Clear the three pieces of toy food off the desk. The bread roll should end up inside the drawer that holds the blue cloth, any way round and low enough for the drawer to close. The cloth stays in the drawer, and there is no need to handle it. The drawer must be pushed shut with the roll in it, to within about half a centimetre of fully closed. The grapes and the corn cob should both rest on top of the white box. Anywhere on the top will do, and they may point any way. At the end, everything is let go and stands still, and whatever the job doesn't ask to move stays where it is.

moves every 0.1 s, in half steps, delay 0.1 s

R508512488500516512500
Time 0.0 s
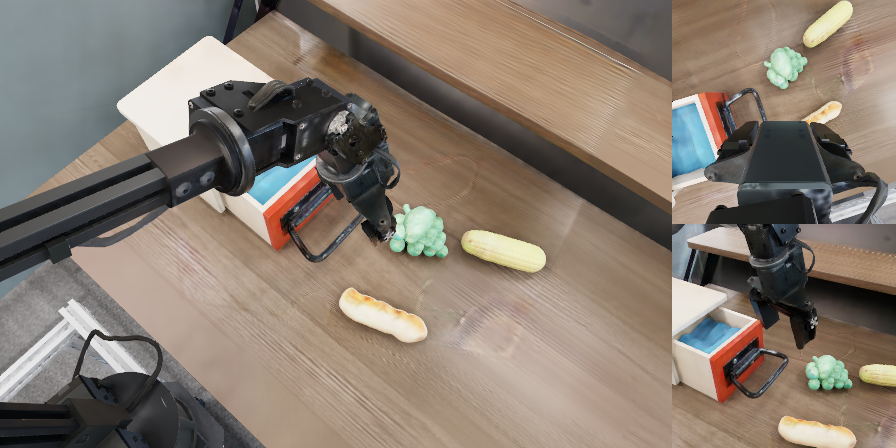C563 R506601305523597509447505585052

R512526477501532526500
R525544461500554543500
R535554449498568553500
R540560444499574557500
R540560442501574557500
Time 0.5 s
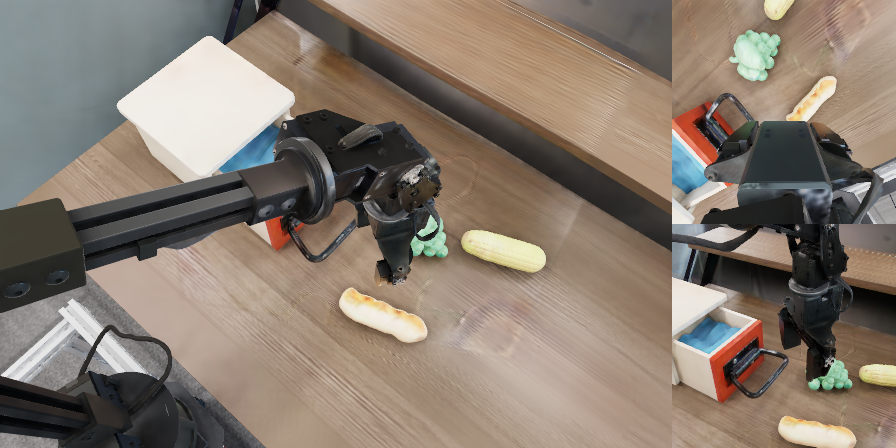C563 R510609298498600505481494598052

R538560442501572557500
R538558444499574557500
R529546458500556545500
R521536470502538530500
R510516486501522516500
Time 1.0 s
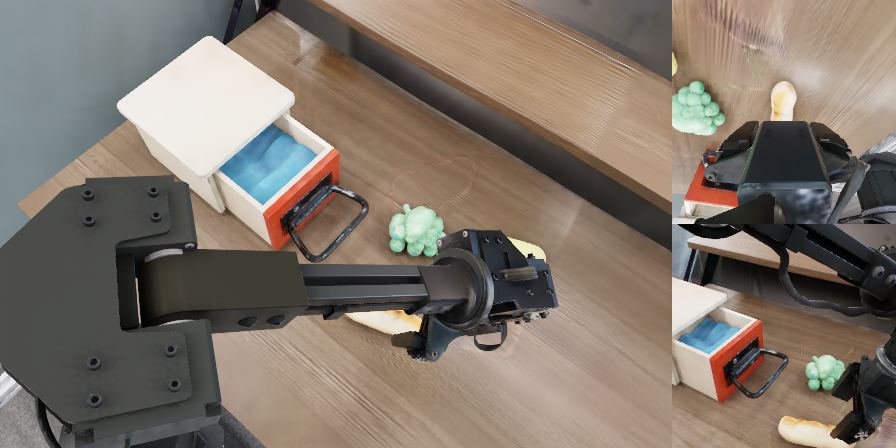C563 R519621286464592516536498593052

R502508498500508510500
R499502504501502506500
R499500504
R497502505
R499500504
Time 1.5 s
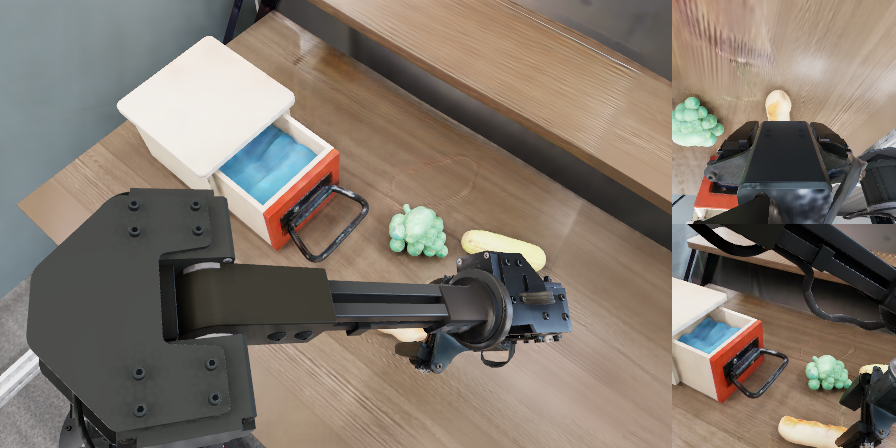C563 R520622285461590518542500591052

hold
hold
hold
hold
R493512505
R484524513501498504500
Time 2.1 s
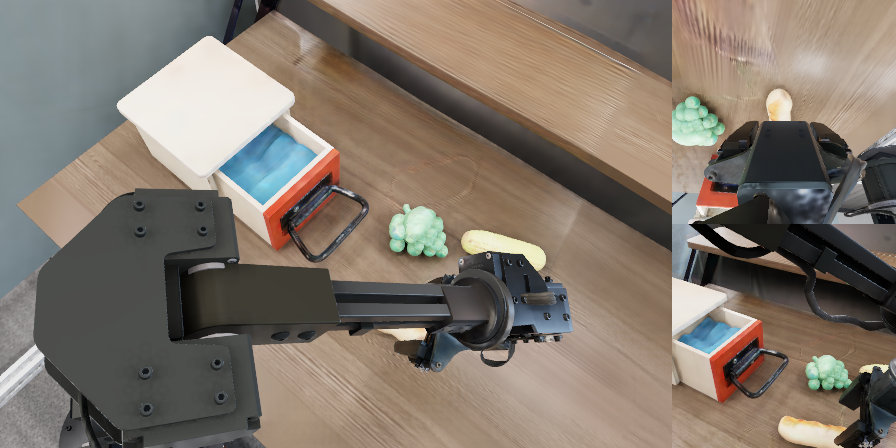C563 R519622285460590519542500591052

R484532511
R487540508
R487536508
R489530506
R493524507
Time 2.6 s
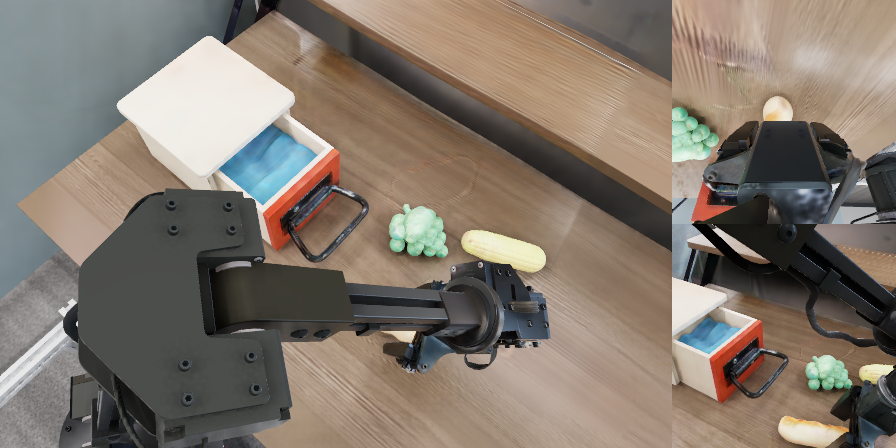C563 R517629286457588519544502590052

R493524505
R495516505
R497508505
R497504505
R499504504
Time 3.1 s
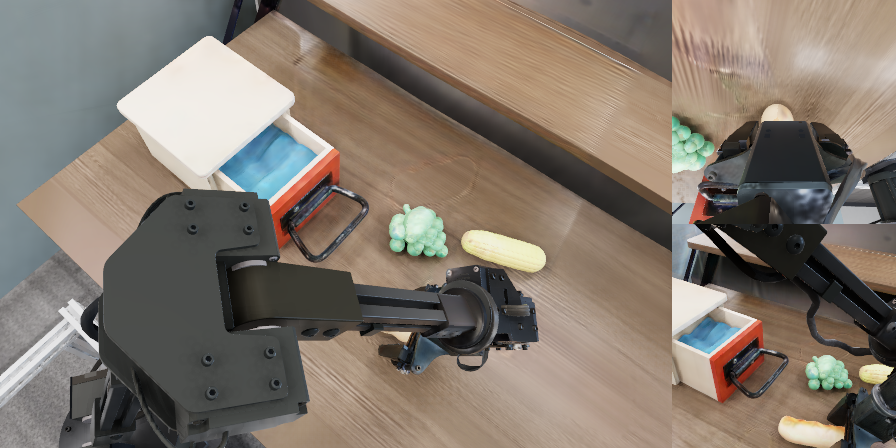C563 R516632286457588519544502590052

R498504502
R499502504
R499502504
hold
R500500500500500498460
R500502498500500500460
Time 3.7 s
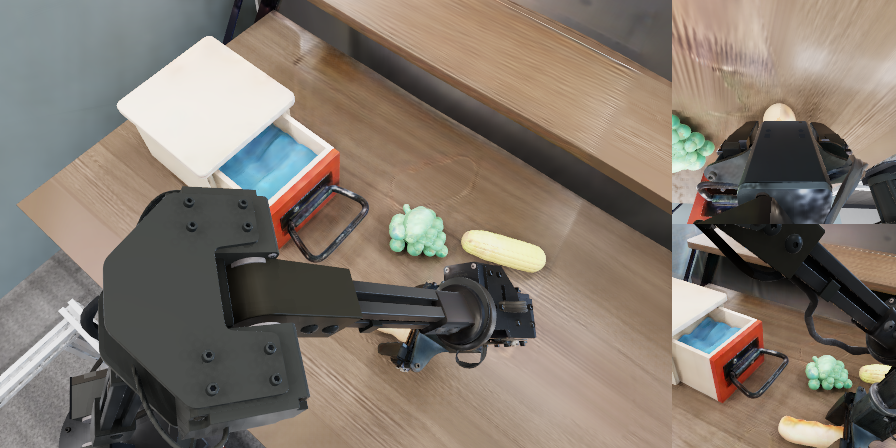C563 R516632287458589519543501590045

R498500498500500500462
R498500500500500500473
R502500500500500500473
R502498500500500500474
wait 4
R500484500
R502468500
R501438506499500496490
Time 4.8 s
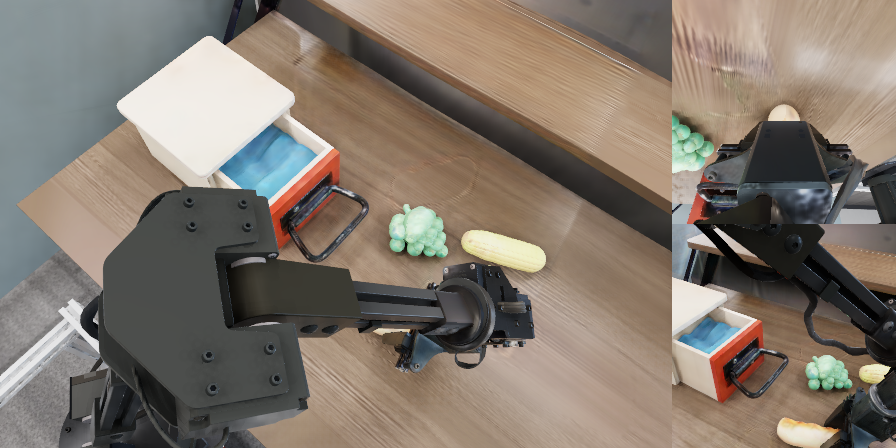C563 R516632287458589519543501590026

R500414512499498494490
R489404537494490479490
R474406558489480465490
R459408577486472460490
R453414586487472462490
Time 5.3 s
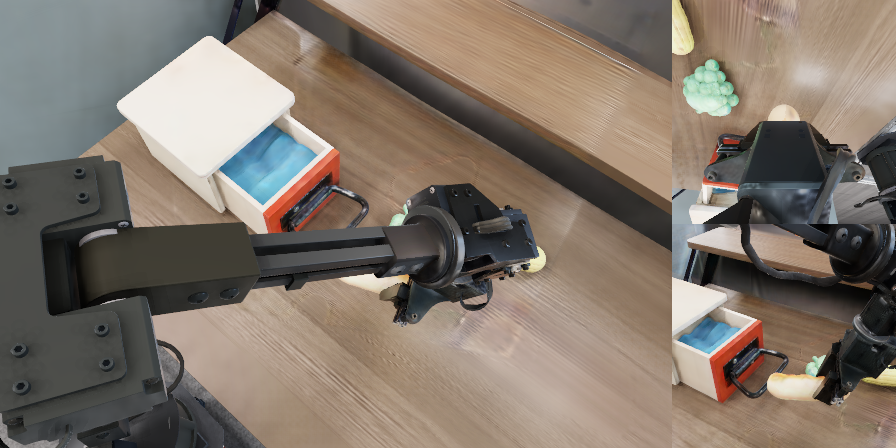C563 R513612295470594513537500593026

R446424592489472461490
R440430595489472461490
R433450598486468460490
R425472602486466456490
R429498589487472466490
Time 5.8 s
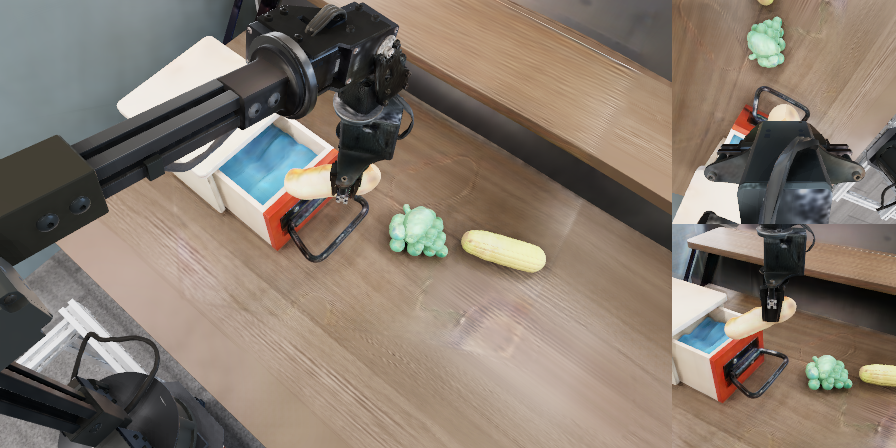C563 R501598316501600496518504598026

R436516573492478477490
R461524544494488489490
R476526523497494496490
R494514509
R500504502
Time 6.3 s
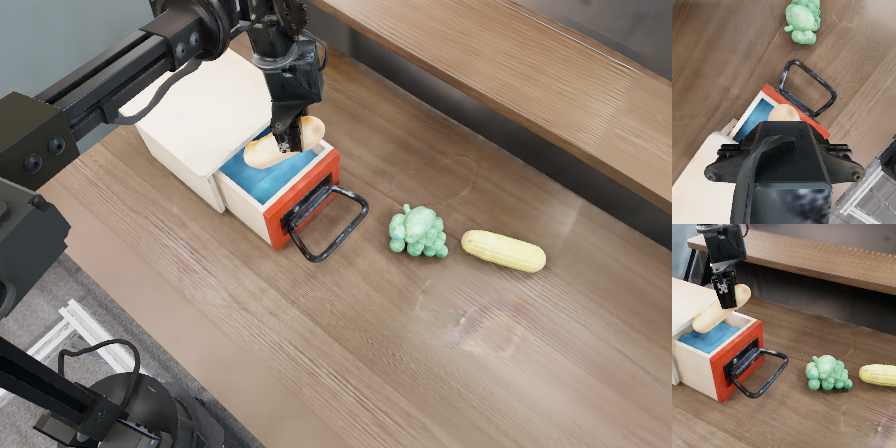C563 R490601328514599491507508599026

hold
hold
hold
hold
hold
hold
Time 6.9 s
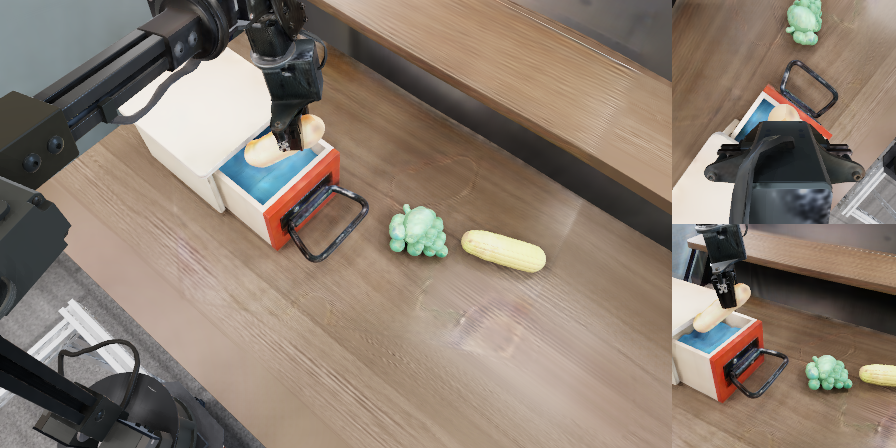C563 R490601328515598492507507599026

hold
R496508503502496502490
R491514506505494503490
R493522503
R498526500500500502490
R494526501499504516490
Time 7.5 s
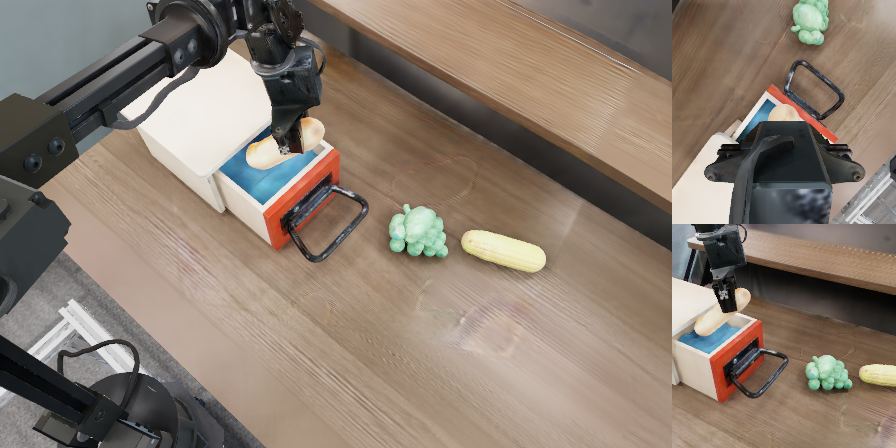C563 R490604329516598494506505600026

R491524504499504529490
R493520505500506533490
R497520505500508533490
R498514502499506529490
R498514500499506527490
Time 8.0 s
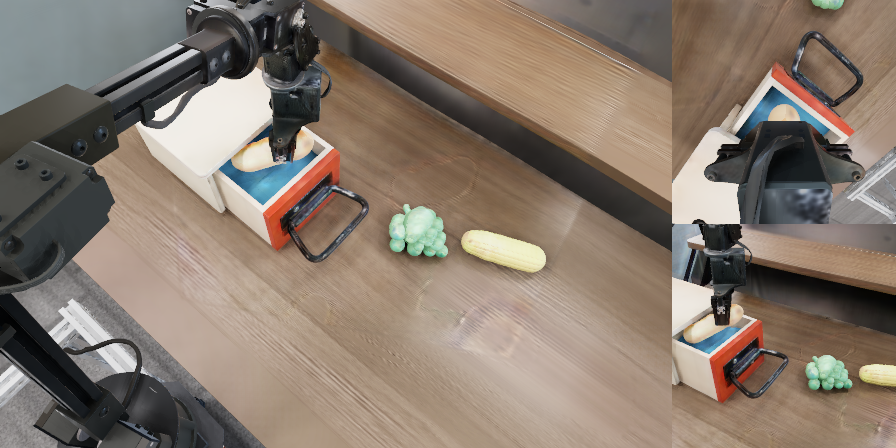C563 R486610331495600495506505600026

R494512501501506524490
R494514501501506524490
R496512501498504523490
R496510501498504523490
R500506500501504514490
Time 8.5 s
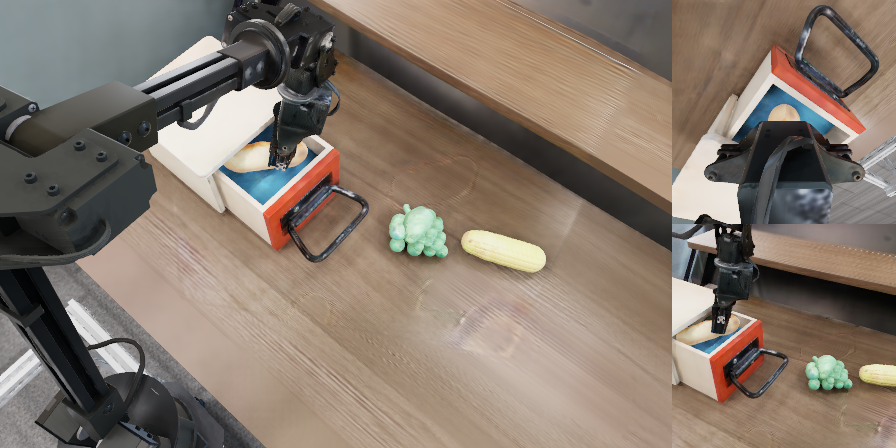C563 R483614332476597494507507599026

R504500499501504506490
R502496500
R502496500
R504496499
R502496500
R502496500500500502514
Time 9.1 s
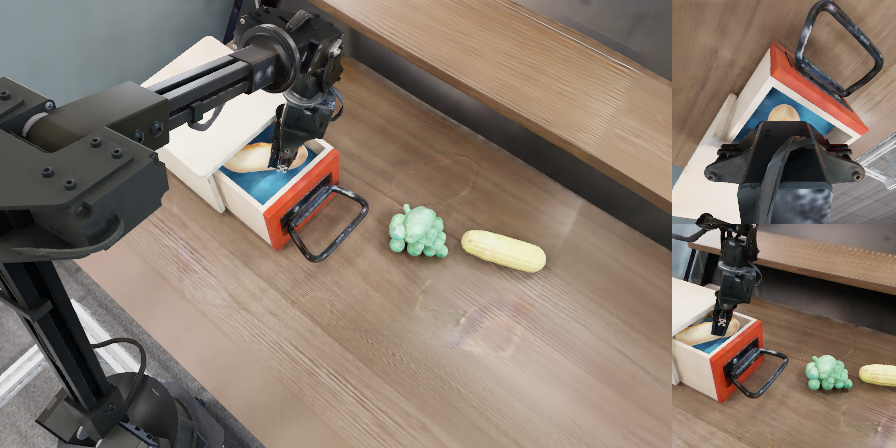C563 R483615332473596495508508599026

R500498500500500502512
R502498500500500502510
hold
hold
hold
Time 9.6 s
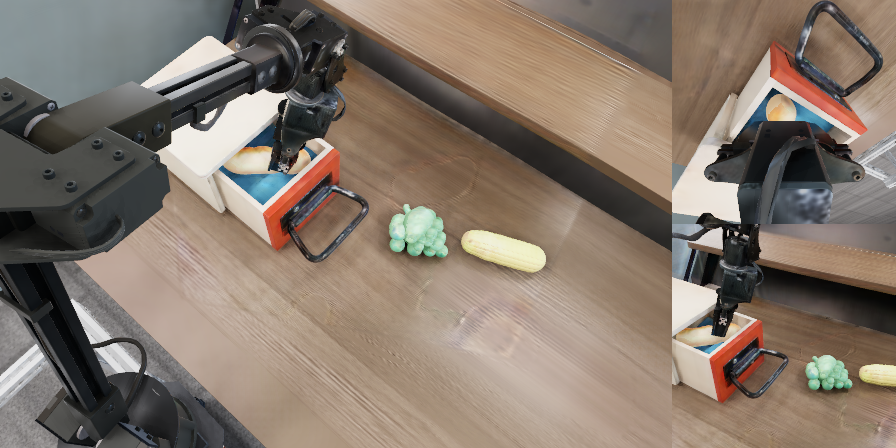C563 R484614332472596495508507599037

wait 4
R502486498
R504470497
R514460487504510501500
R522456478507518503500
R543468457510534508500
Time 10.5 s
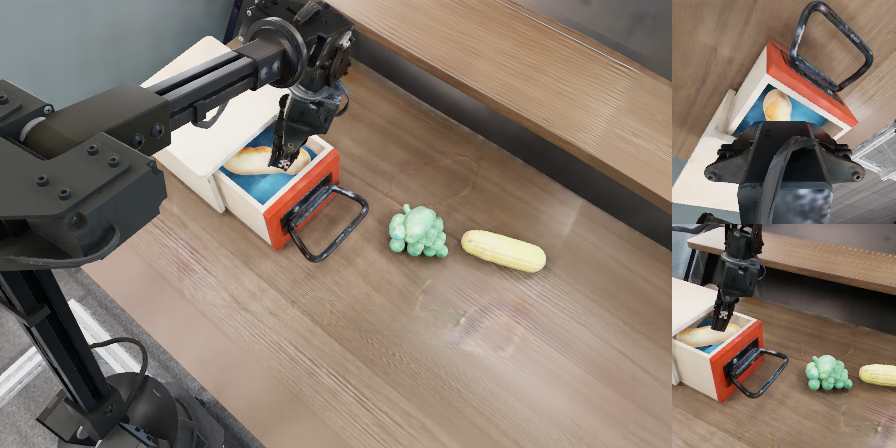C563 R485610331469595496510508599037

R558488440512548512500
R557512434511556516500
R552524441513560516500
R530544464513556514500
R510558480510550512500
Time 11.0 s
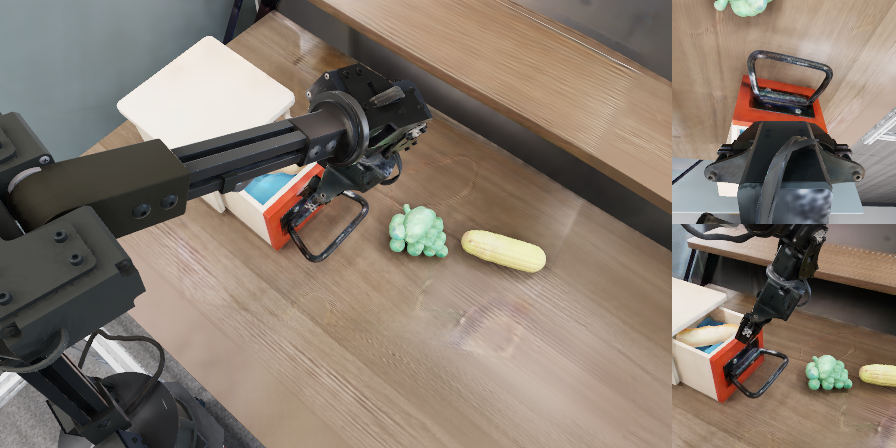C563 R495610319459589520549503587037

R499550492506534509500
R497536496503520506500
R500522498500510502500
R499512496
R502504498
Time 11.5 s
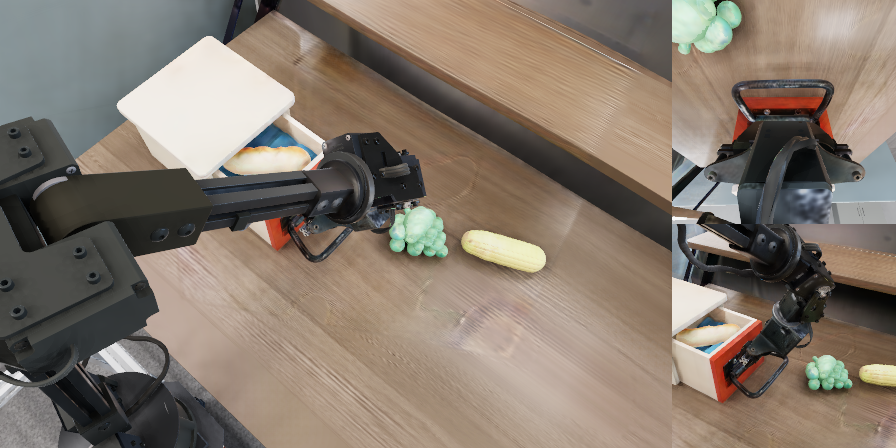C563 R495618318459585533566502575037

R502504500
R502504500
hold
hold
hold
hold
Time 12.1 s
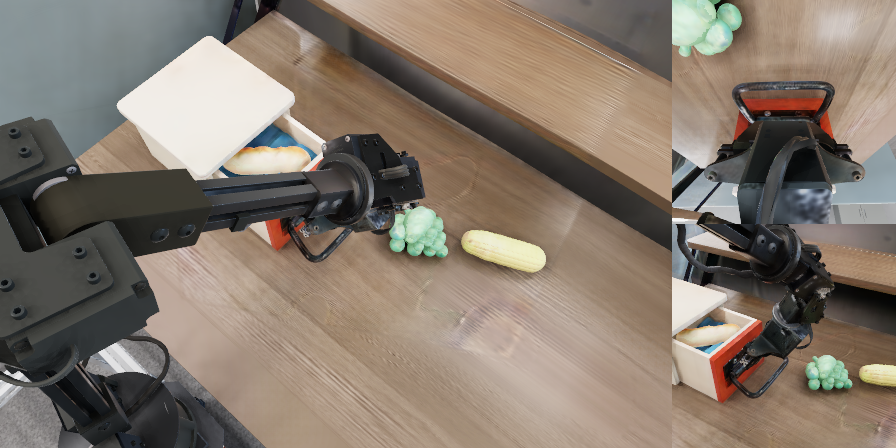C563 R495619318460585534566502575037

hold
R493498505
R486496513
R475496521
R470496524502498500500
R456496537
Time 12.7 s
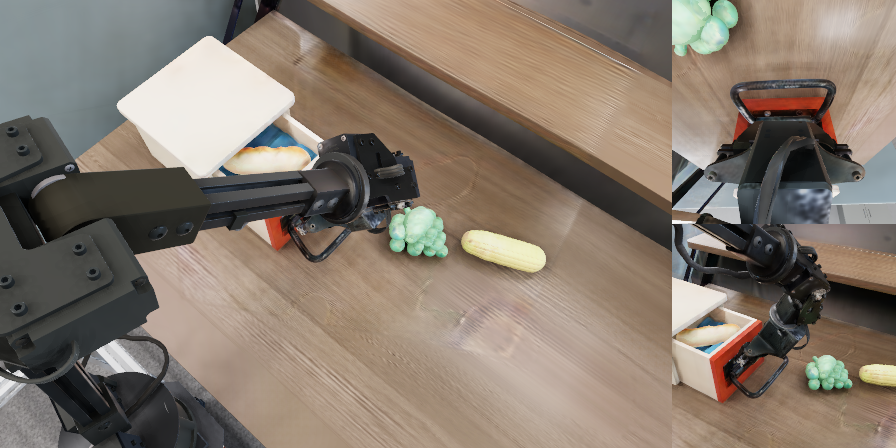C563 R494619319461585534568502574037

R446496547
R435494555502494500500
R431496556500492500500
R440496548500494502500
R447498541502494502500
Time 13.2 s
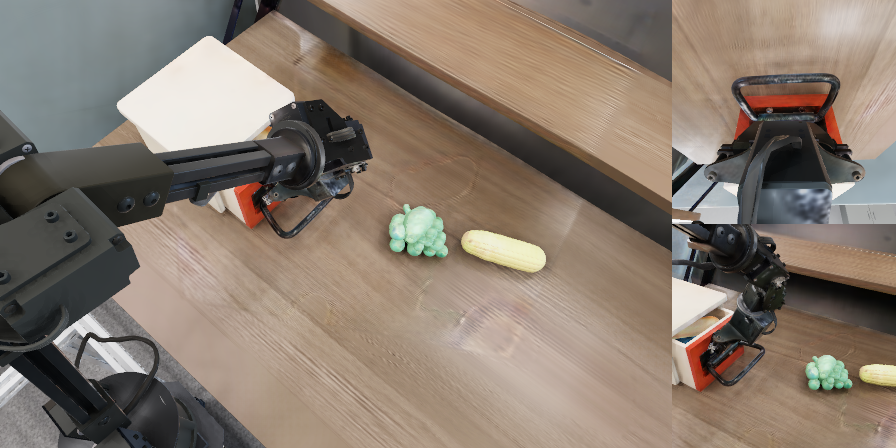C563 R484619329462586535568501573037

R459496530502494500500
R468496524
R473498521
R475498519
R478496514
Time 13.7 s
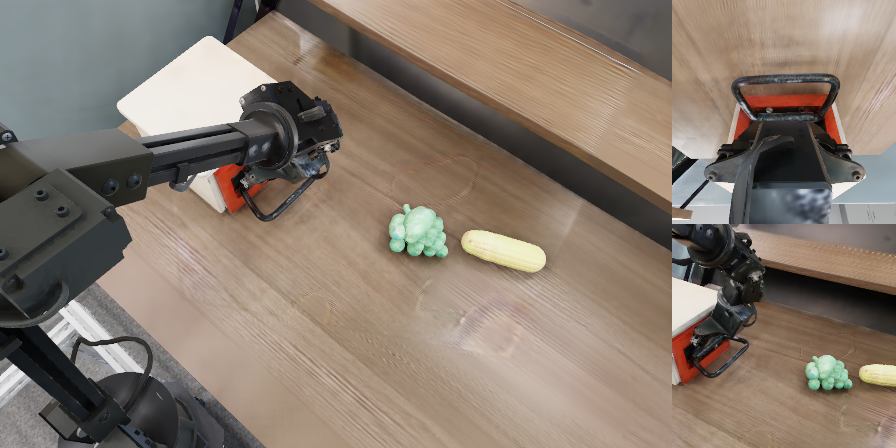C563 R479619333462586535568500573037

R483496509
R487498508
R487496508
R485498509
R487496508
R491498506
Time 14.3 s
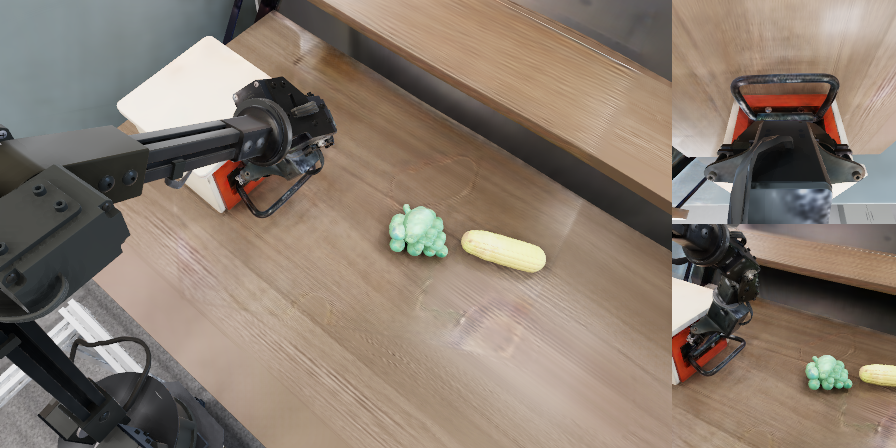C563 R478619334462586535567500574037

R494498503
R496498503
R496498503
R512492490
R528486474
R566482461497496493514
R604482446493492483514
R640490443489490476509
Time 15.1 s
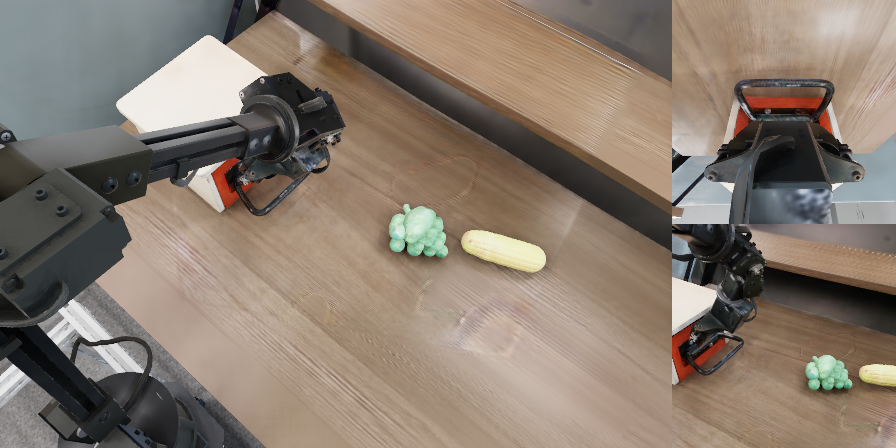C563 R482617332461587532564500577046

R648502444485486472500
R650510443483484473500
R647512440481484475500
R649510437481486475500
R647510436481486475500
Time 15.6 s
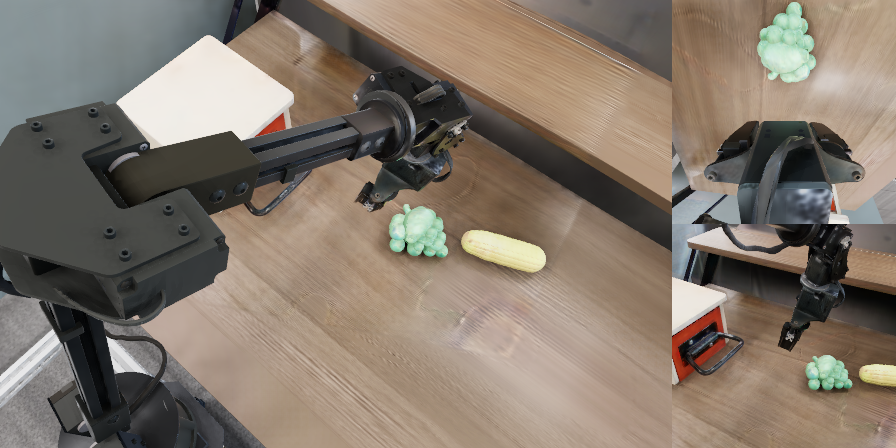C563 R515616322480597516548496588051

R643512437481486475500
R641512437481486475500
R611520442484488481500
R586526449487492486500
R547536459491498496500
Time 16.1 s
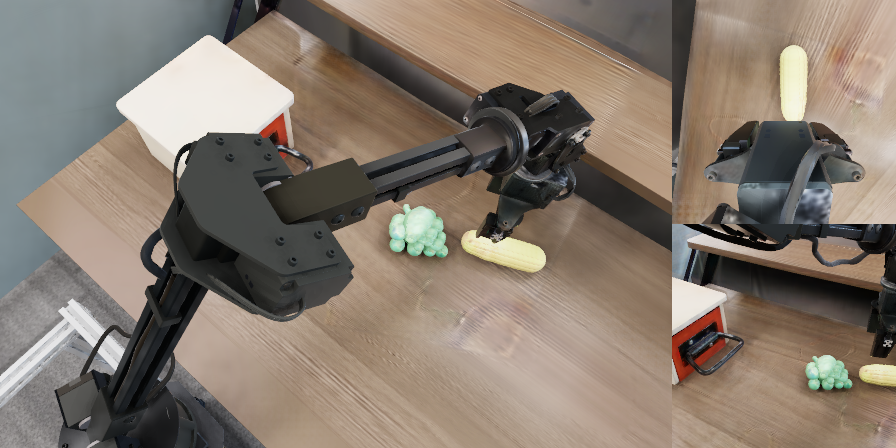C563 R544618314499600503533498594051

R521540470494502499500
R511526471494502501500
R511508473
R510502476
R510504476
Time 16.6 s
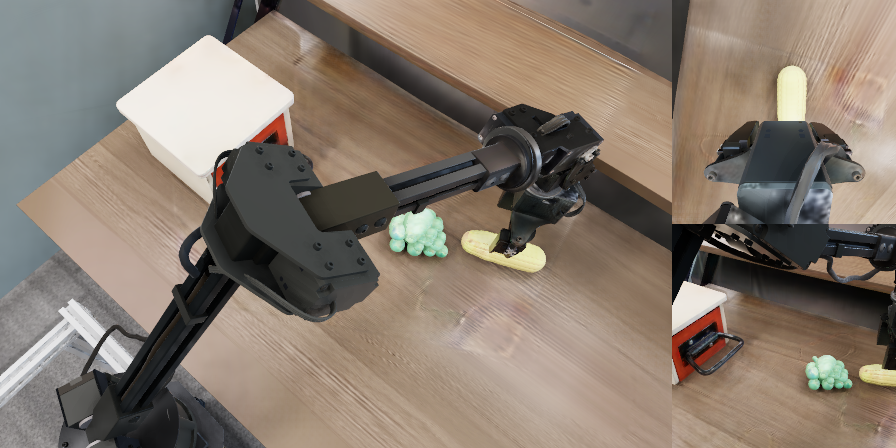C563 R547622312499600500532500595051

R512502475
R512500475
R508502480
R504500489
R501502496
hold
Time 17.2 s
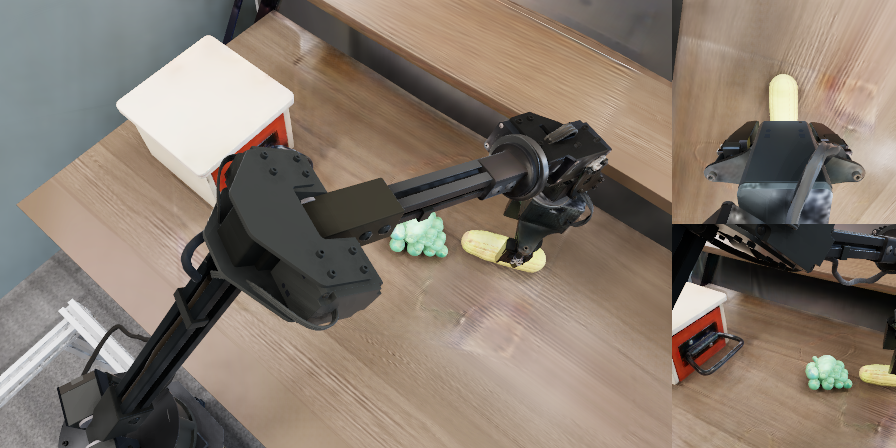C563 R549623309500600499533501594051

hold
R500512502
R499524504
R498534502
R494542503
R495534505
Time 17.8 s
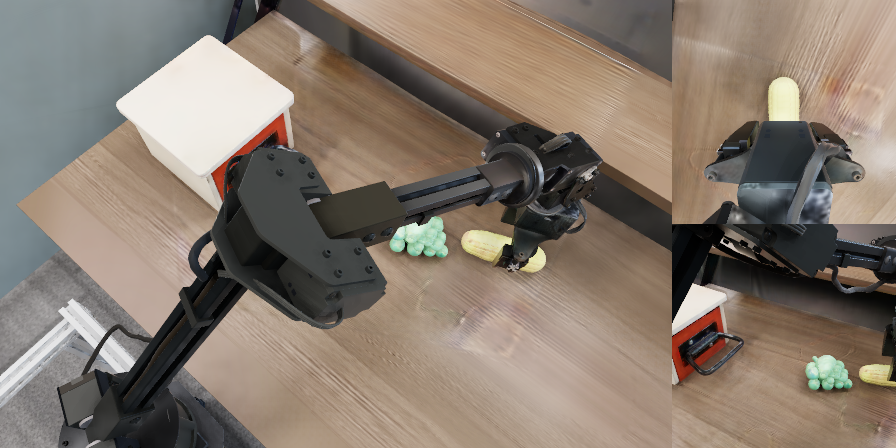C563 R549627309501600499533501594051

R495526505
R497522505502500502500
R497518505
R495512505
R497506505
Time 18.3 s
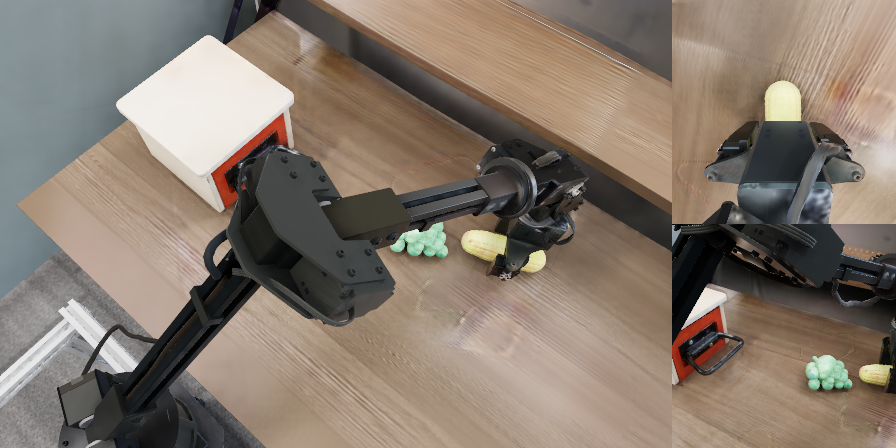C563 R549632309500600499533501594051

R497502507
R497502507
R497500507
R499502504
R499502504500498500460
R499502504500500500460
R500500502500500500462
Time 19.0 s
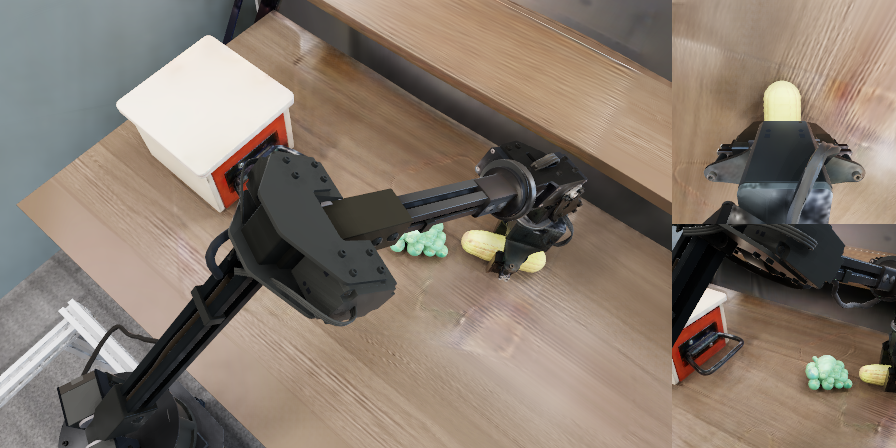C563 R549633309500600499533501594034

R500498502500500500471
R500500500500500500472
R500500500500500500472
R500500500
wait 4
R500480502
R500462500
R485436505498496500490
R474410511498494498490
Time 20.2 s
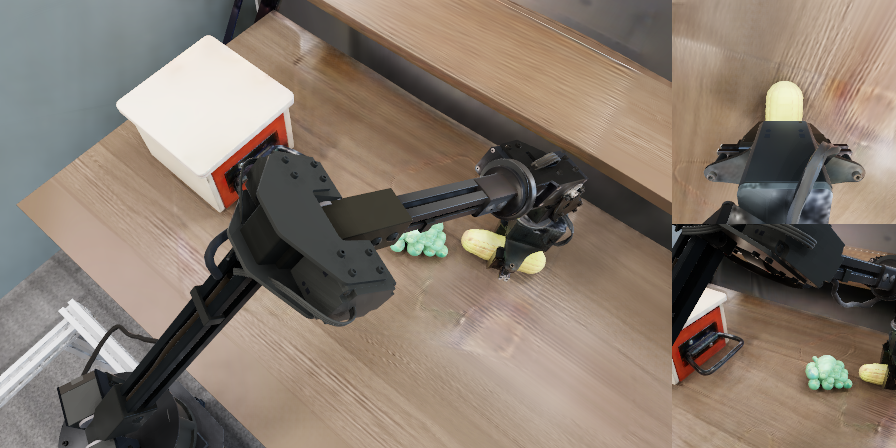C563 R549633309500600499533502594029

R438414530499480496490
R405434548502468498490
R381448559500462500490
R377450562500460500490
R379450559500460498490
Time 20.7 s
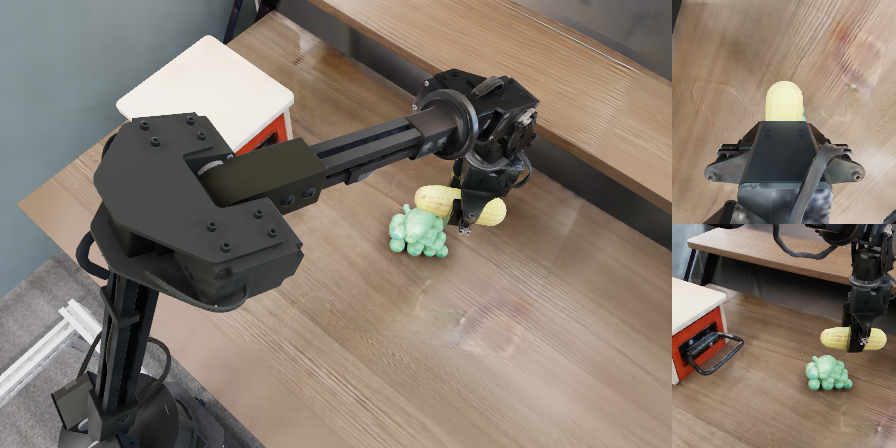C563 R530615316499600498515502599029

R379452559500462498490
R377454558500462500490
R377456558502462500490
R374458556500462500490
R372460557498464498490
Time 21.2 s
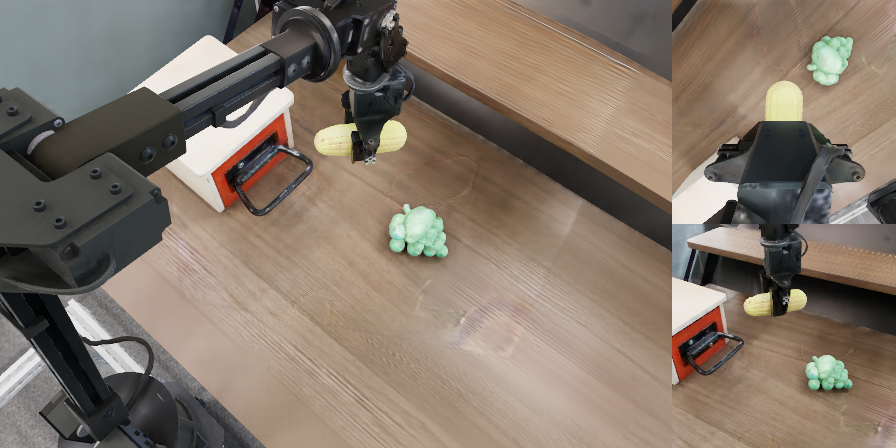C563 R503605331502600500483500599029

R370468557498462500490
R371470559500460500490
R373476561500460500490
R373482561500460500490
R382488555498464500490
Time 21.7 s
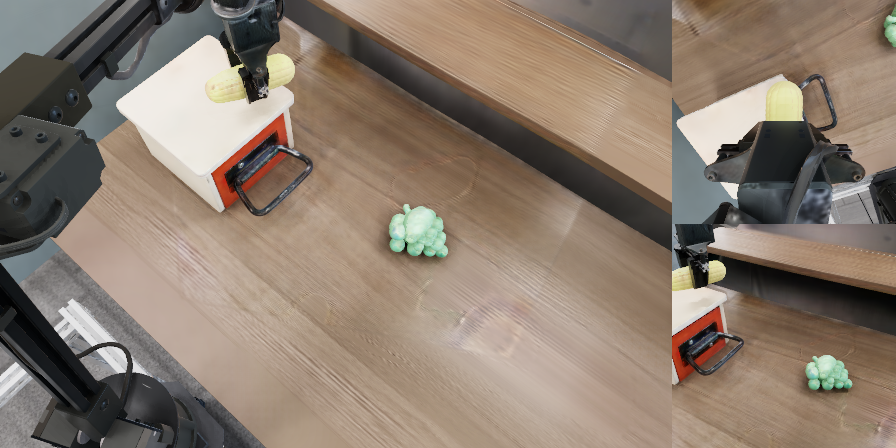C563 R474599345502600502454499589029

R393498549496468499490
R425520532496478499490
R452540515496488501490
R480542502
R494534499
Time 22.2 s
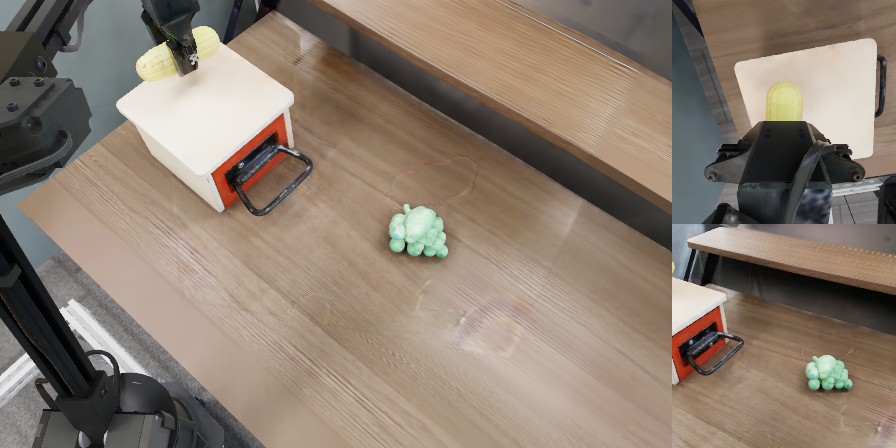C563 R456601354501600500438500578028

R495528497
R495524497
R497514496
R497506496
R496500499
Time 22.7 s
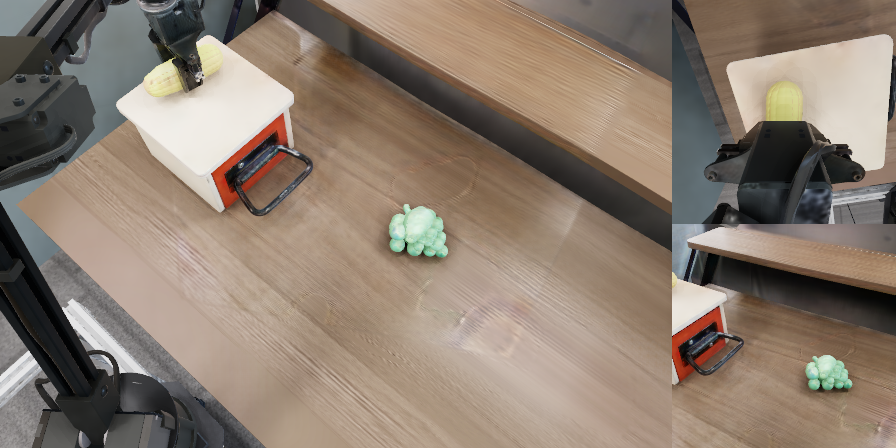C563 R456607354501600500438501578028

R496500499
R494500499500500498524
R496500499500500498524
R498500500500498500520
hold
hold
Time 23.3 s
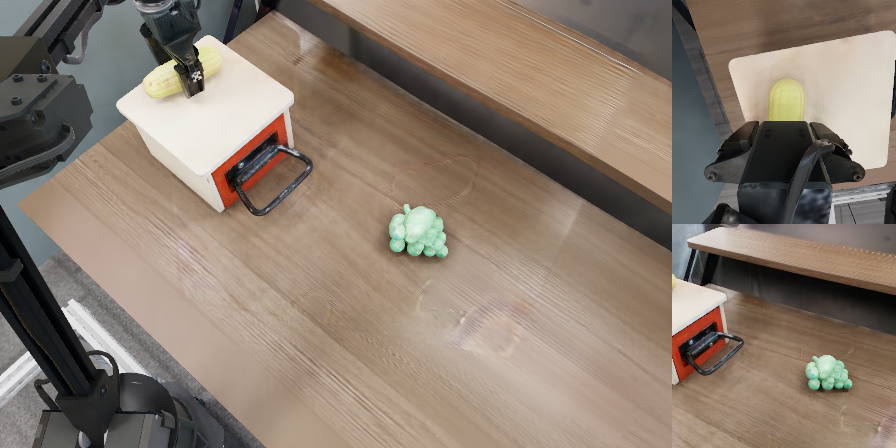C563 R455607354501600500438501578051

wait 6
R502480500
R502460502
R521436494500506498500
R539416489500510498500
R578426469491522496500
R613446452482536491500
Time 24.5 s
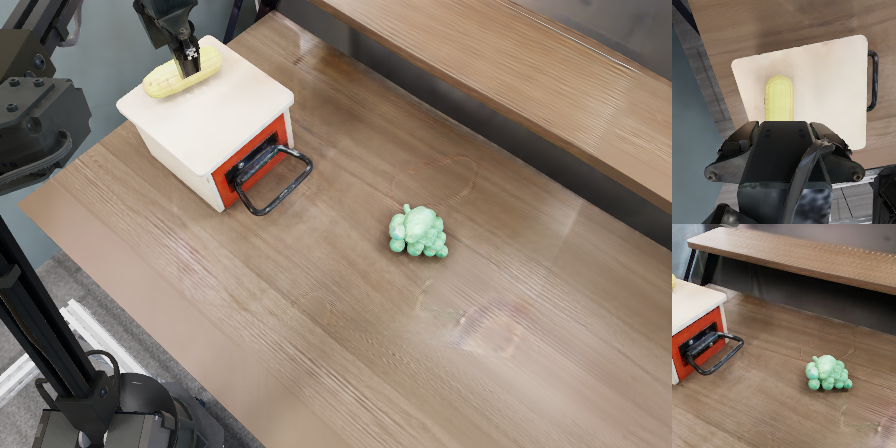C563 R458596352501600496440504580051

R631484441478542492500
R633510440478542492500
R627536439478540494500
R621554439479536496500
R617570439477536494500
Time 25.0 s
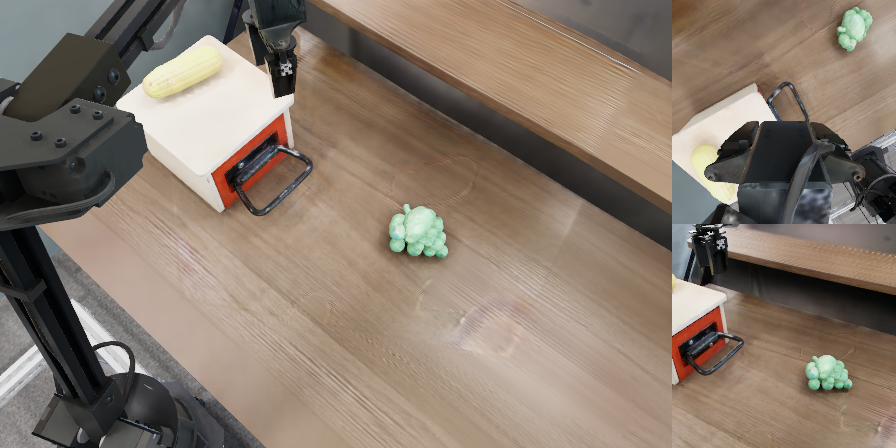C563 R487595339505598480467521592051

R615572440477538494500
R613574442477538494500
R613576442477538494500
R604572446481536495500
R595564452483532495500
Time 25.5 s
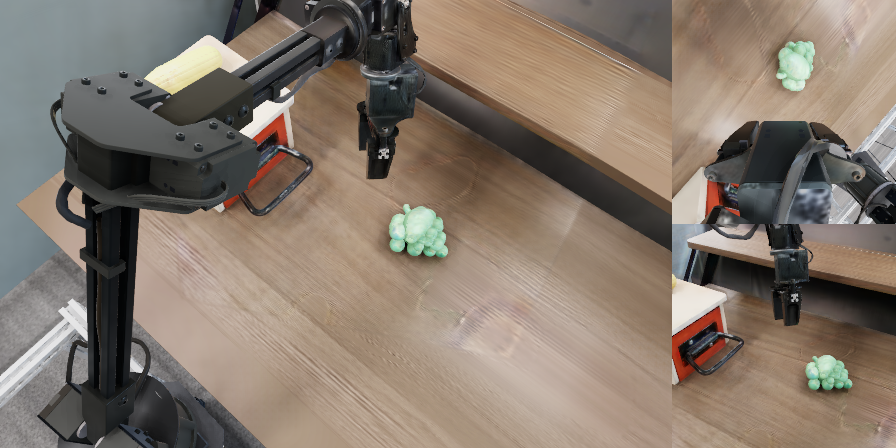C563 R510611327500592460493540591051

R569544467487524496500
R544530475491516498500
R522514488496508499500
R509502494
R503498495
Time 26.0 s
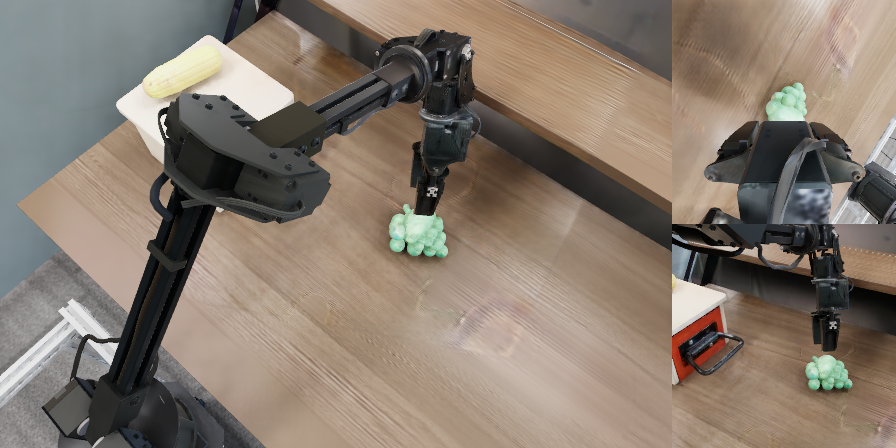C563 R525621321497588453508547588051

R503498495
R503496495
R503496495
R503498495
R504500497
hold
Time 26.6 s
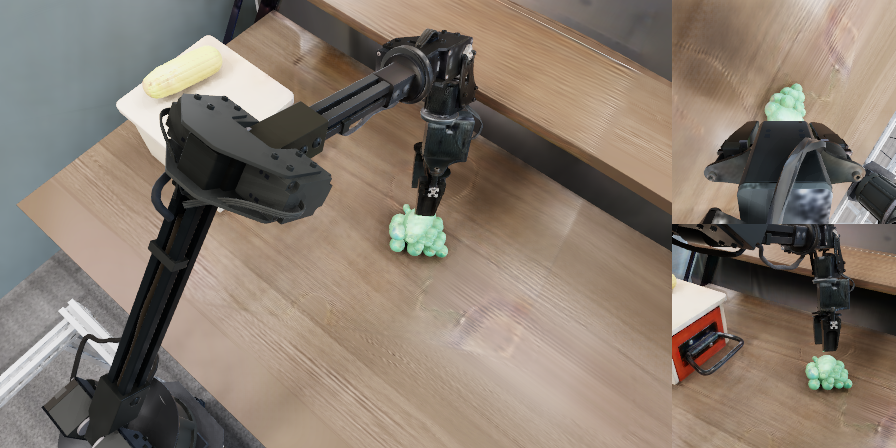C563 R525621320496588453509547588051

hold
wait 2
R499510492
R495522485
R496530480
R498532480
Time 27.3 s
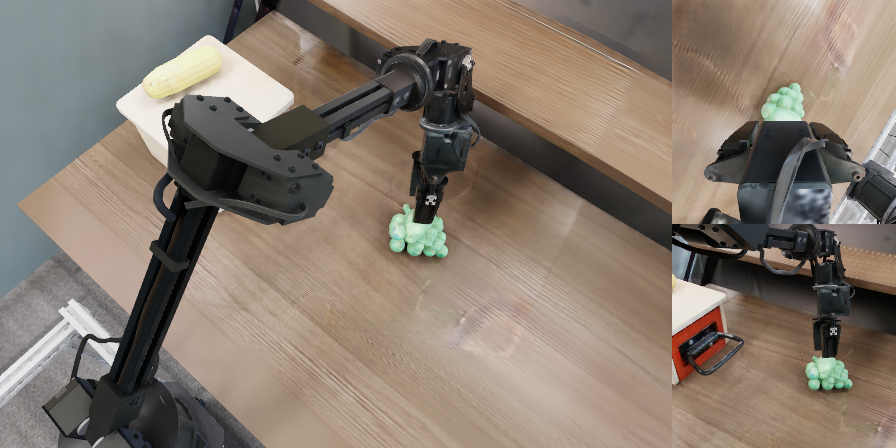C563 R524624318495587451509549587051

R499526484
R502518489
R501514494
R499514494
R501508496
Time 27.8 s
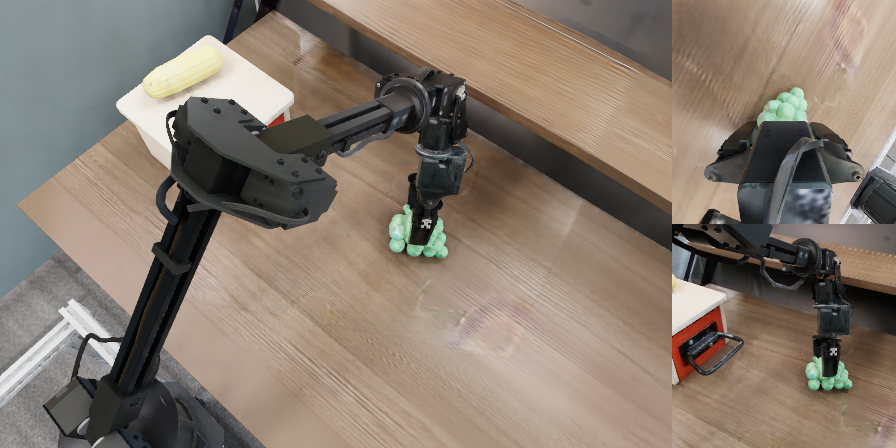C563 R524630315494587451509549587051

hold
hold
hold
hold
hold
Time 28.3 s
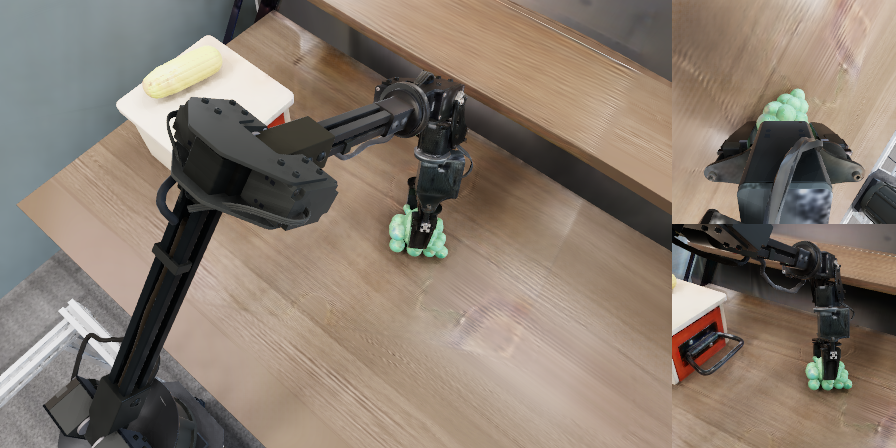C563 R524631315495587451509549587051

hold
hold
hold
hold
R500500500500500500460
R500500500500498500460
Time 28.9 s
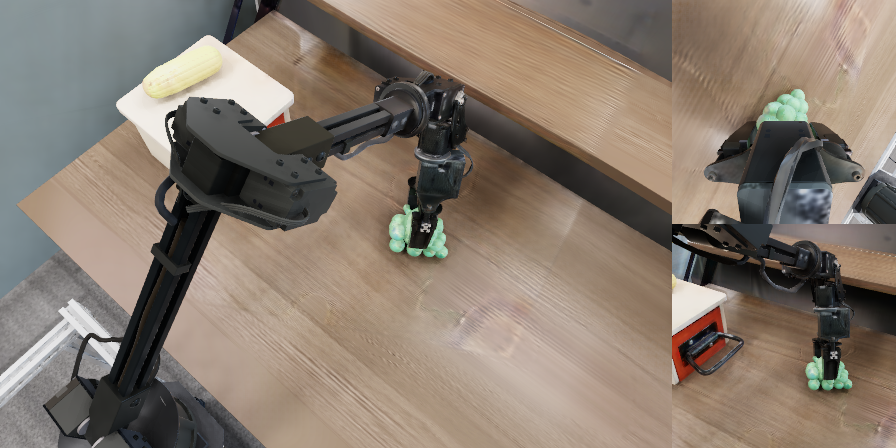C563 R524631315495587452509548587049

R500500500500500500460
R500498502500500500460
R500500502500500500460
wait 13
R498480502
R497460505
R484432511502502500490
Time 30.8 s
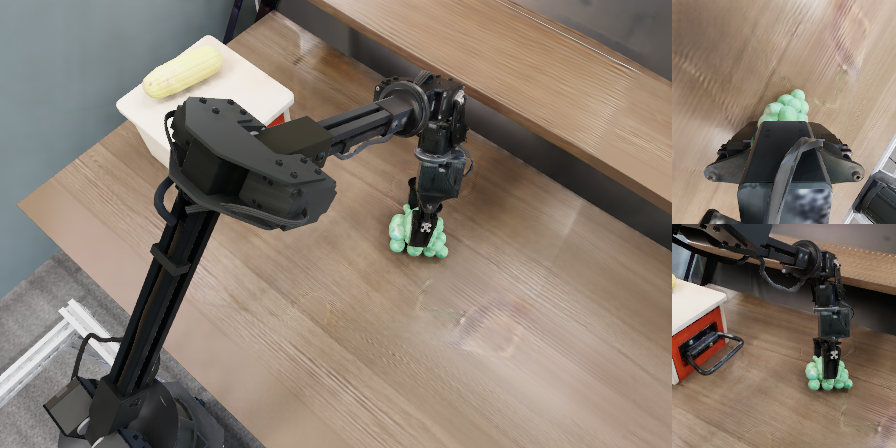C563 R524631315495588452510548587046

R473408517504506499490
R436408528506522499490
R401416539504540499490
R379426549502542502490
R371436551502542502490
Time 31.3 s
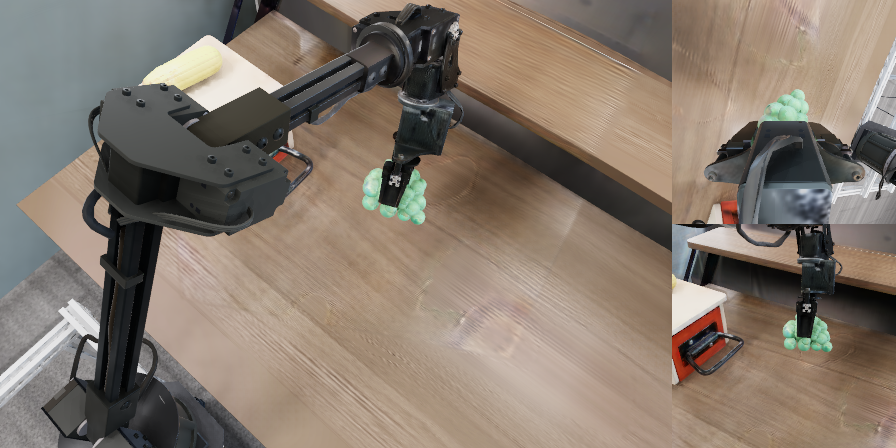C563 R512610319486588455533547582046

R370446553502542502490
R368452555503538504490
R368460557503536504490
R366464558501536504490
R378470554501534504490
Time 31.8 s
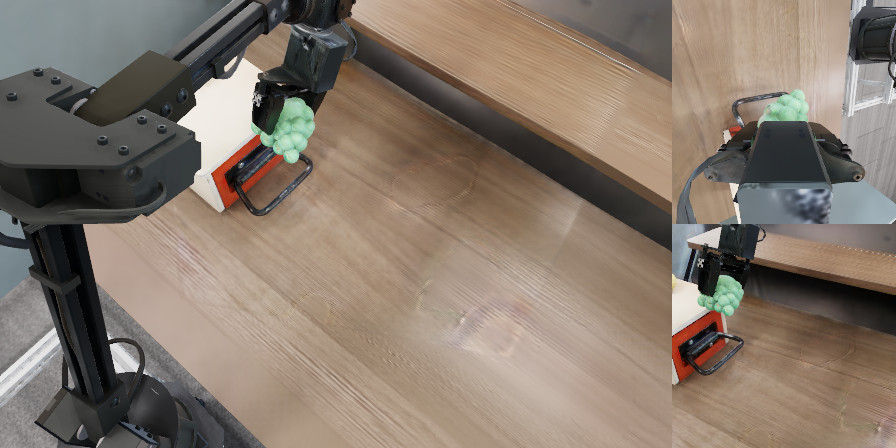C563 R483599332469589467565545561046

R389476547503528504490
R424506531500516502490
R452530517500504502490
R475536507
R484536501
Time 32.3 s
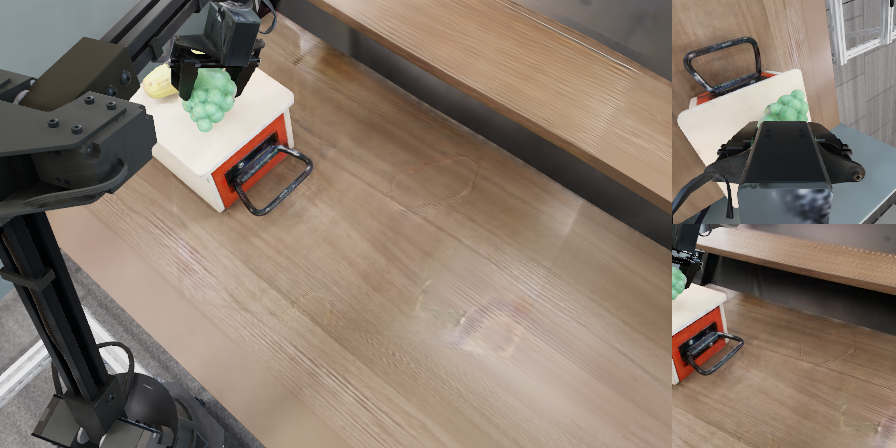C563 R465598340462589473575546547046

R488530502
R488526502
R488516502
R488508502
R488502502
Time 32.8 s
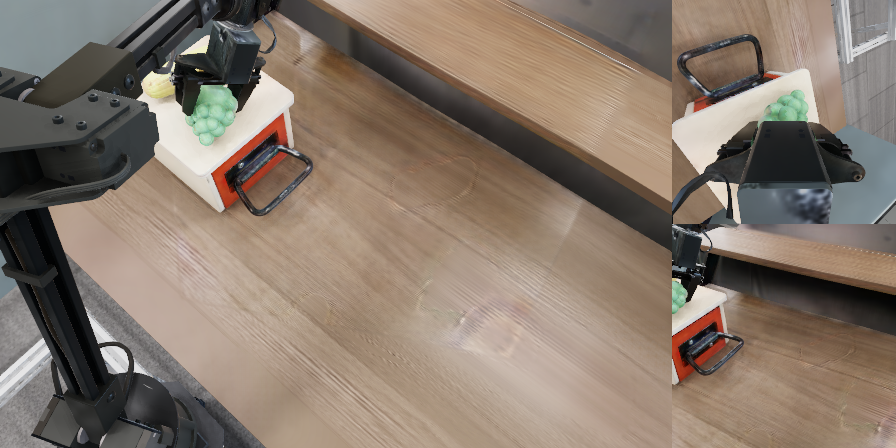C563 R465603339462589473576546545046

R491502504
R491504504500498502514
R489504504500496502507
R493502503500498502506
R496500501
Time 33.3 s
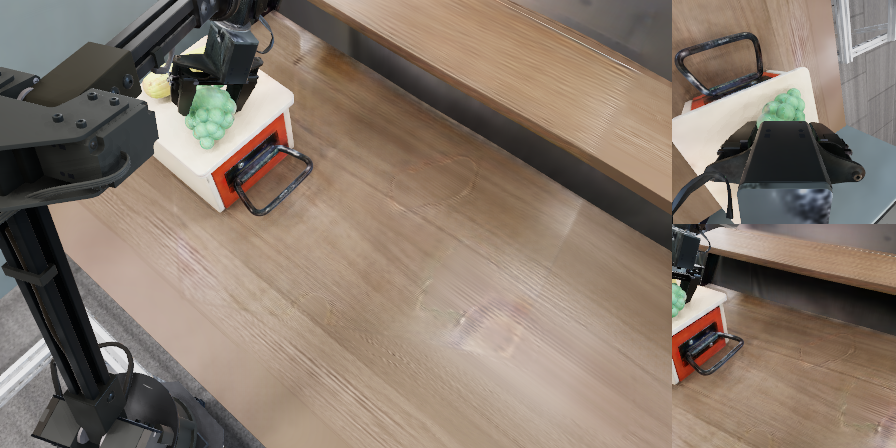C563 R464604340462588473576547546050

hold
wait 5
R507484505
R516470509
R529454511500502500500
R536444509498506500500
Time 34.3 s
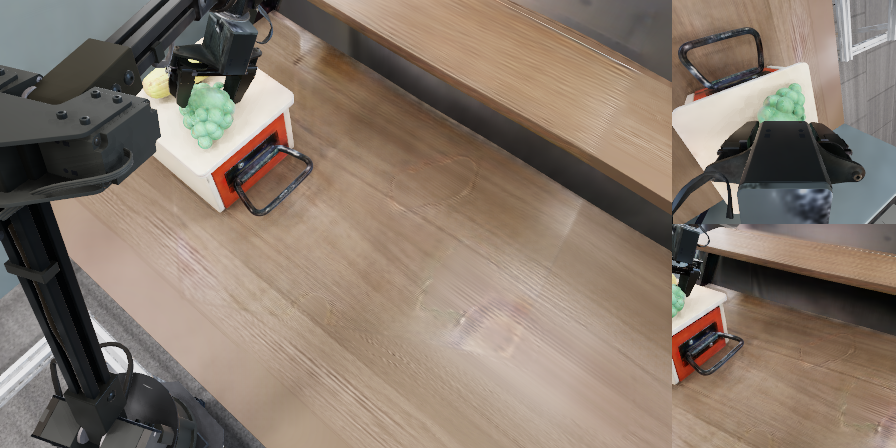C563 R464601341462589473575546548051

R551438499
R561438489
R552454486
R542468486500504498500
R526486489
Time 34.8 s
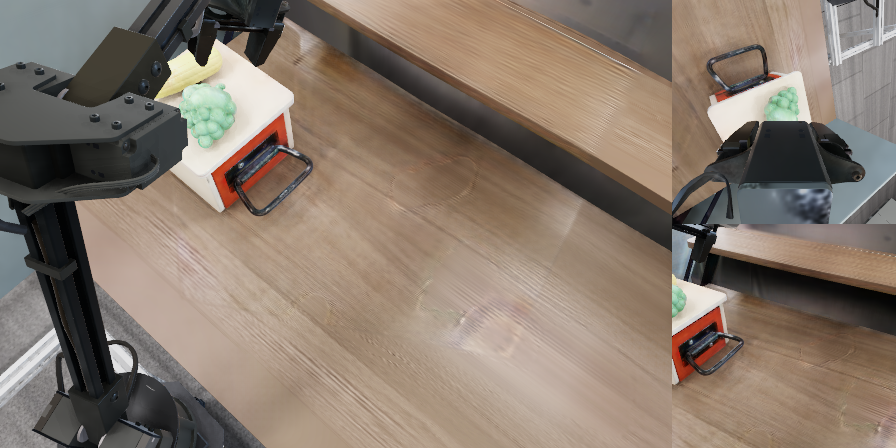C563 R473587341461588474575547547051

R515494493
R509496494
R509498494
R509496494
R509498492
R507498495
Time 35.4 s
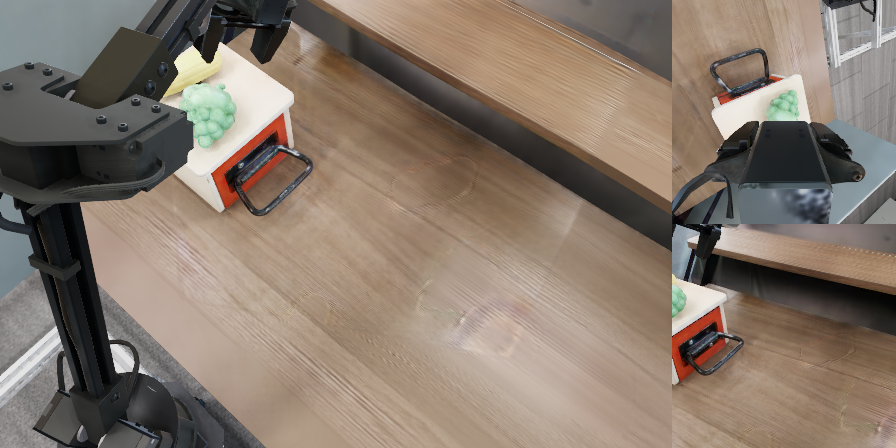C563 R475586341461588474575547546051

R506500497
hold
hold
hold
hold
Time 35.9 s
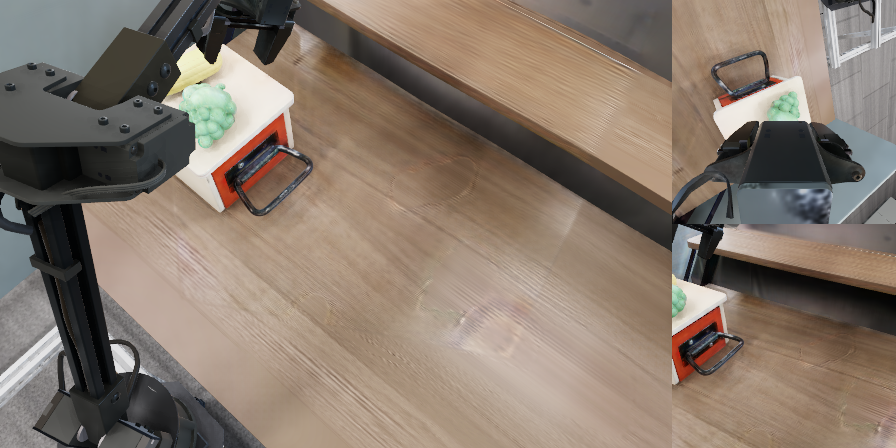C563 R475586340461588474575547546051

hold
hold
hold
hold
hold
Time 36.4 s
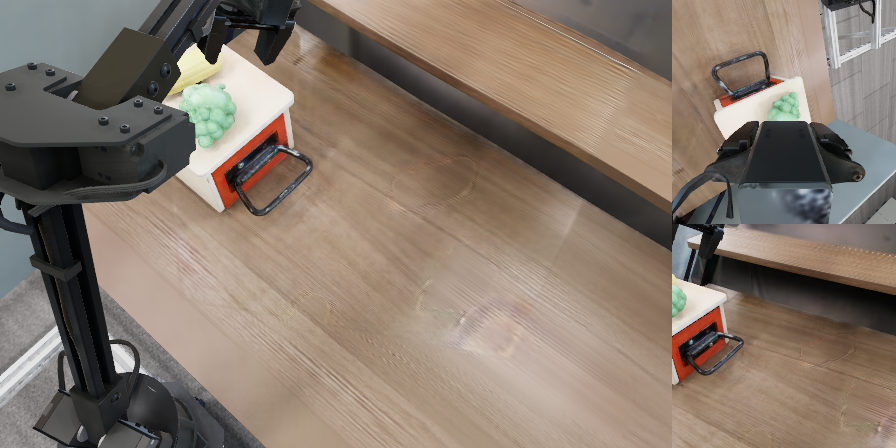C563 R475586340461588474576547546051

hold
hold
hold
hold
hold
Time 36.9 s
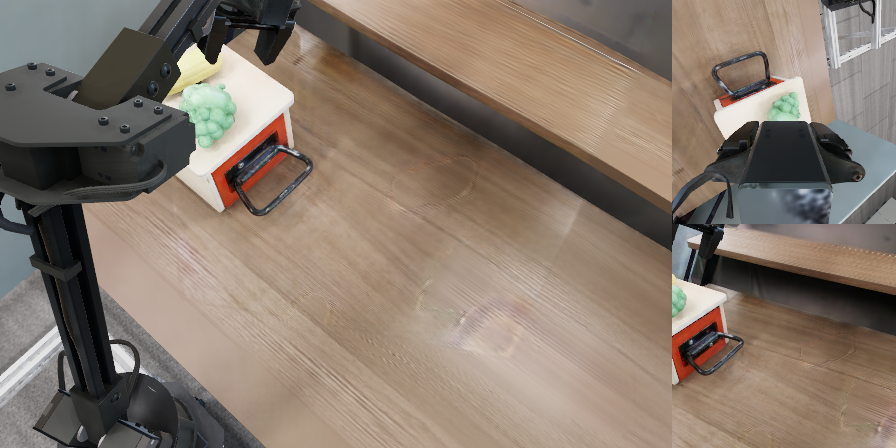C563 R475586340461588474576547546051

done
